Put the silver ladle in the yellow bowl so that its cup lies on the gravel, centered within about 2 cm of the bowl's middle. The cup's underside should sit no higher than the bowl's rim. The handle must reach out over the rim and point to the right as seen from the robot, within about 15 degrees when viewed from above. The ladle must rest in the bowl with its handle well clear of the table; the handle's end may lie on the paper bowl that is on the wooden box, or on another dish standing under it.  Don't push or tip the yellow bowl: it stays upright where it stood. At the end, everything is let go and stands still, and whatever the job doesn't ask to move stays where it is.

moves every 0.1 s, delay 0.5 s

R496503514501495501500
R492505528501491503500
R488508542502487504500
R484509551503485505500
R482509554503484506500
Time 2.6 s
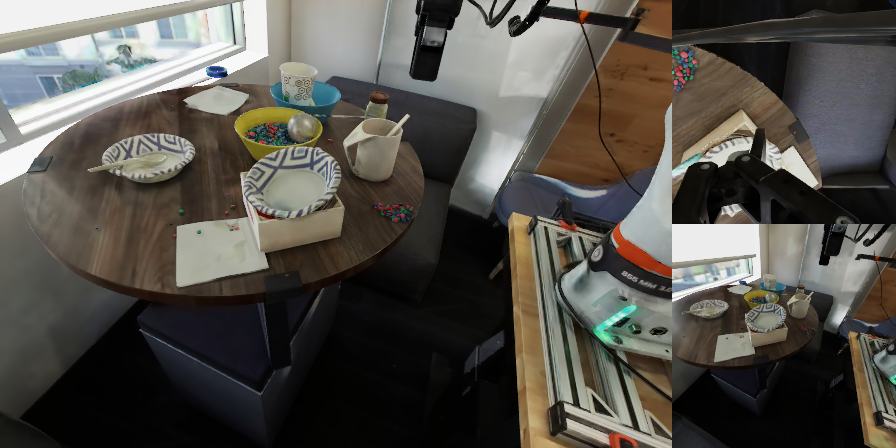C542 R522527332499597474479475406085e643452336

R481509553504484506500
R481509552504483506500
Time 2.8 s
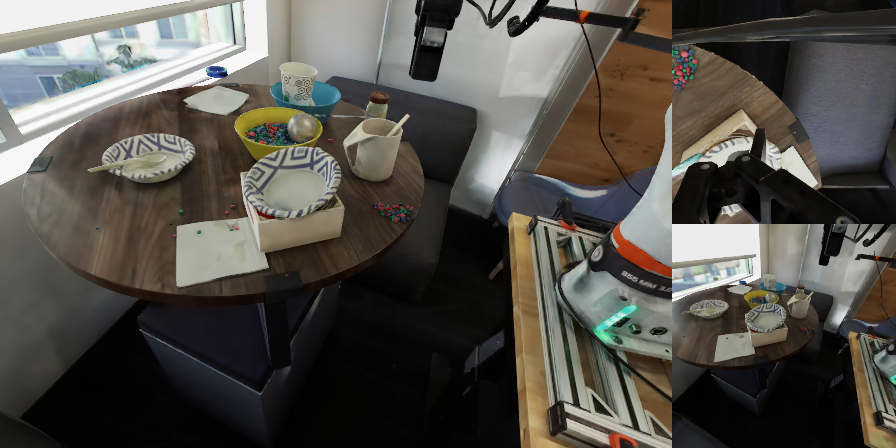C542 R522528333499597474481475405085e643452336

R481508552504483505500
R481508552504483505500
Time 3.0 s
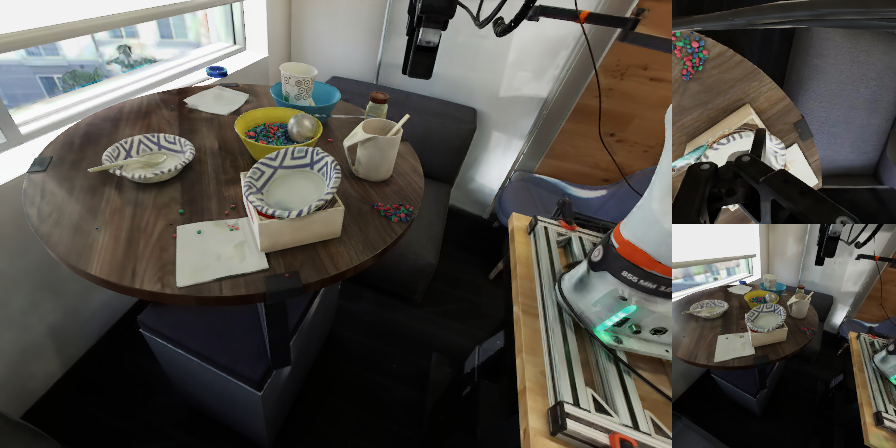C542 R522529339499597474487474404085e641452337

R481508553504483506500
R481508554504483506500
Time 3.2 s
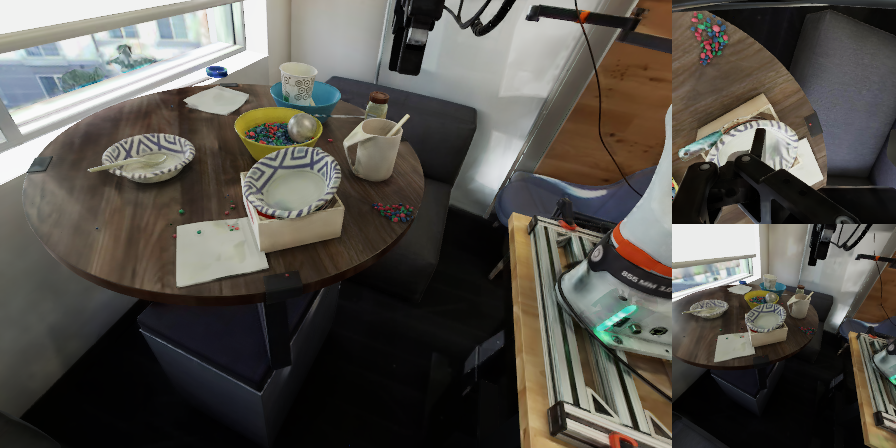C542 R520530346498597475494475403085e639452338

R481508554504483506500
R481508554505483505500
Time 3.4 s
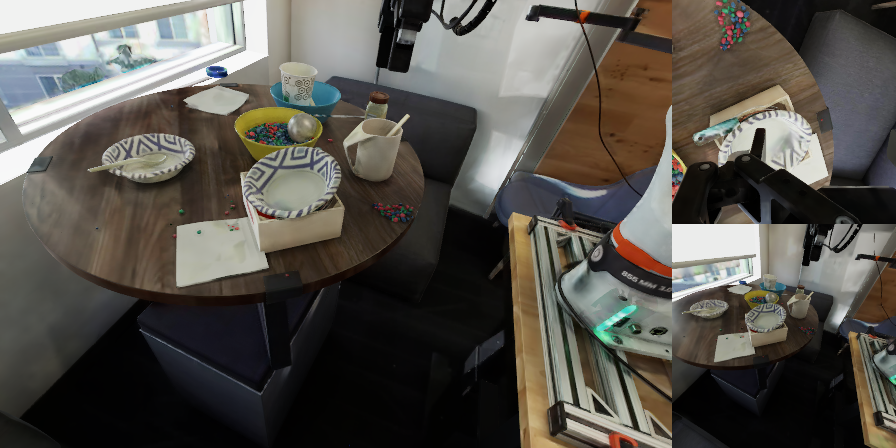C542 R517532353497597476503476403085e636452340

R481508554505483505500
R481509553505483505500
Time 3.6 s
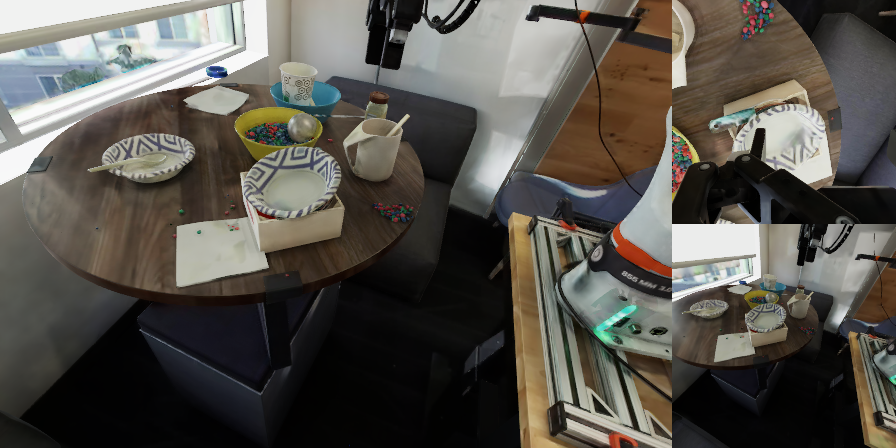C542 R515533360497597477511477403085e633451341

R481509554504483506500
R481509554504483506500
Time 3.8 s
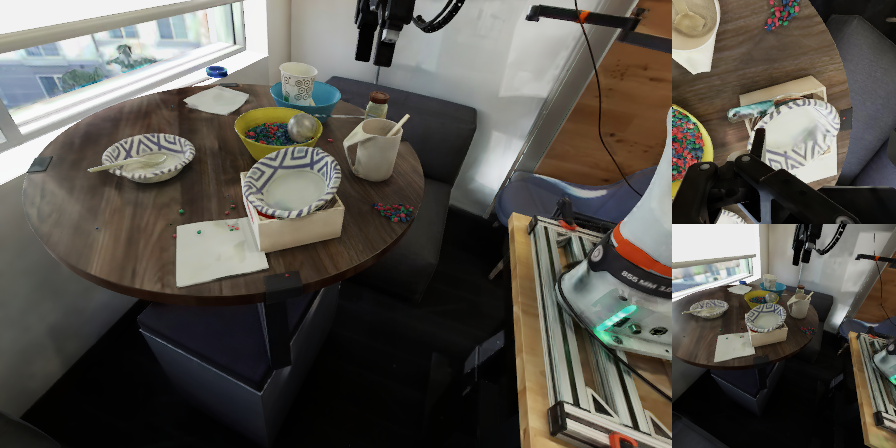C542 R513534367496597477519478404085e629452343

R481508554504483506500
R480508553504484506500
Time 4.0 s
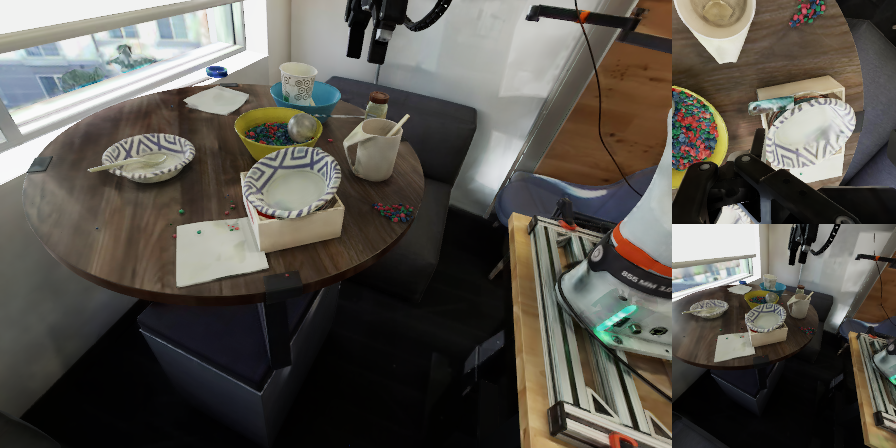C542 R511536374495597478527480406085e626452344

R479508552503484506500
R478508550502484506500
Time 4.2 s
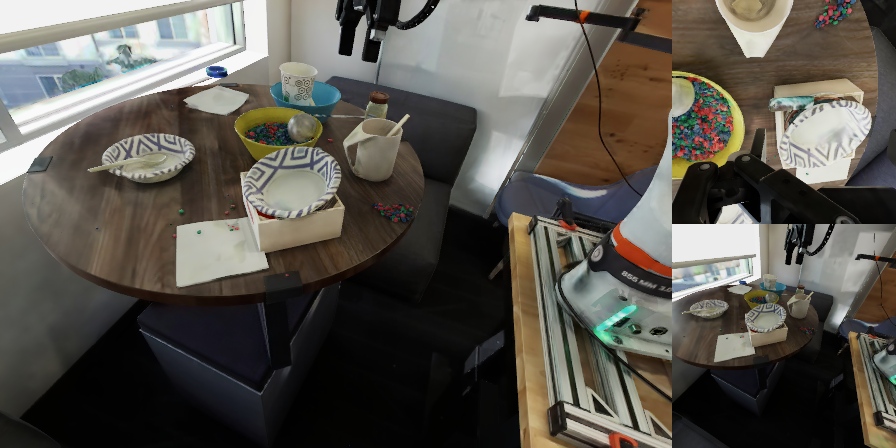C542 R509537381494598479535483408085e622452346

R478512549502483507500
R478516548502483507500
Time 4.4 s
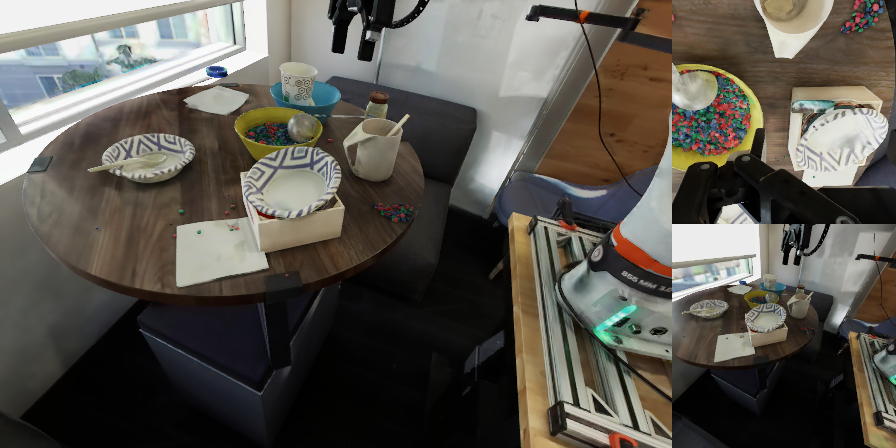C542 R508539388494598481543485411085e618453347

R479518545502484506500
R483514534501488505500
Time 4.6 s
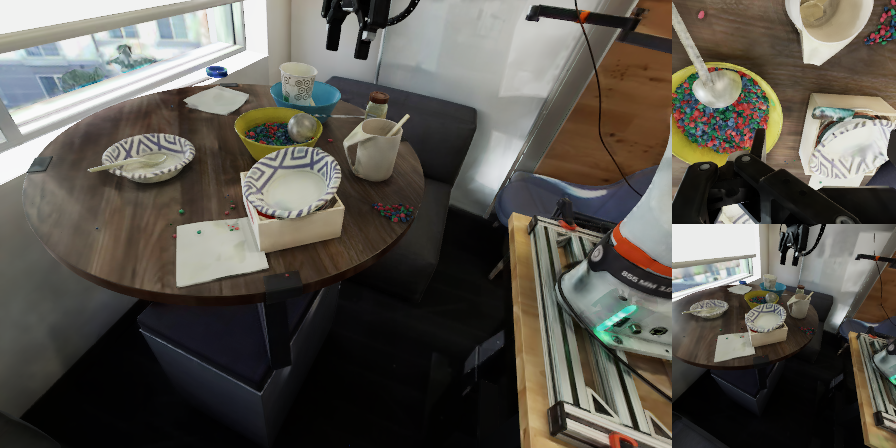C542 R506540396493598482550488414085e614454349

R485516526501490505500
R487516518501491505500
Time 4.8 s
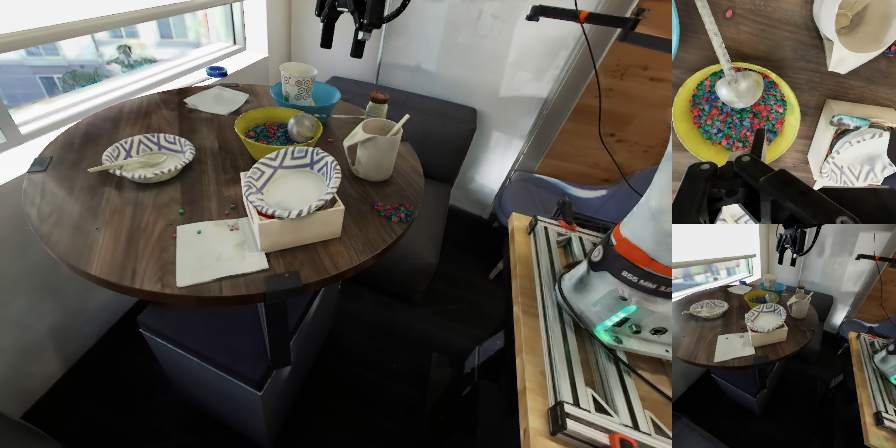C542 R504541402492598483557490418085e610455351

R489516514501492505500
R491515512501493505500
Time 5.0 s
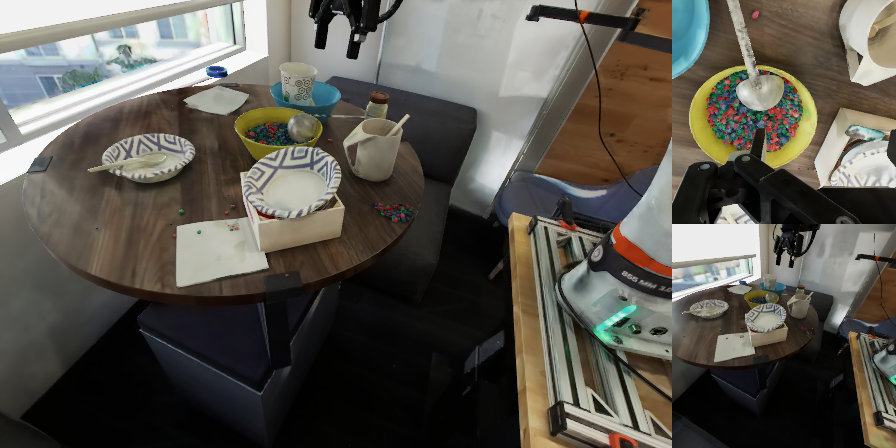C542 R502544409491598483563493423085e606457353

R492512511500494505500
R494510509500494504500
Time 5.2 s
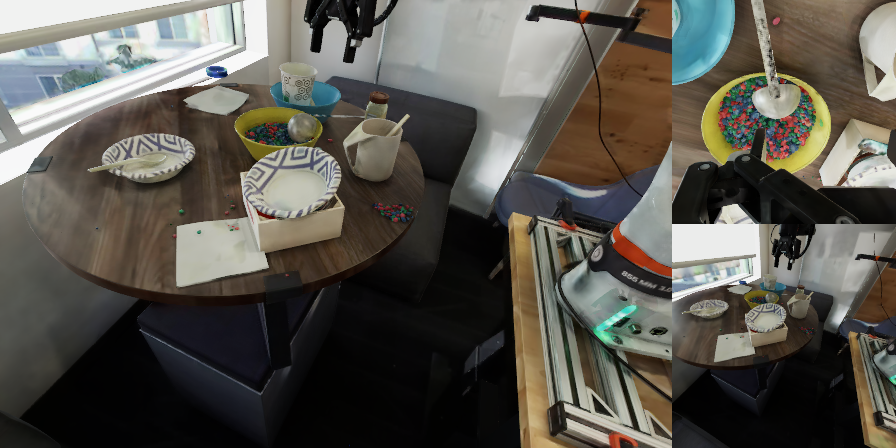C542 R500547414491598483568494427085e602459355

R494508508500495504500
R494507508500496504500
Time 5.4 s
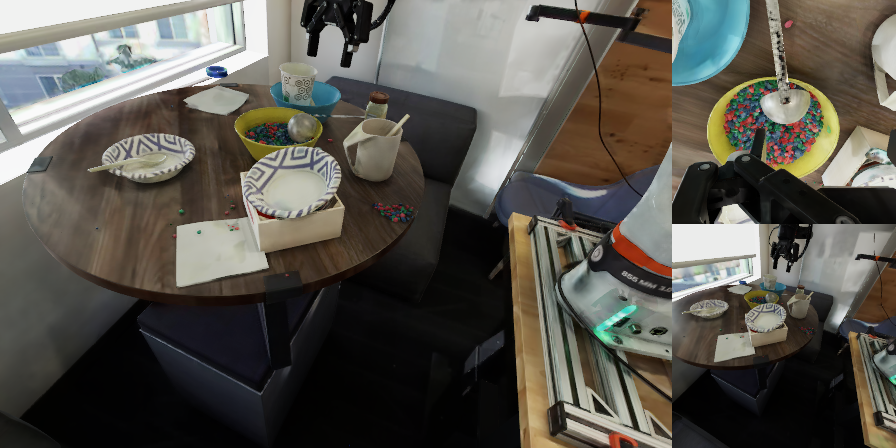C542 R499550416490598484571495430085e600460357

R493507507500496504500
R494507507500496504500
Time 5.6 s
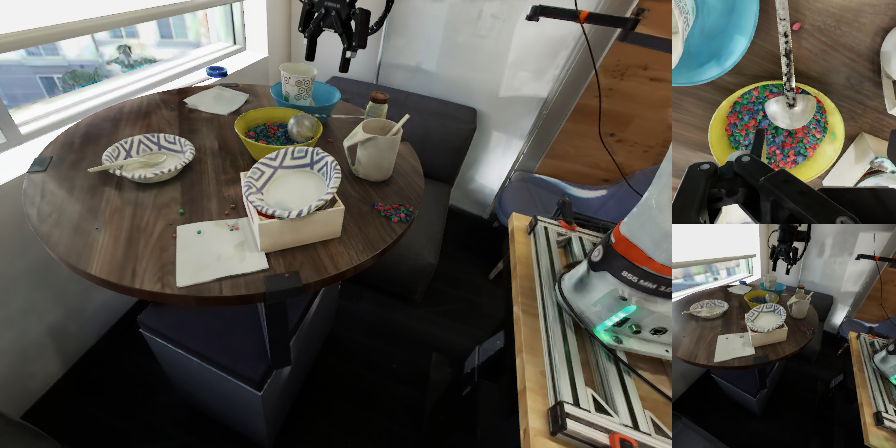C542 R498552417490598484573496432085e598461357

R494504506500497504500
R495502505500498503500
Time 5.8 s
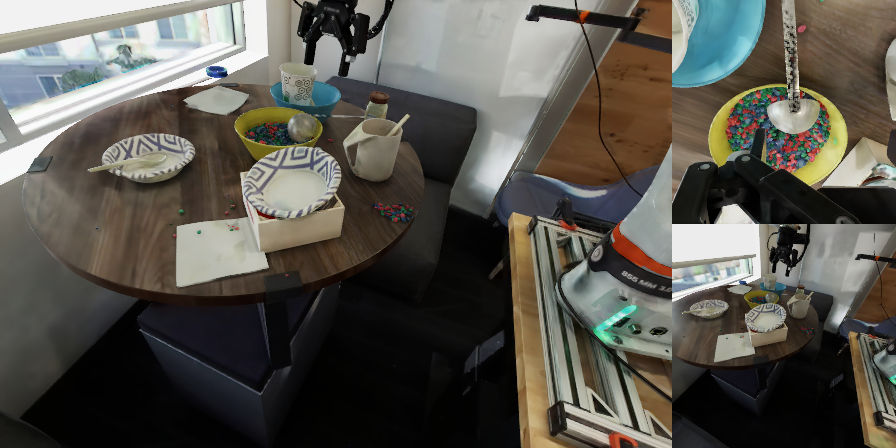C542 R498554418490598484575497434085e598461358

R495500504500499503500
R495499503500499503500
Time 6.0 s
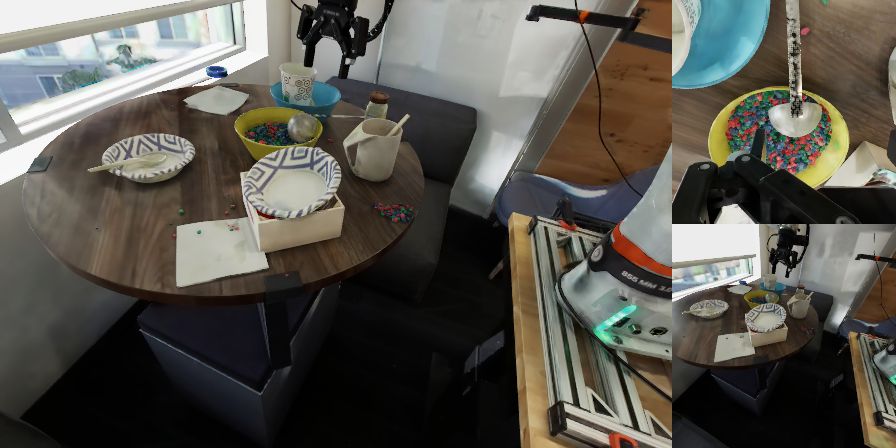C542 R498555419490598483576497435085e597462358

R495498503500499503500
R495498503500499503500
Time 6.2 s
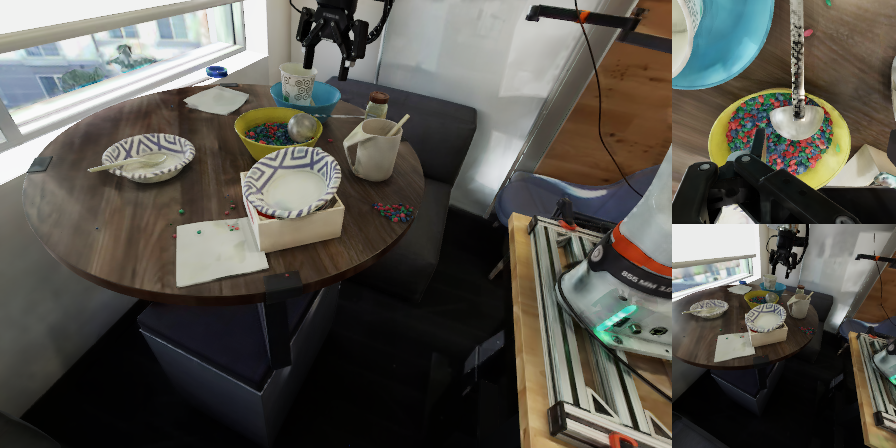C542 R498556419489598483577498436085e597462358

R496499503
R497499502
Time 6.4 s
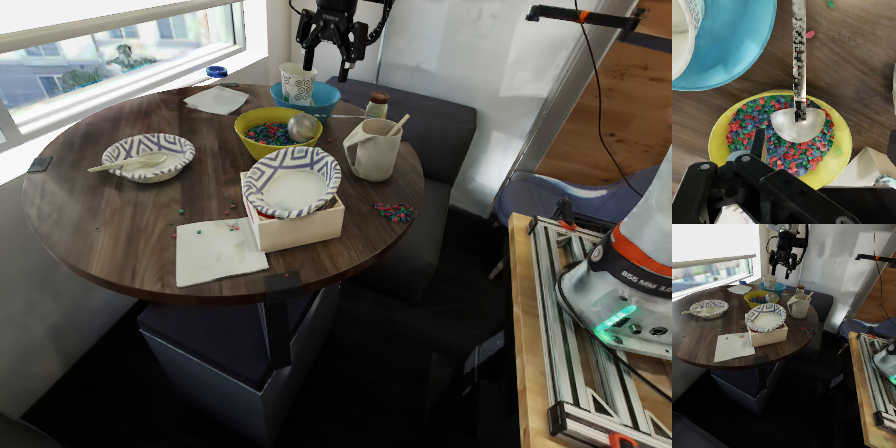C542 R498557419489598483577498436085e596462359

R498500501
hold
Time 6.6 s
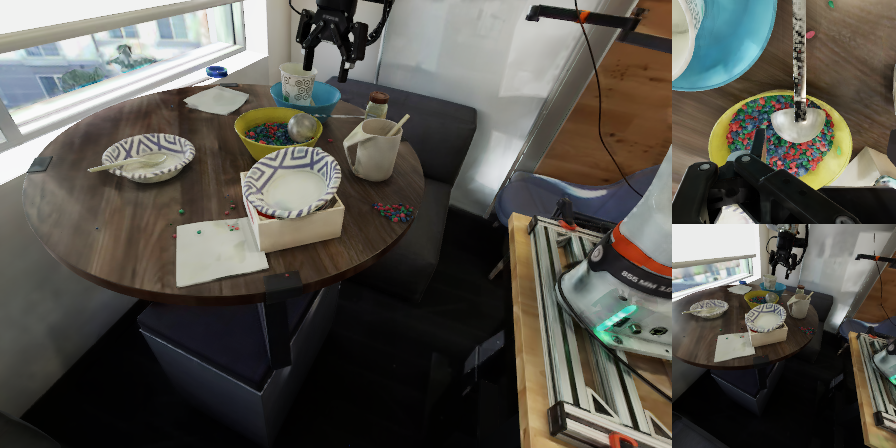C542 R498557420489598484577498437085e596462359

hold
hold
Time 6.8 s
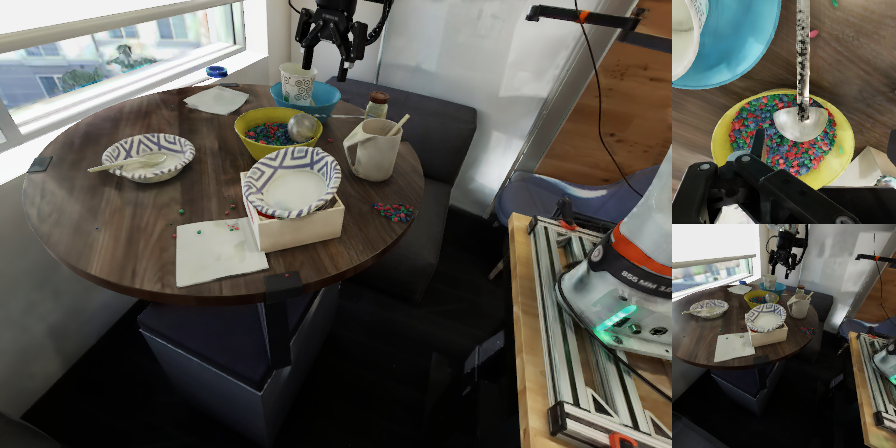C542 R497557420488598484578499437085e596462359

hold
hold
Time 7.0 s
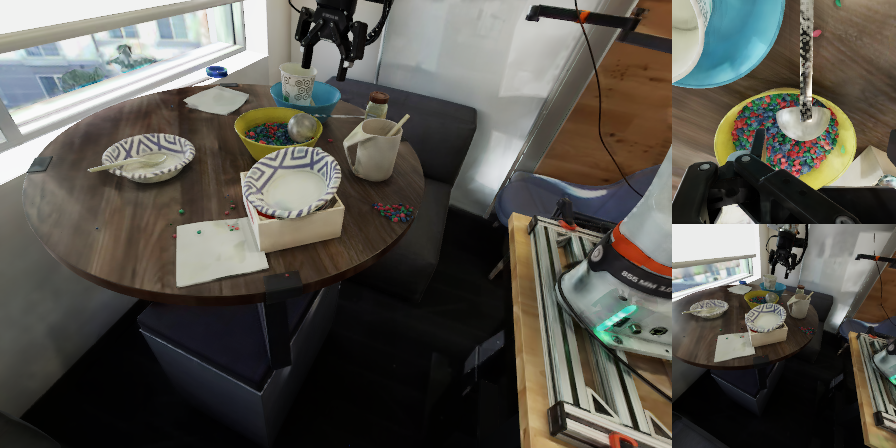C542 R497556420487598483578500437085e596462359

hold
R502514504500499500460
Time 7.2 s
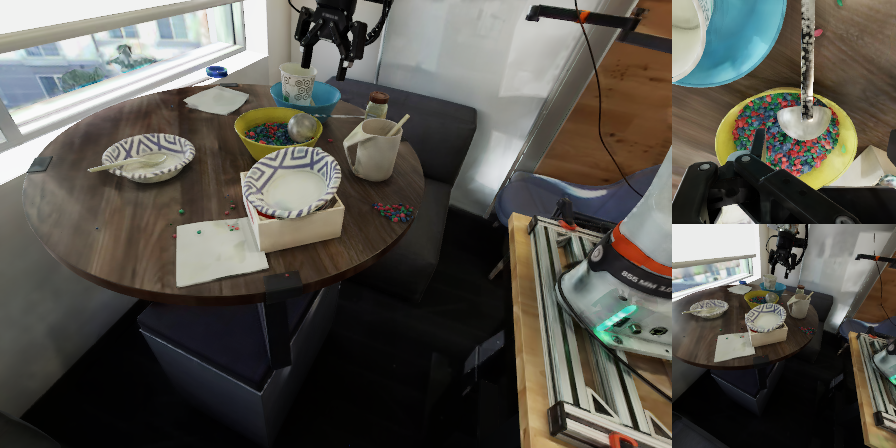C542 R497556420487598483578500437085e596462359

R504528508500498500460
R505539510500498500460
R506543509500498500460
R506536506500498500467
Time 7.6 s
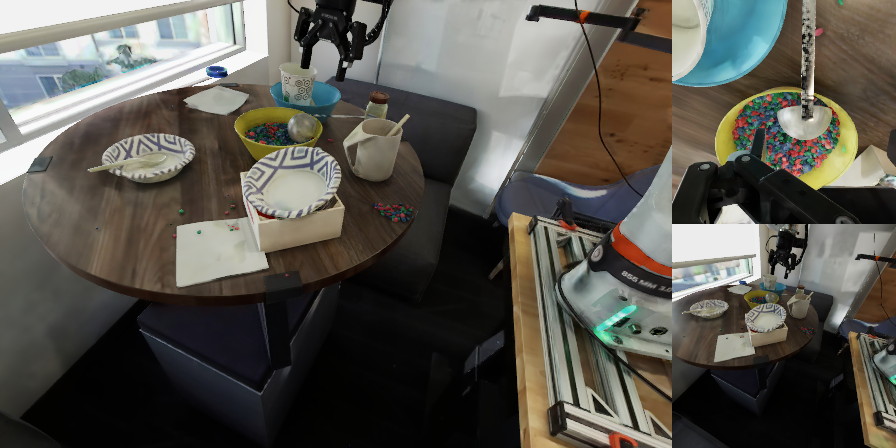C542 R497557420487598483578500437085e596462359

R504529502500499500477
R503522499500499500487
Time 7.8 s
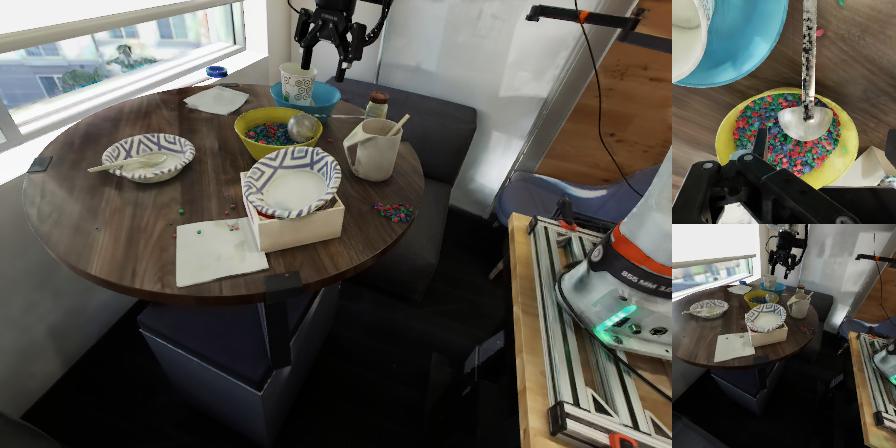C542 R497558421487598483578500438078e596463359

R502518498
R502515497
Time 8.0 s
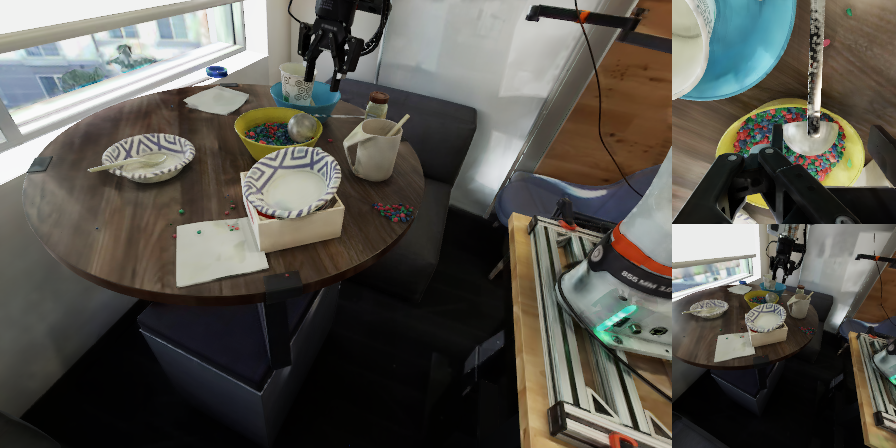C542 R497563423487598483579500438058e594464361

R503513498
R503511497
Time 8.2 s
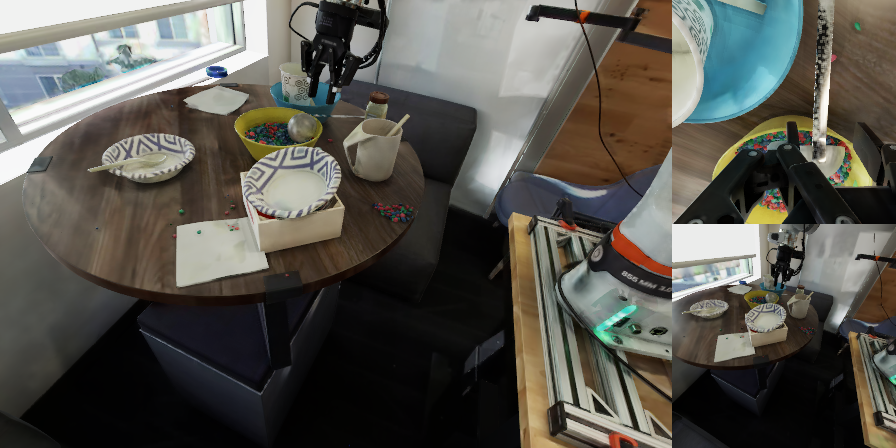C542 R497569425487598483579500439038e592466362

R503510497
R503510497
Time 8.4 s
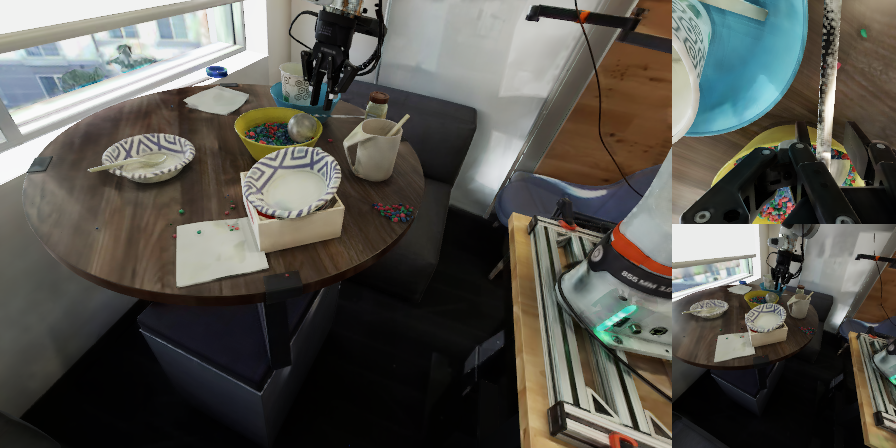C542 R497573425487598483579500439029e590467363

R503511497
R503508497
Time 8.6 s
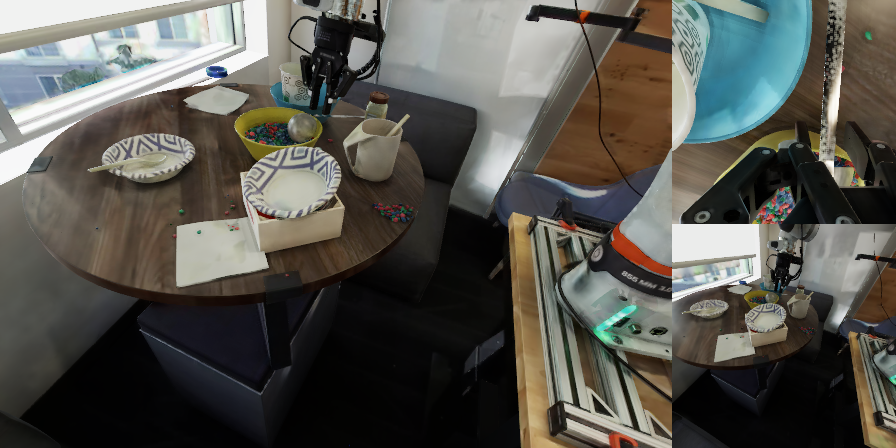C542 R497575425487598483579500439029e590467363

R504506497
R504503496
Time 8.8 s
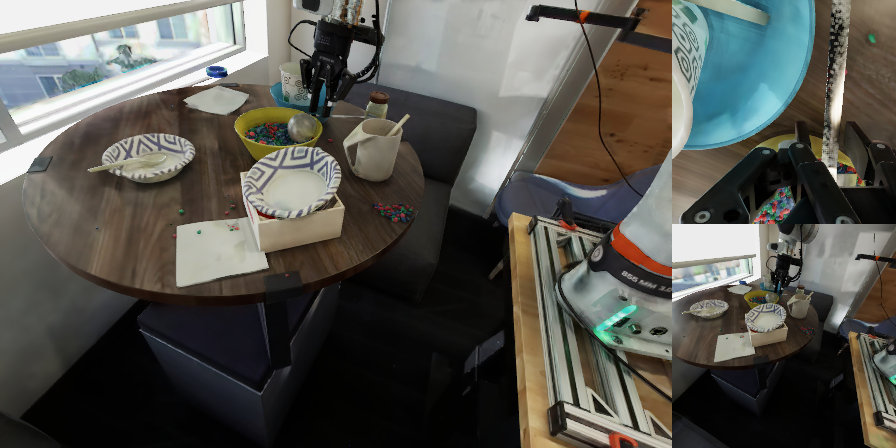C542 R497576425488598483579500439029e589468363

R504501496
R504500496
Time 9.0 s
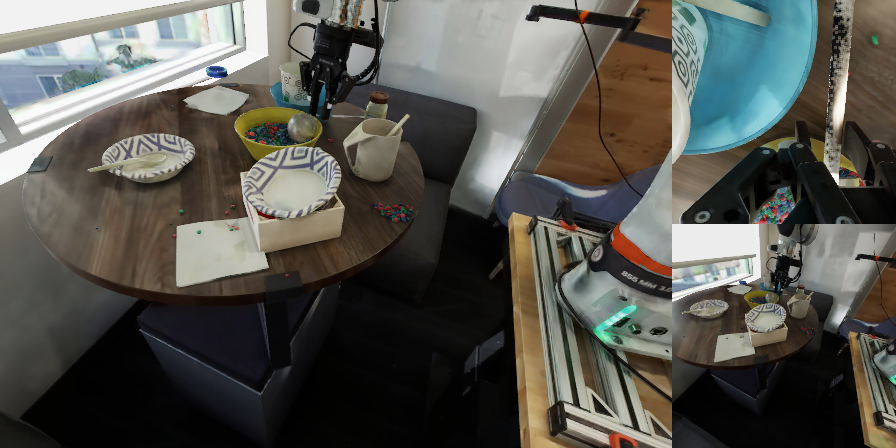C542 R497578425487598483579500439029e588468364

R504500496
R504500496
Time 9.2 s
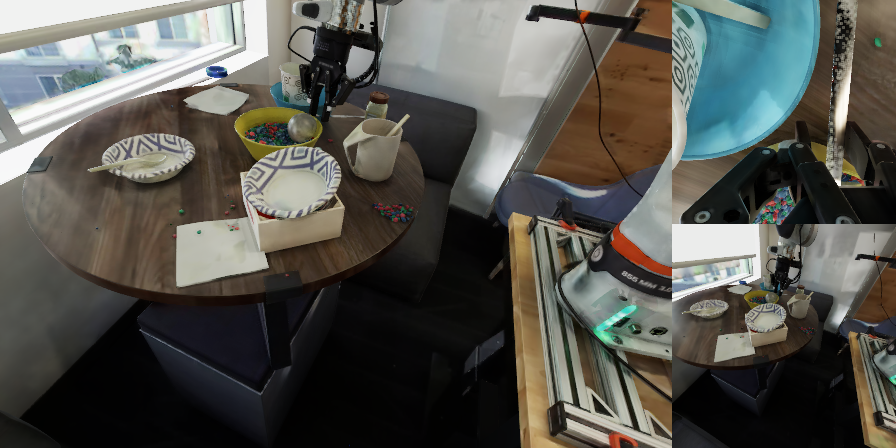C542 R497579426488598483579500439029e588469364

R503499496
R503497497
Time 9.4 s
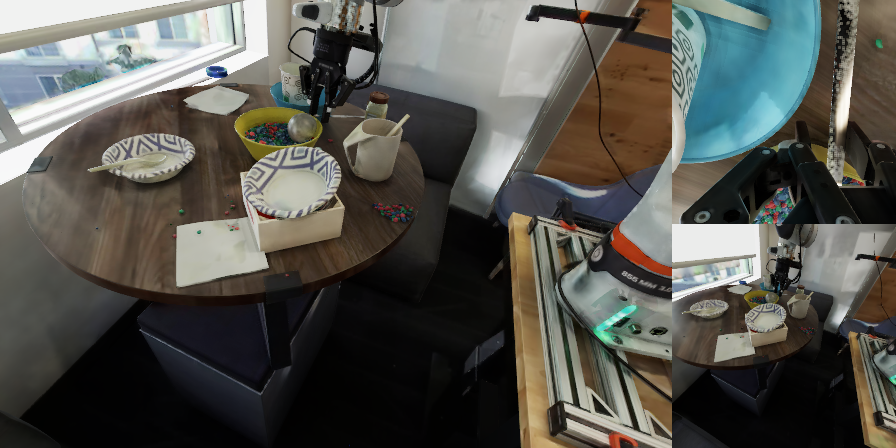C542 R497580426488598483579500439029e588469364

R502496497
R502496498
R501497499
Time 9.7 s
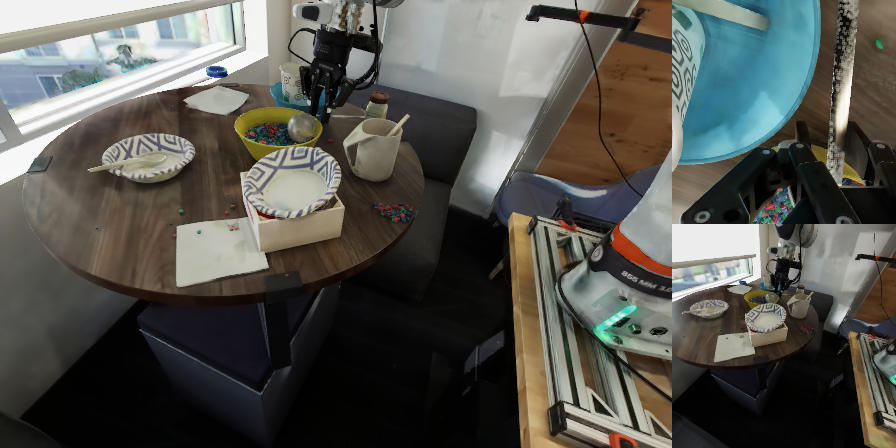C542 R497580426488598483580500439029e588469364

hold
hold
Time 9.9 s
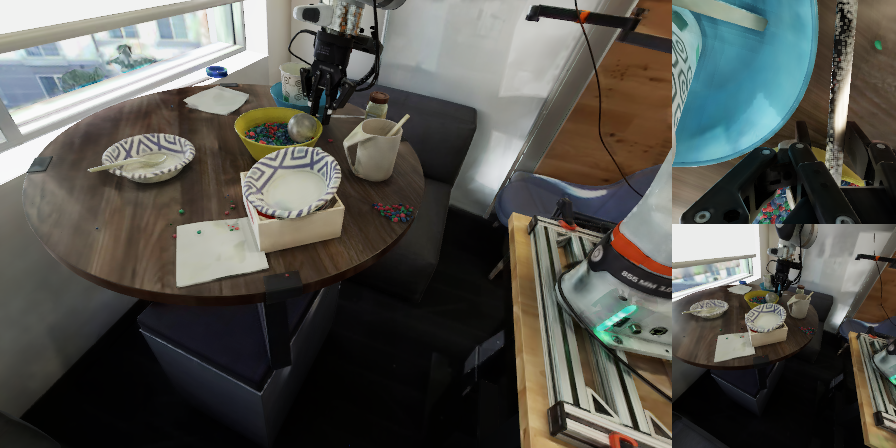C542 R497580425488598483580500439029e588469364

hold
R499502501
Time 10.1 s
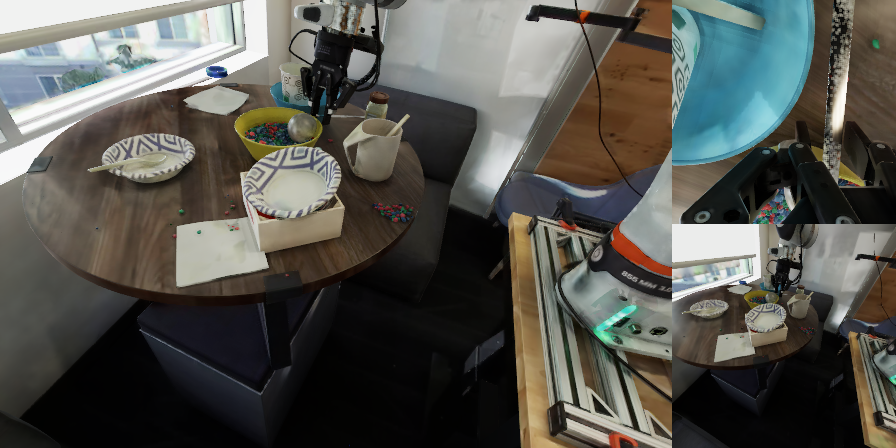C542 R498580425487598483580500439029e588468364

hold
hold
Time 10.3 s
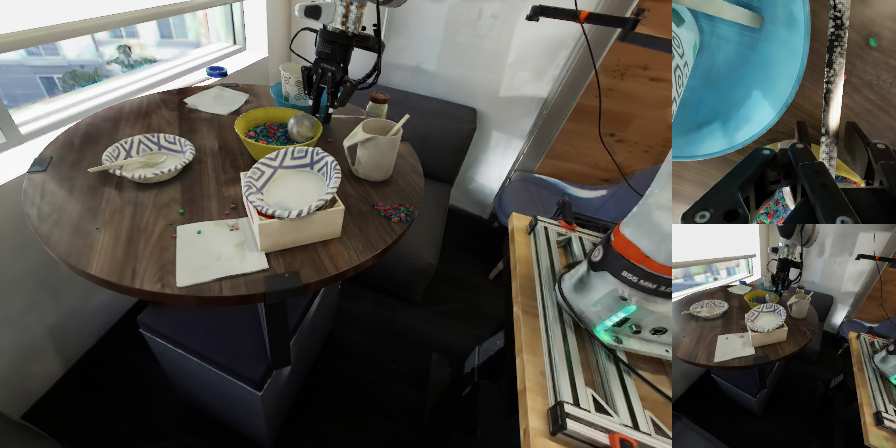C542 R498579425487598483580500439029e589468363

hold
hold
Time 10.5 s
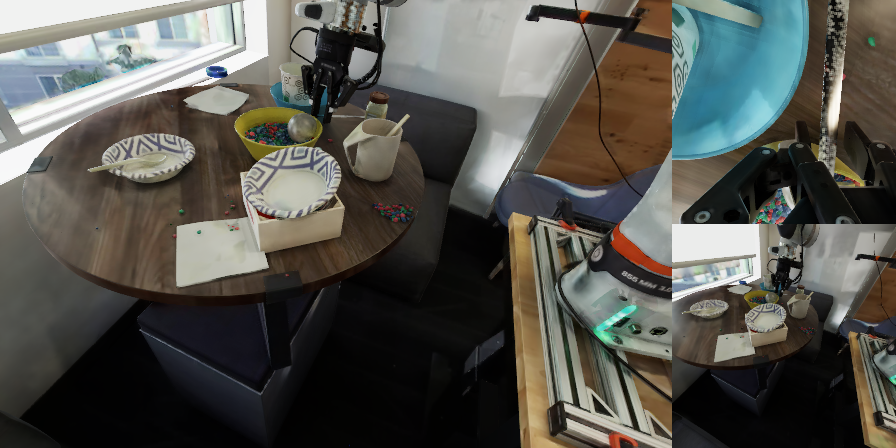C542 R498579424487598483580500439029e589468363

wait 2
R499501501500500500470
R499501501500500500470
R499501501500500500473
R499501501500500500483
R499501501500500500487
R499501501500500500487
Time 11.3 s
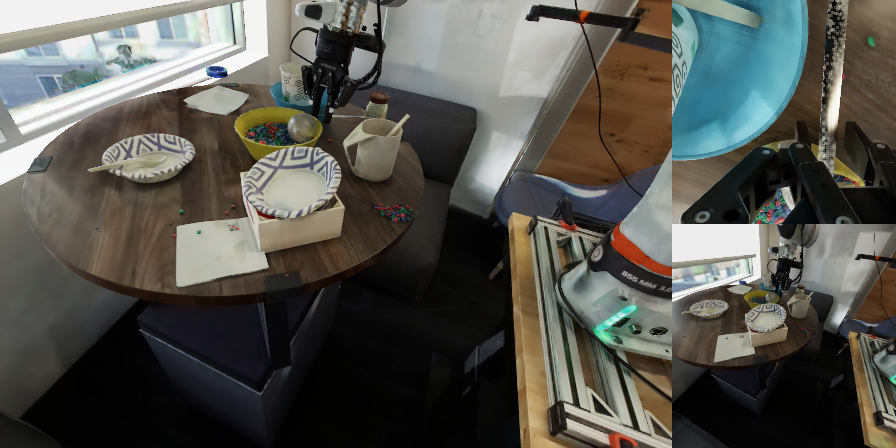C542 R498579424487598483580500439028e589468363

R499501501500500500487
hold
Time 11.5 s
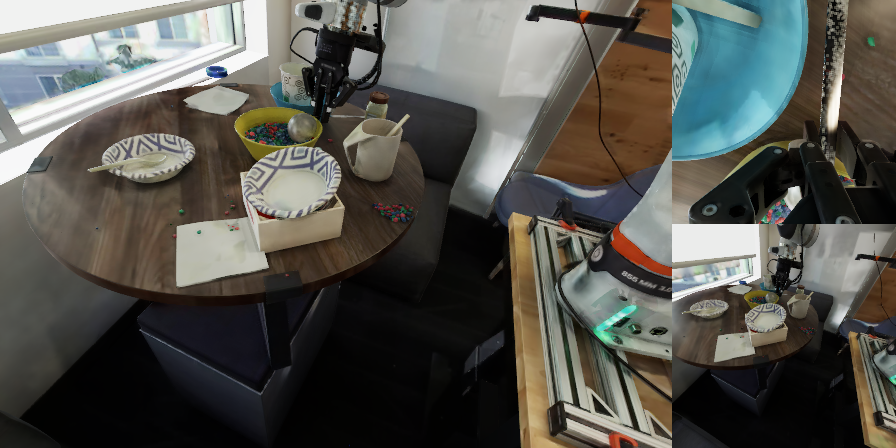C542 R498579424487598483580500439015e589468363

hold
hold
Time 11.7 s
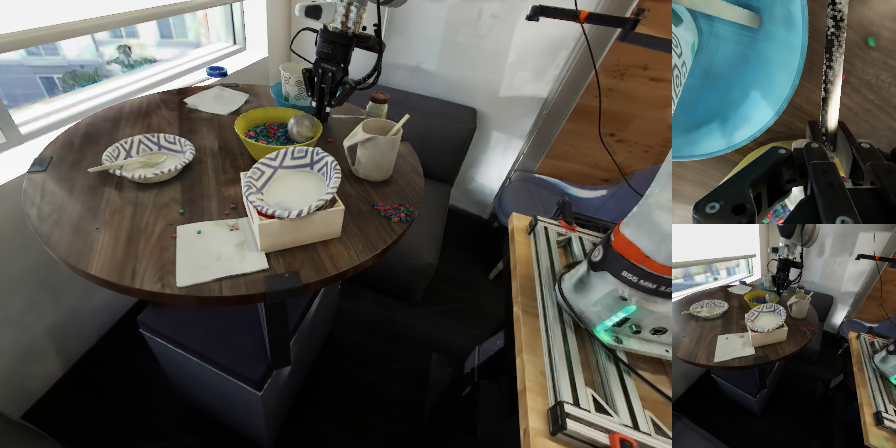C542 R498579425487598483580500439013e589468363

hold
R500489501504500497490
R501477501508500493490
R501467501513500490490
R503458500516502487490
R506453498516503486490
R510451498517503486490
R512462500512504489490
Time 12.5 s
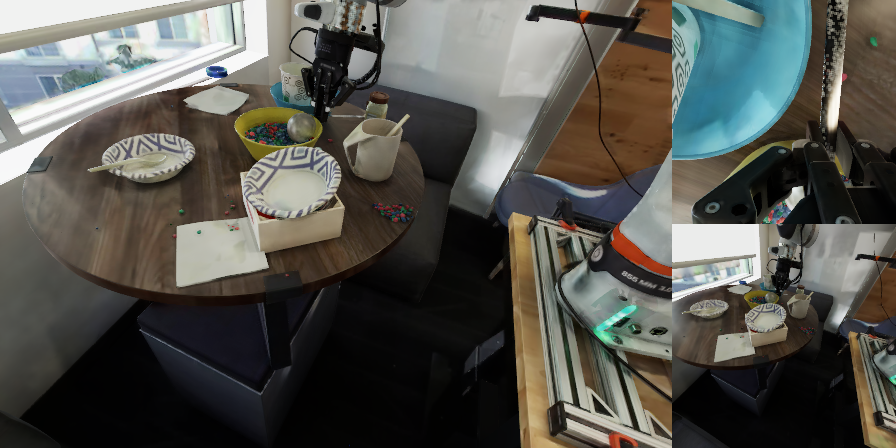C542 R497579425488598484580500440013e589468363

R513474501507504493490
R514485502504504495490
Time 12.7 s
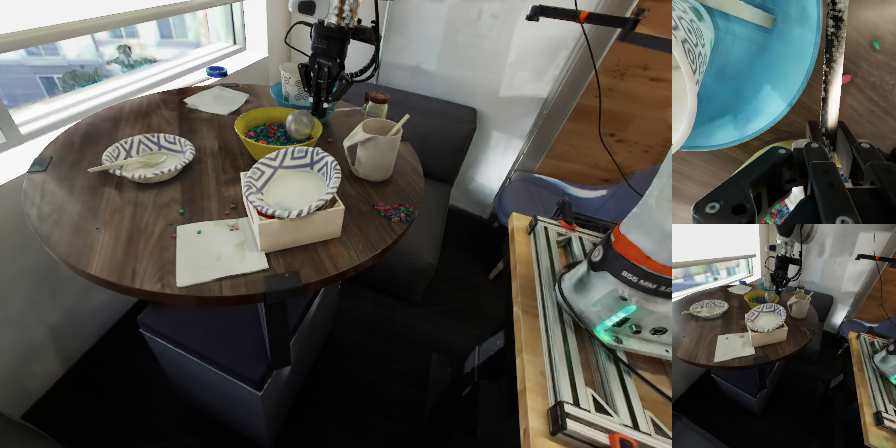C542 R496576426492599490581501441013e588468362

R514490504503504496490
R513491503502504496490
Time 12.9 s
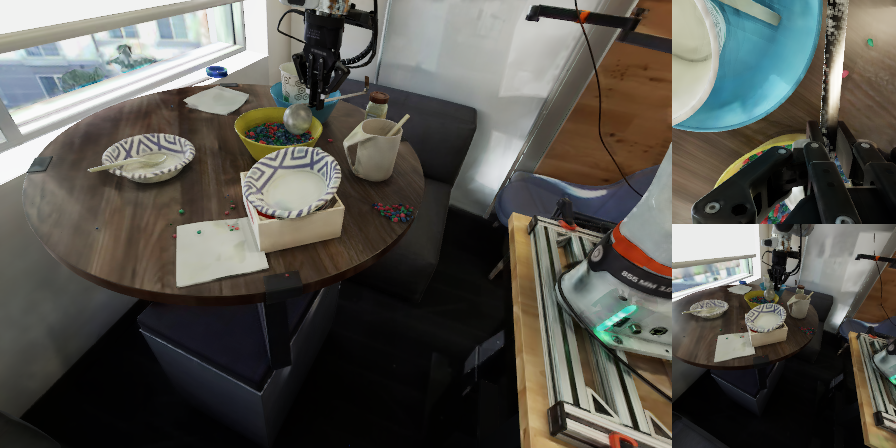C542 R495571425498600498581501442013e589467360

R512491501502504497490
R509491500502503498490
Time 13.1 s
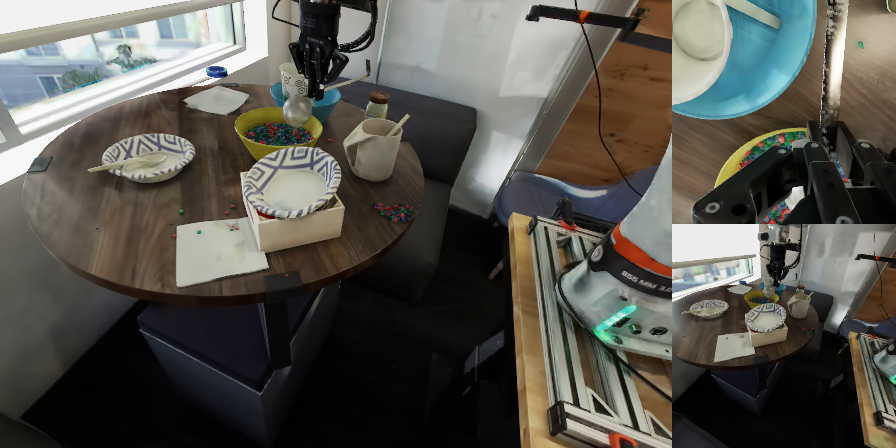C542 R495566424501600504582501442013e589466358

R506492499
R504494497
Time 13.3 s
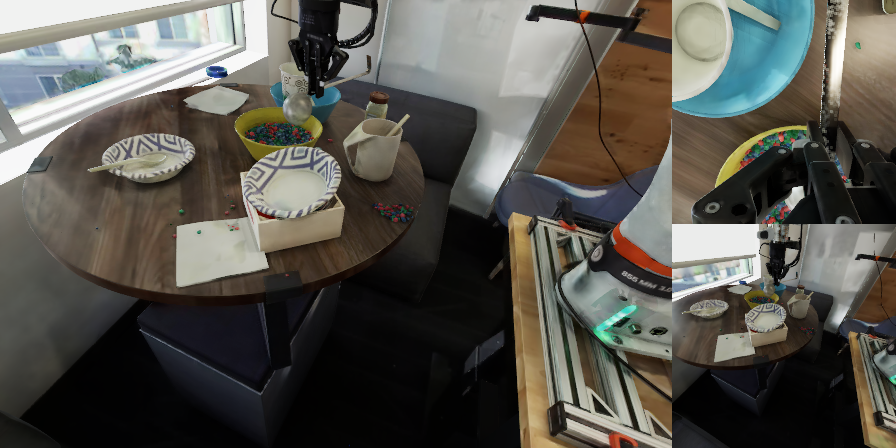C542 R495565425502600505581501442013e589466357

R503498497
R502501498
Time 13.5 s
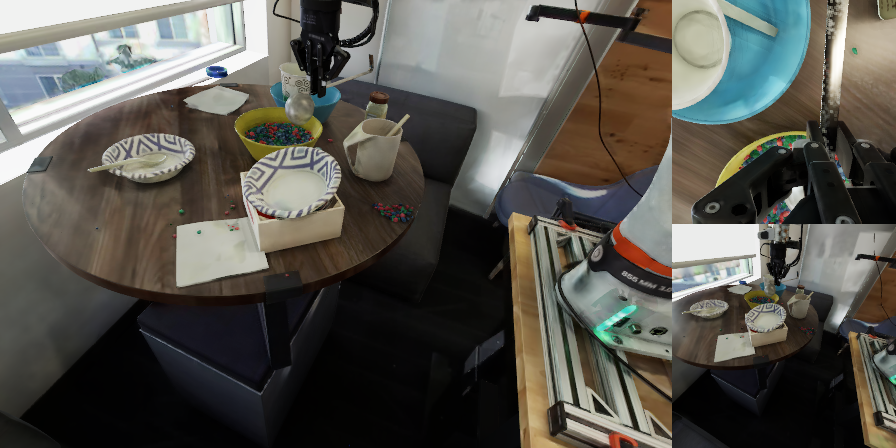C542 R496565426504600506581500441013e589466357

R502503499
R502503500
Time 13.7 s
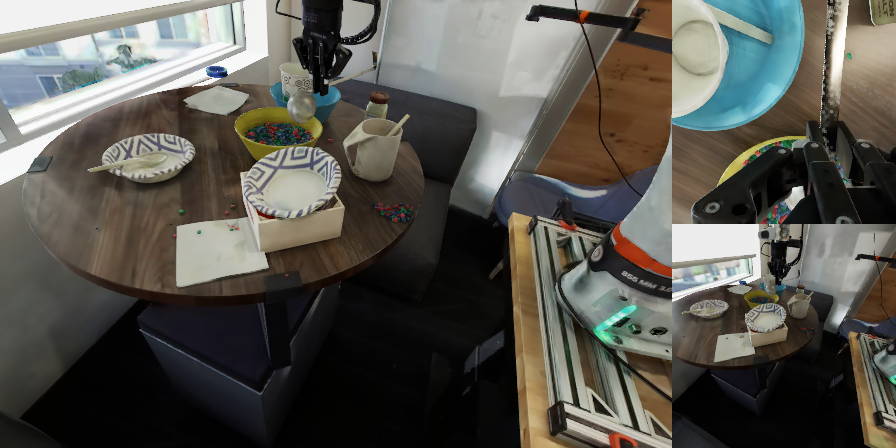C542 R497564426505600507580500440013e590465357

R500502500
hold
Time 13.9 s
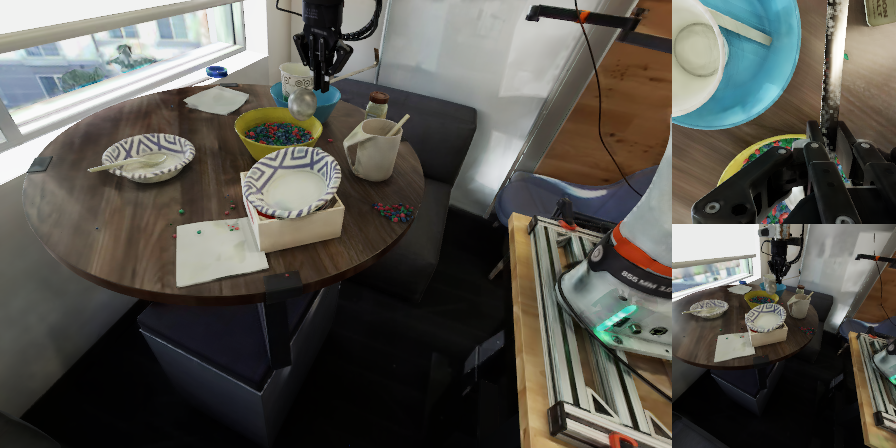C542 R498562426505600507579500439013e590465357

hold
R498499501
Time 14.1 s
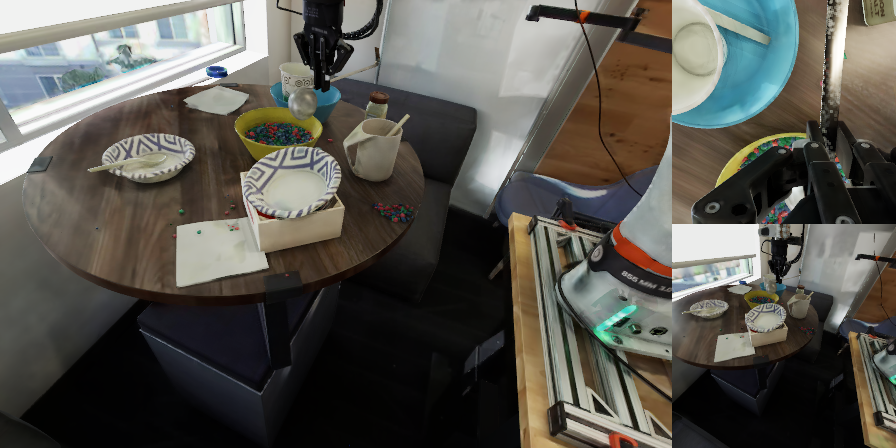C542 R498562425505600507579500439013e591465357

R498500501
hold
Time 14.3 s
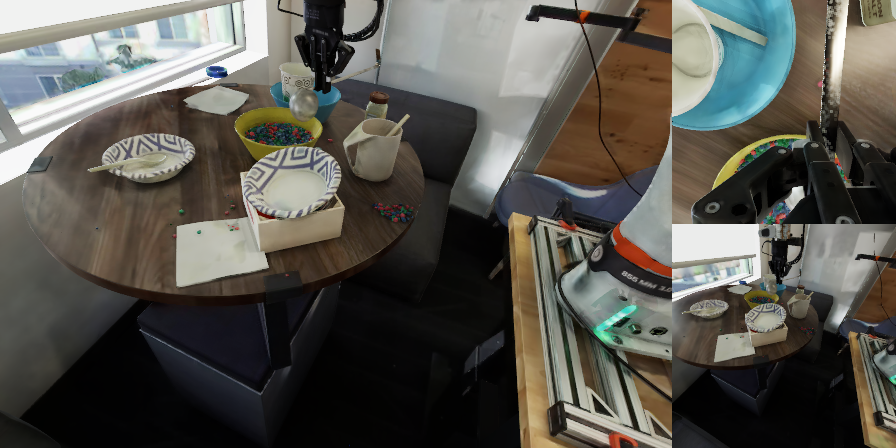C542 R499563425506600507579500439013e591465357

hold
hold
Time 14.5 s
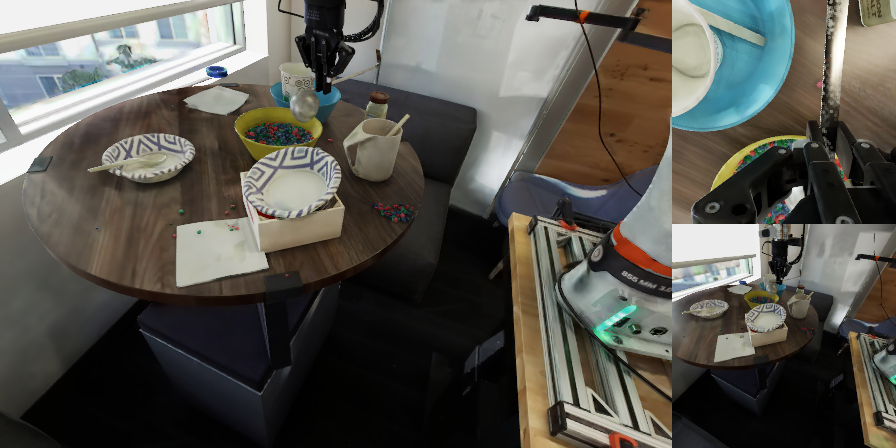C542 R499563425506600507579499439013e591464357

hold
hold
hold
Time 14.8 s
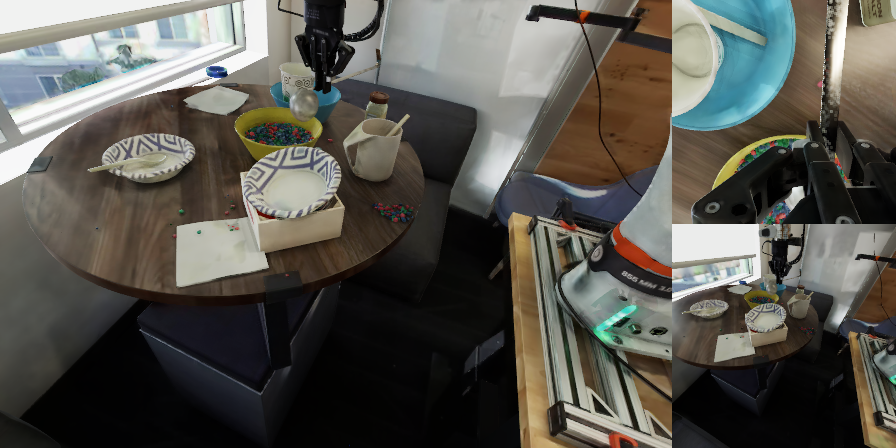C542 R498563425506600507579500439013e591464357

R486503494500494500490
R474506489500490500490
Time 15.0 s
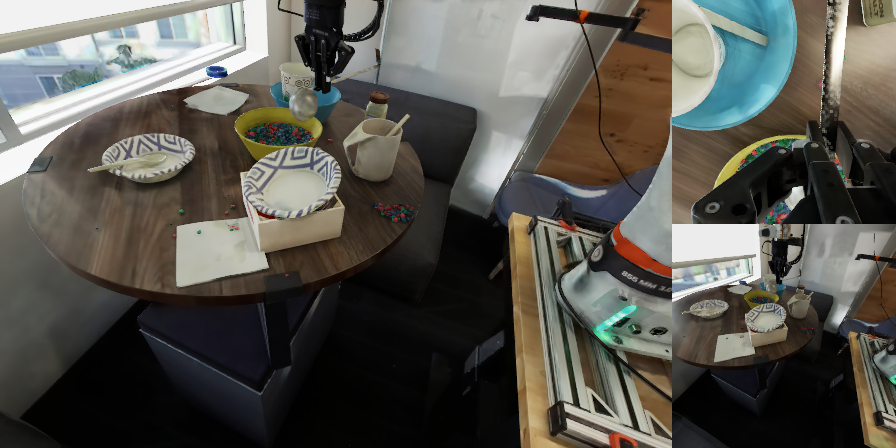C542 R498563425505600507579500439013e591464357

R465508485500487500490
R467509490500488499490
R473516496499490500490
R480520502497491500490
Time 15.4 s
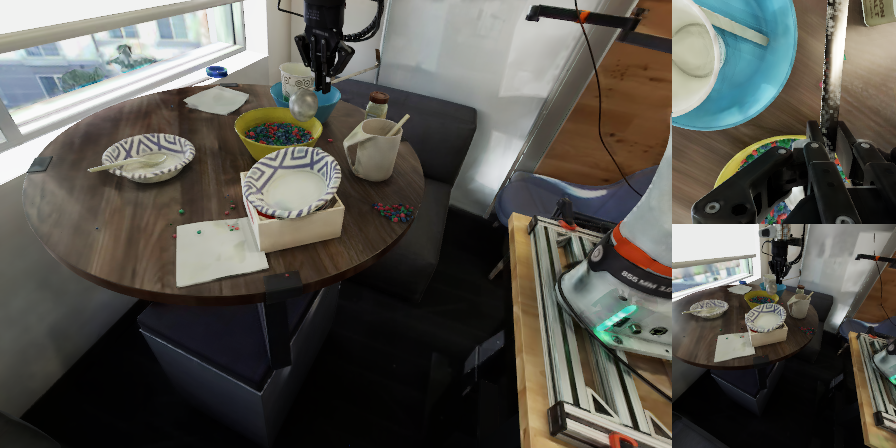C542 R498563425505600507579500439013e591464356

R484523505496493501490
R486521504496494501490
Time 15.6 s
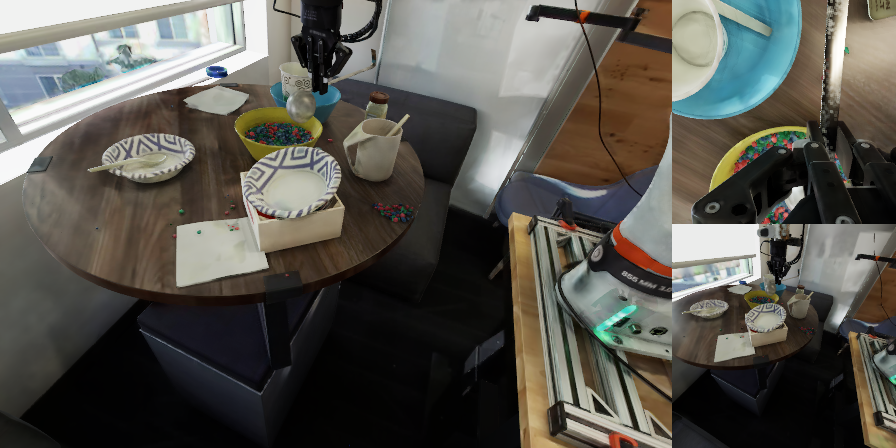C542 R496563423504600507582501442013e590465356

R486518503495495502490
R487515502496496502490
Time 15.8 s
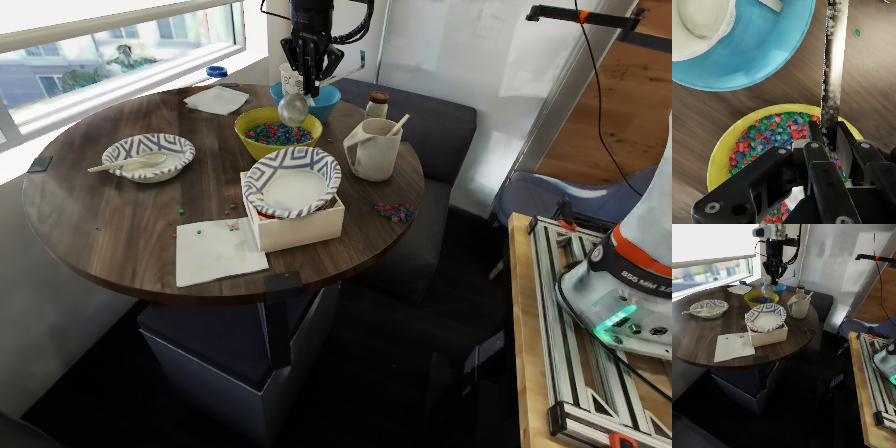C542 R492564420504600508585501447013e589466356

R488513502496498502490
R489513502496499502490
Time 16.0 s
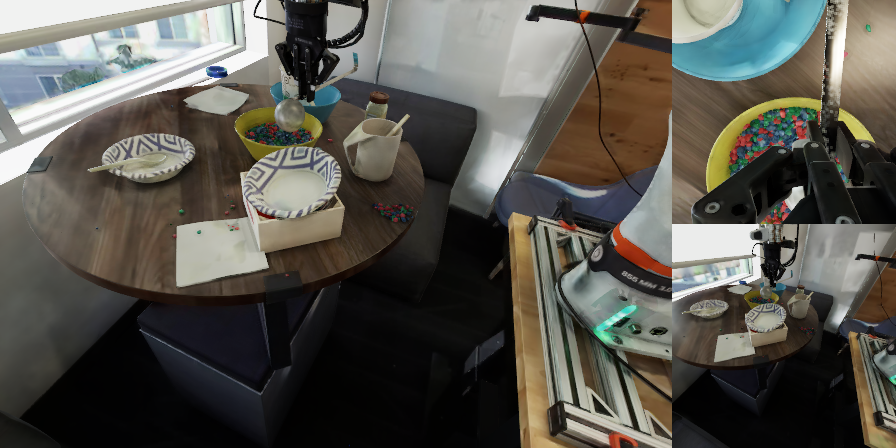C542 R490566419504600508587501450013e587467356

R490513501496499502490
R490513501497499502490
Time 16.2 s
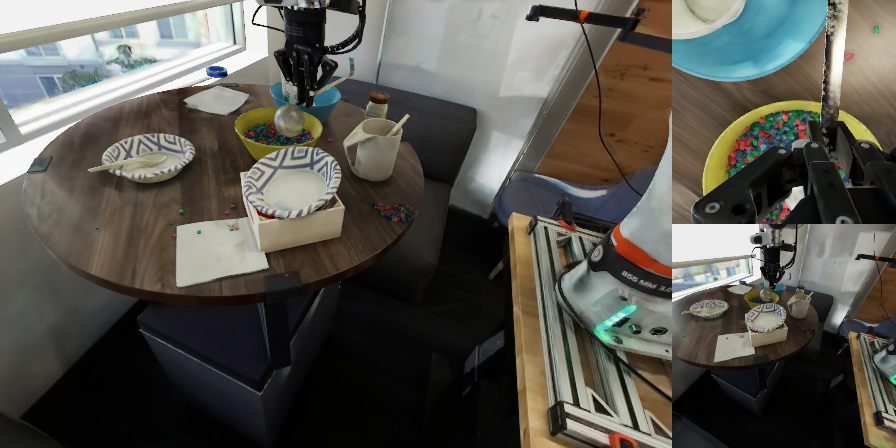C542 R490569420504600507588500453013e586468357

R491511501497499501490
R492508501497499501490
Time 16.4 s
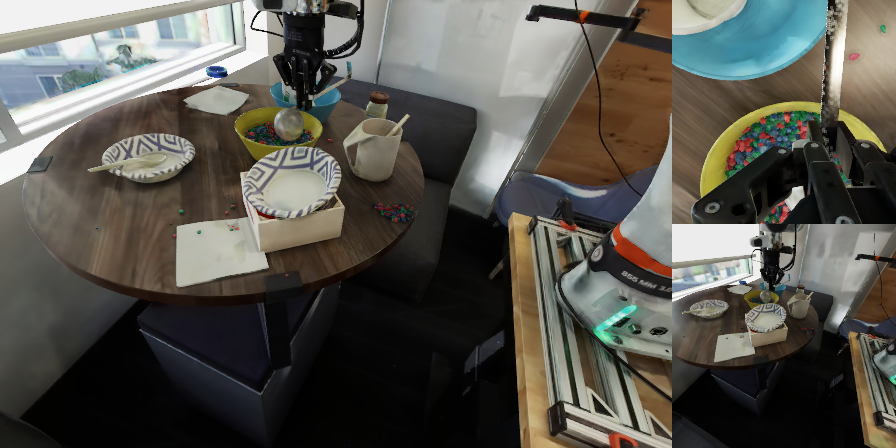C542 R489571420504600507589500454013e585468357

R492506501497499501490
R492505501497499502490
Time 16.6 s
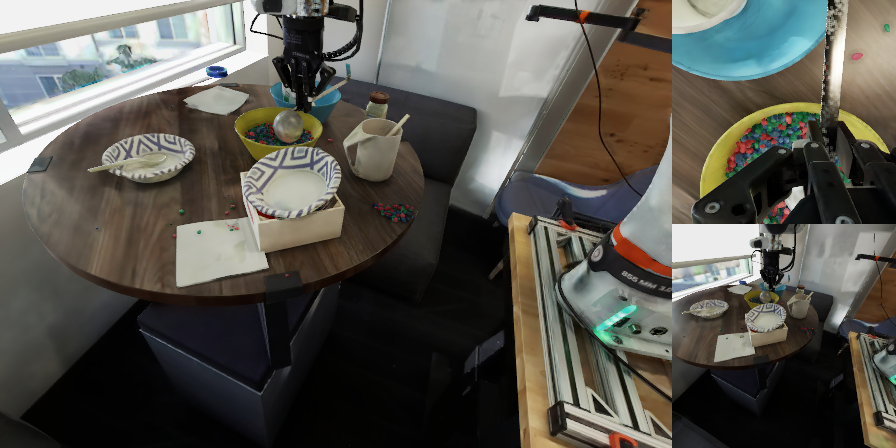C542 R489572420503600507589500454013e584469357

R492504501497499502490
R492505501497499501490
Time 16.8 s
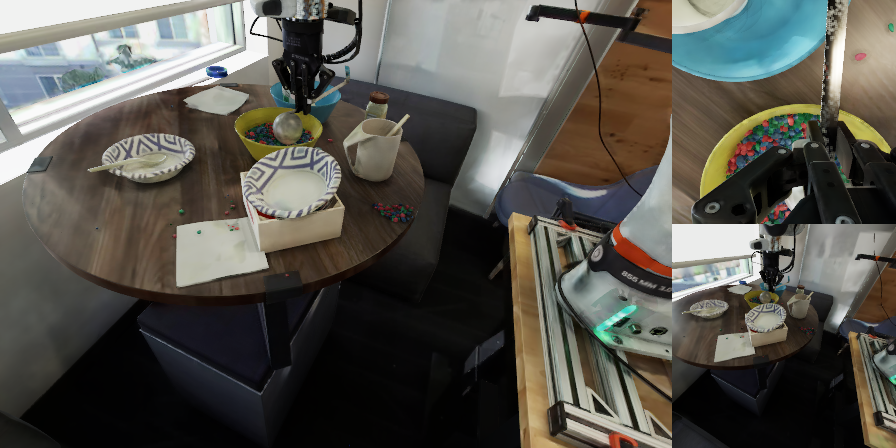C542 R489573420503600507589500454013e584469357

R493504501497499501490
R495503502
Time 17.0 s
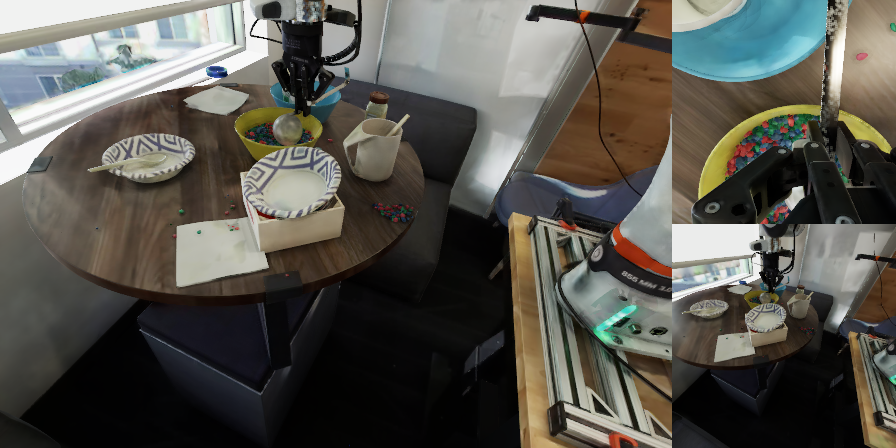C542 R489574420503600507589500454013e584470357

R496502501
hold
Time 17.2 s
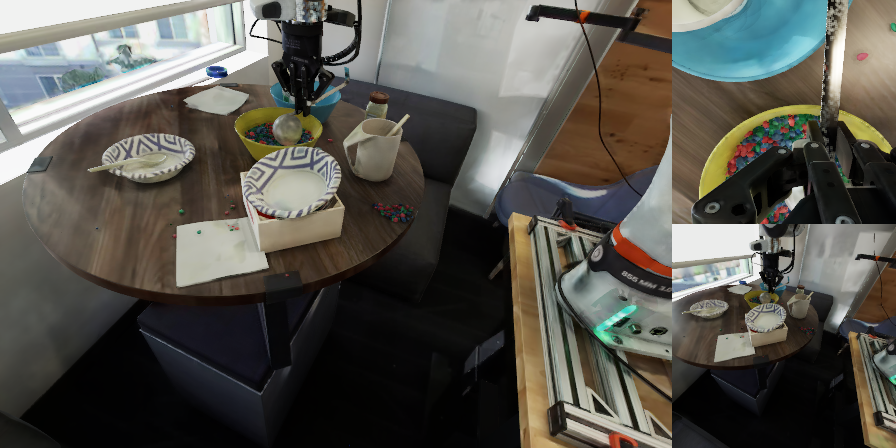C542 R488574420503600506589500454013e584470358

hold
R502499498
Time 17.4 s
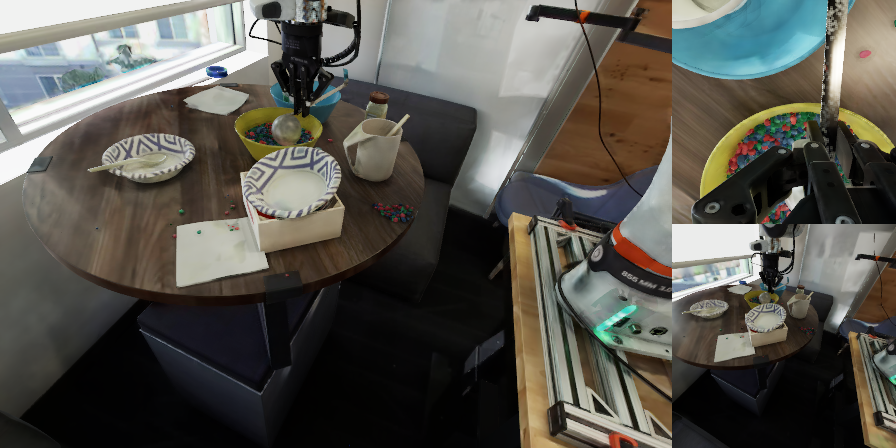C542 R488574420502600505589500454013e583470358

R503499498
R503499498
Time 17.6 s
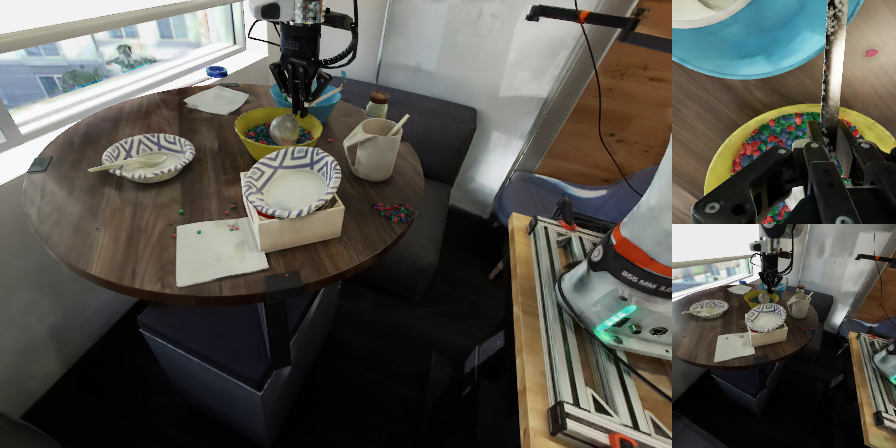C542 R487575420502600504589501455013e583471359

R502499499
R502499499
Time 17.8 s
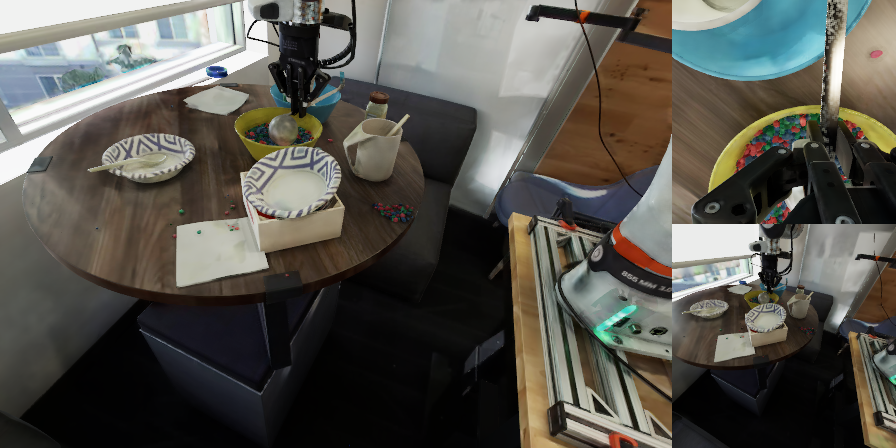C542 R486575421501600504589501455013e582471359

hold
R501499500500500500515
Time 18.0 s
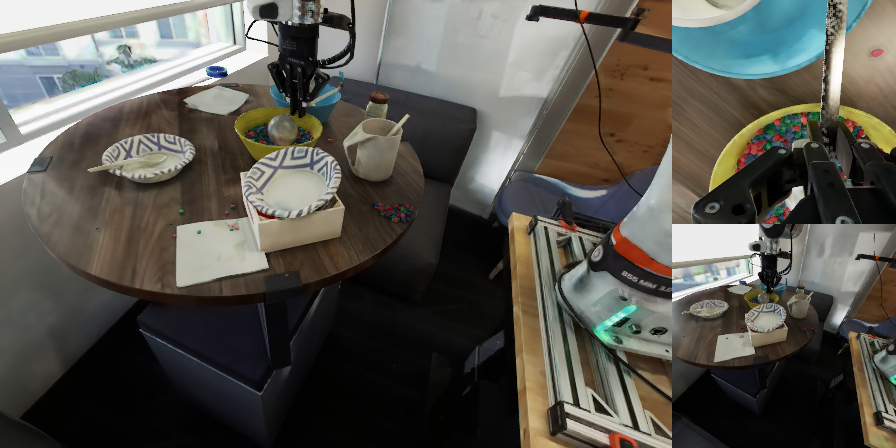C542 R486575421501600504589501455013e582471359

R501498500500500500515
R501497500500500500515
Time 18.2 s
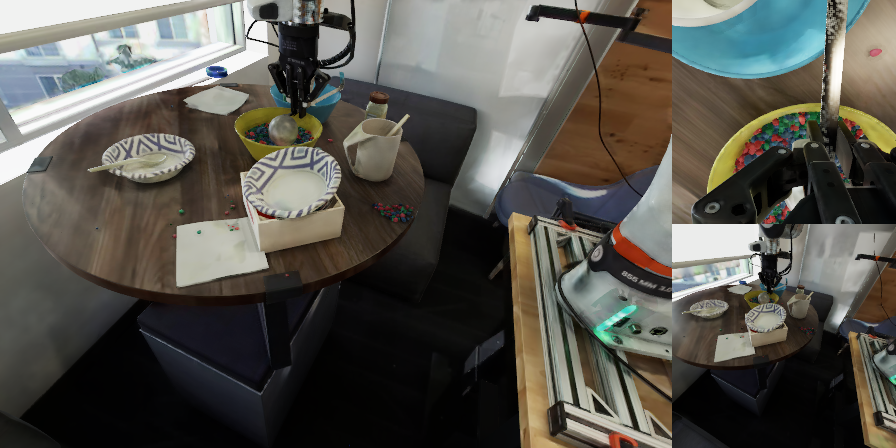C542 R486575420502600504589500455013e582471359

R501495500500500500507
R501483500500500500512
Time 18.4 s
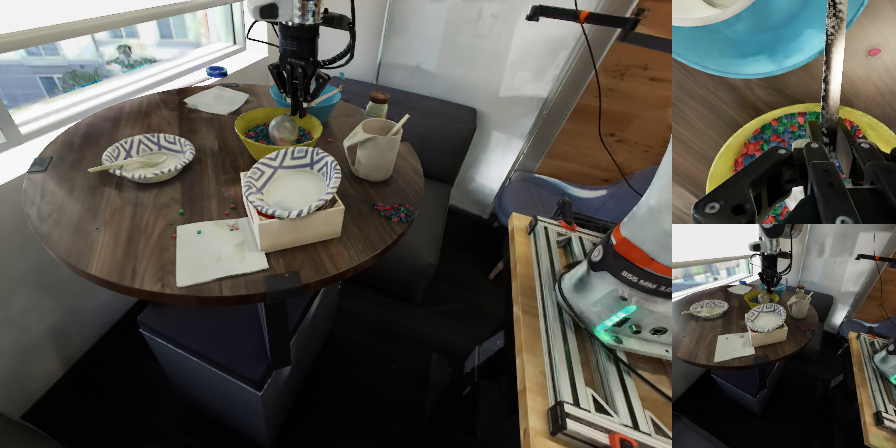C542 R486575420502600504589500455013e582471359

R502471500500500500512
R502452500500501500540
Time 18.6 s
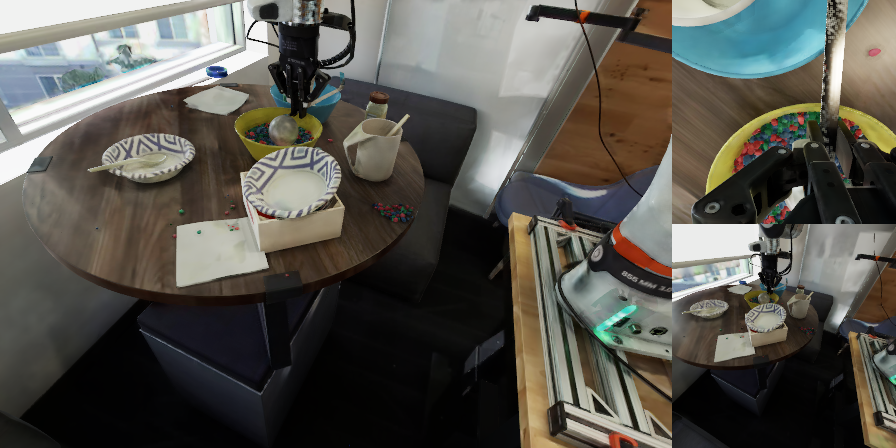C542 R486575420502600504589500455016e582471359

R503438500501501500540
R504429501501501500540
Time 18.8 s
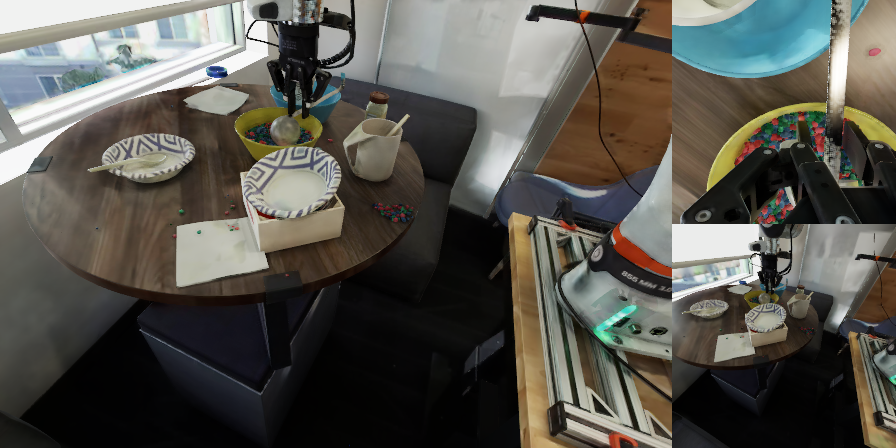C542 R486575420502600504589500455028e582471359

R505426502502501500536
R505449504502501499527
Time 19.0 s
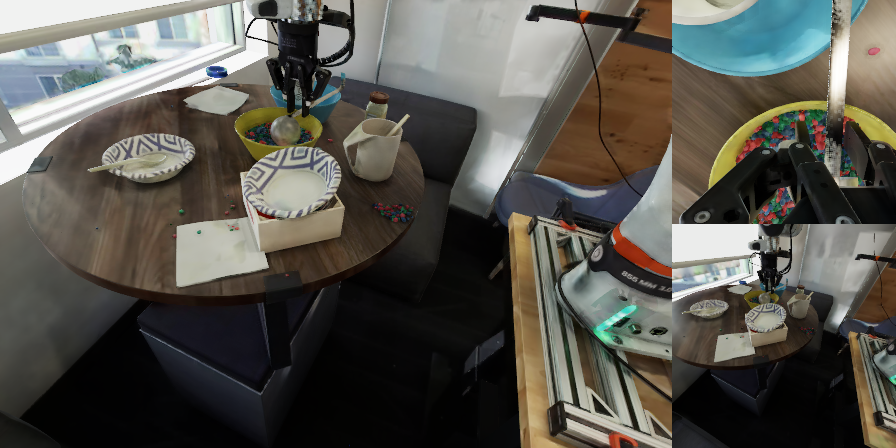C542 R486573420502600503589500455034e582471359

R505473505503501498518
R505494506503501498508
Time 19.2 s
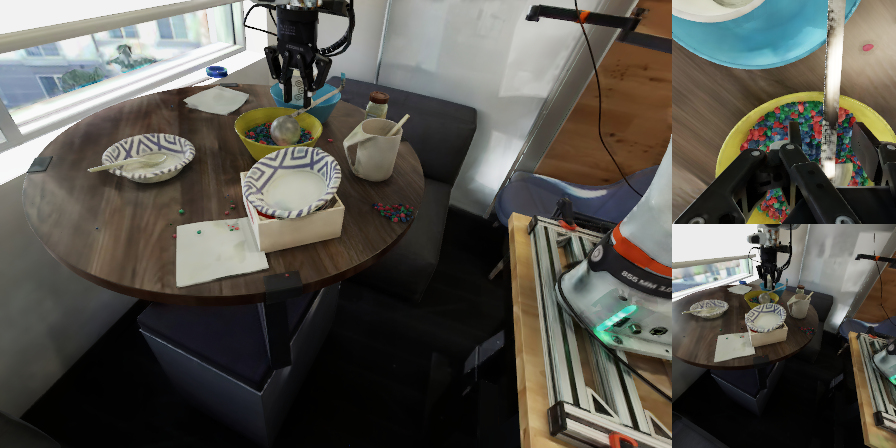C542 R485567420502600503589500455044e584470359

R504505507503501497500
R504507507503501497500
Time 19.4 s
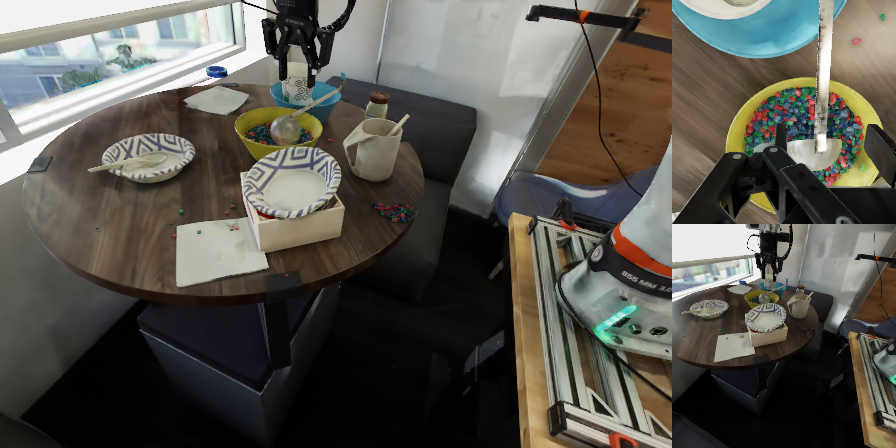C542 R485556419501600502590500456063e586468358

R503506507503501498500
R502504506503502498500
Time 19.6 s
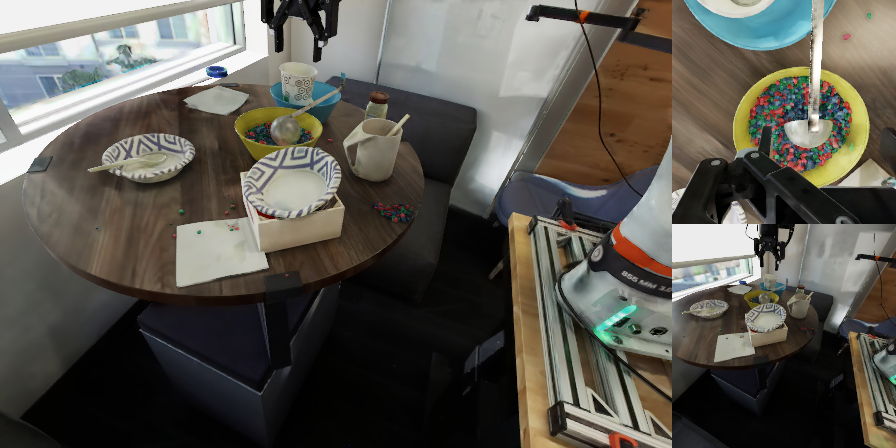C542 R485546419500600501590501456081e588466358

R501502504
R500500502
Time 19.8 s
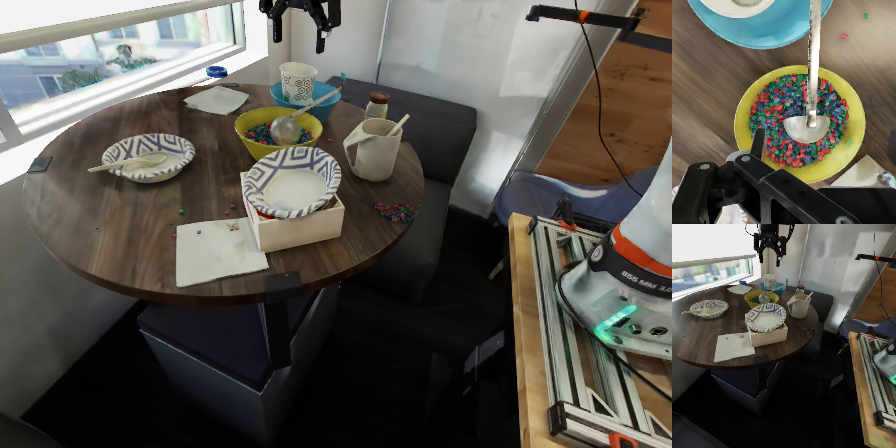C542 R486545418500600501590501456085e588466357

hold
R498499500
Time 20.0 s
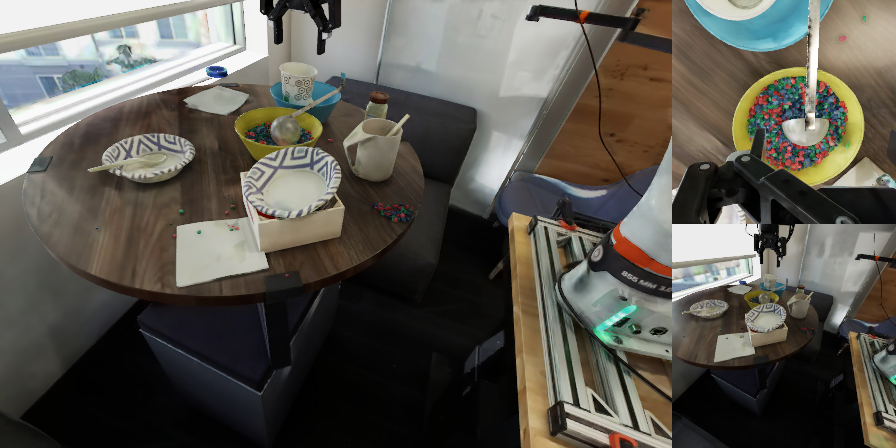C542 R486546419501600502590500456085e588466358

R498499500
R498499499
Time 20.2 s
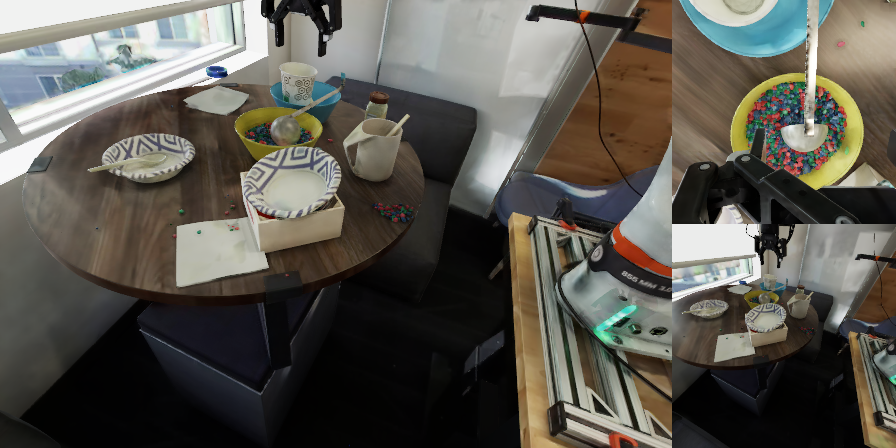C542 R487546420502600503590499456085e588467358

R498499500
hold
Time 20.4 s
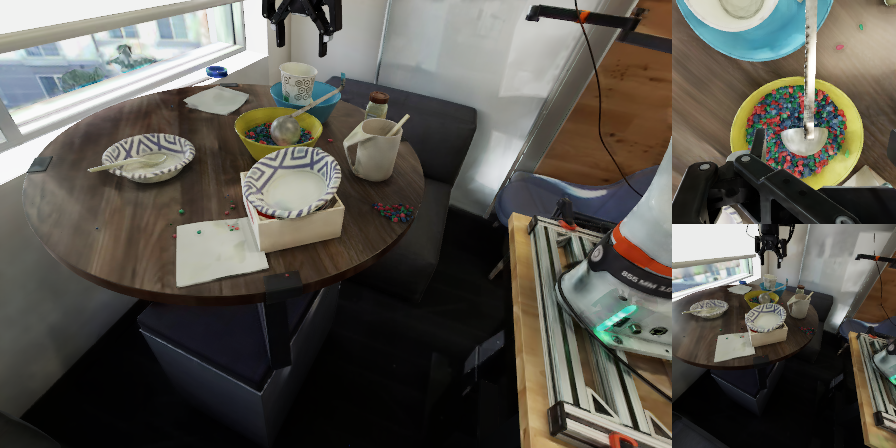C542 R487547420503600504589499455085e588467358

hold
hold
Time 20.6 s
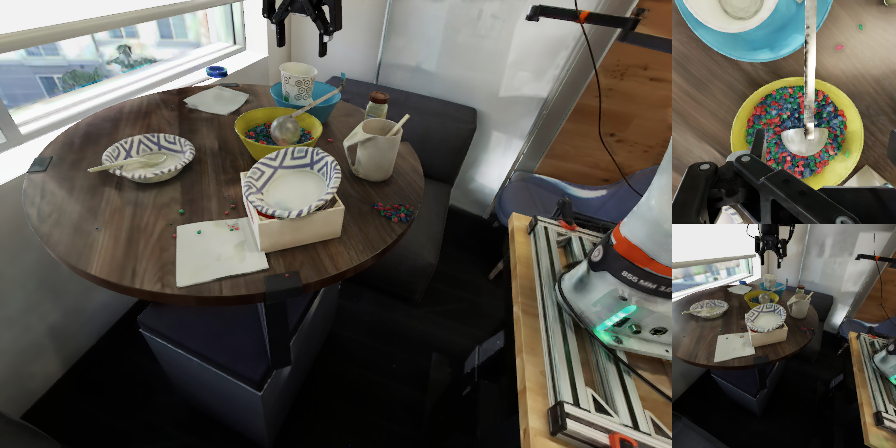C542 R487547420503600504589499454085e588467358

hold
hold
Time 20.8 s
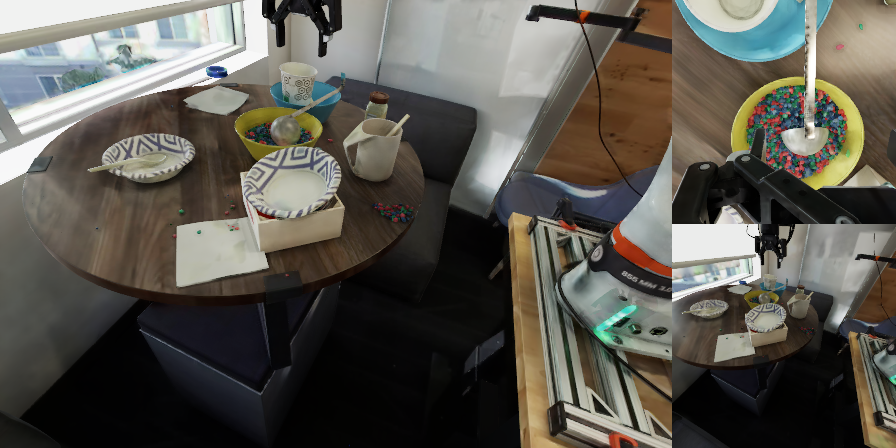C542 R487547420503600504589499454085e588467358

hold
hold
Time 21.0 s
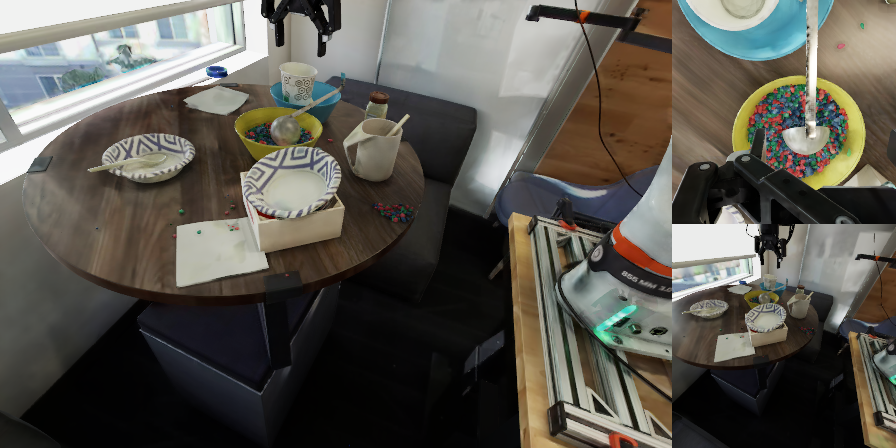C542 R486546420502600504589500454085e588467358

hold
hold
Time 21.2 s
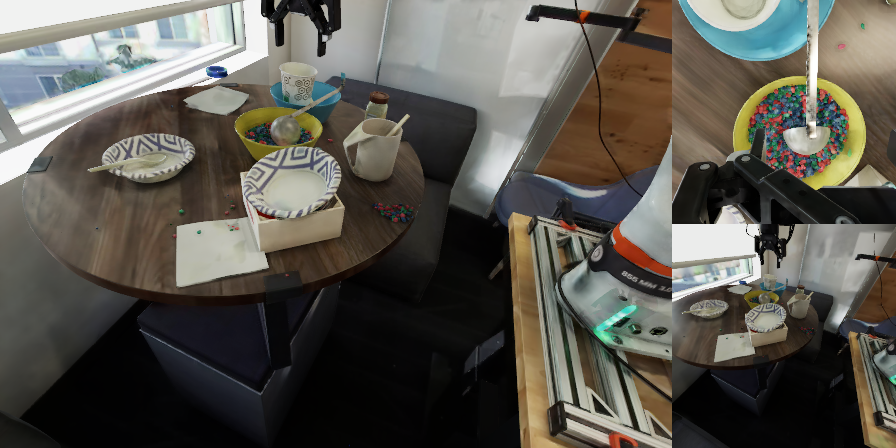C542 R486546420502600504589500454085e588467357

hold
hold
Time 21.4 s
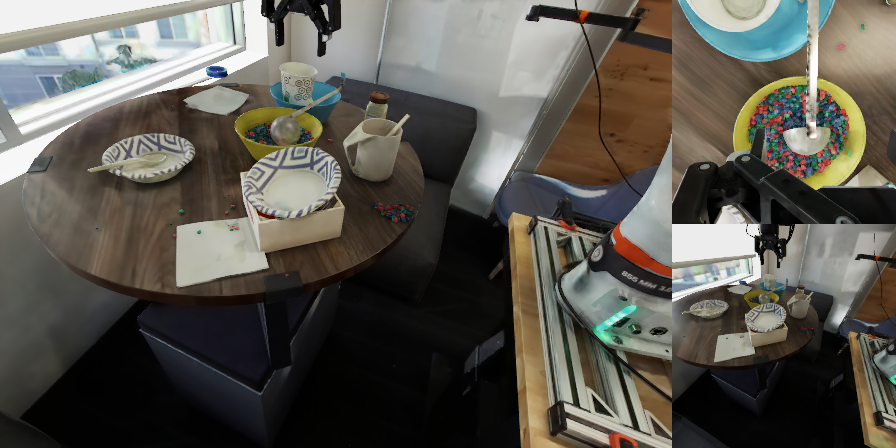C542 R486546420502600504589500454085e588467357

hold
hold
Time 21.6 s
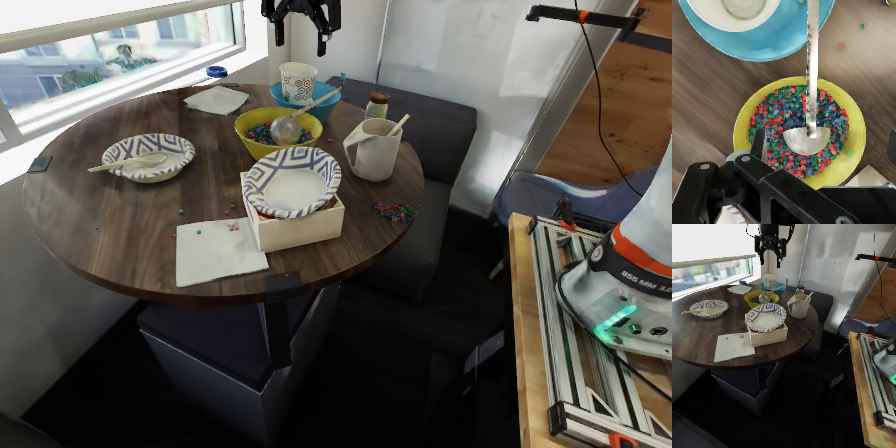C542 R486546420502600504589500454085e588467357

hold
hold
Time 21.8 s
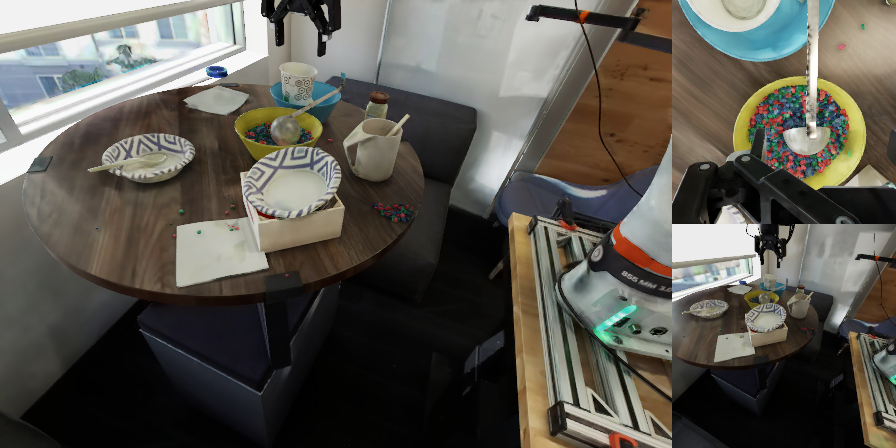C542 R486546420502600504589500454085e588467357

hold
hold
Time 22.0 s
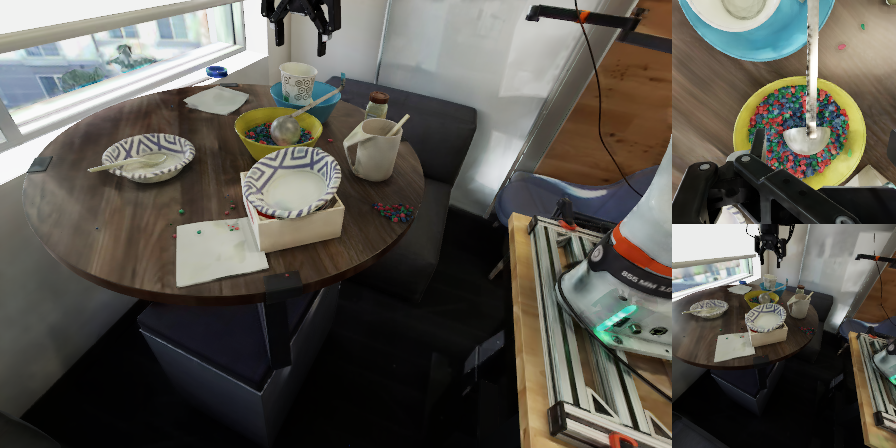C542 R486546420502600504589500454085e588467357

done
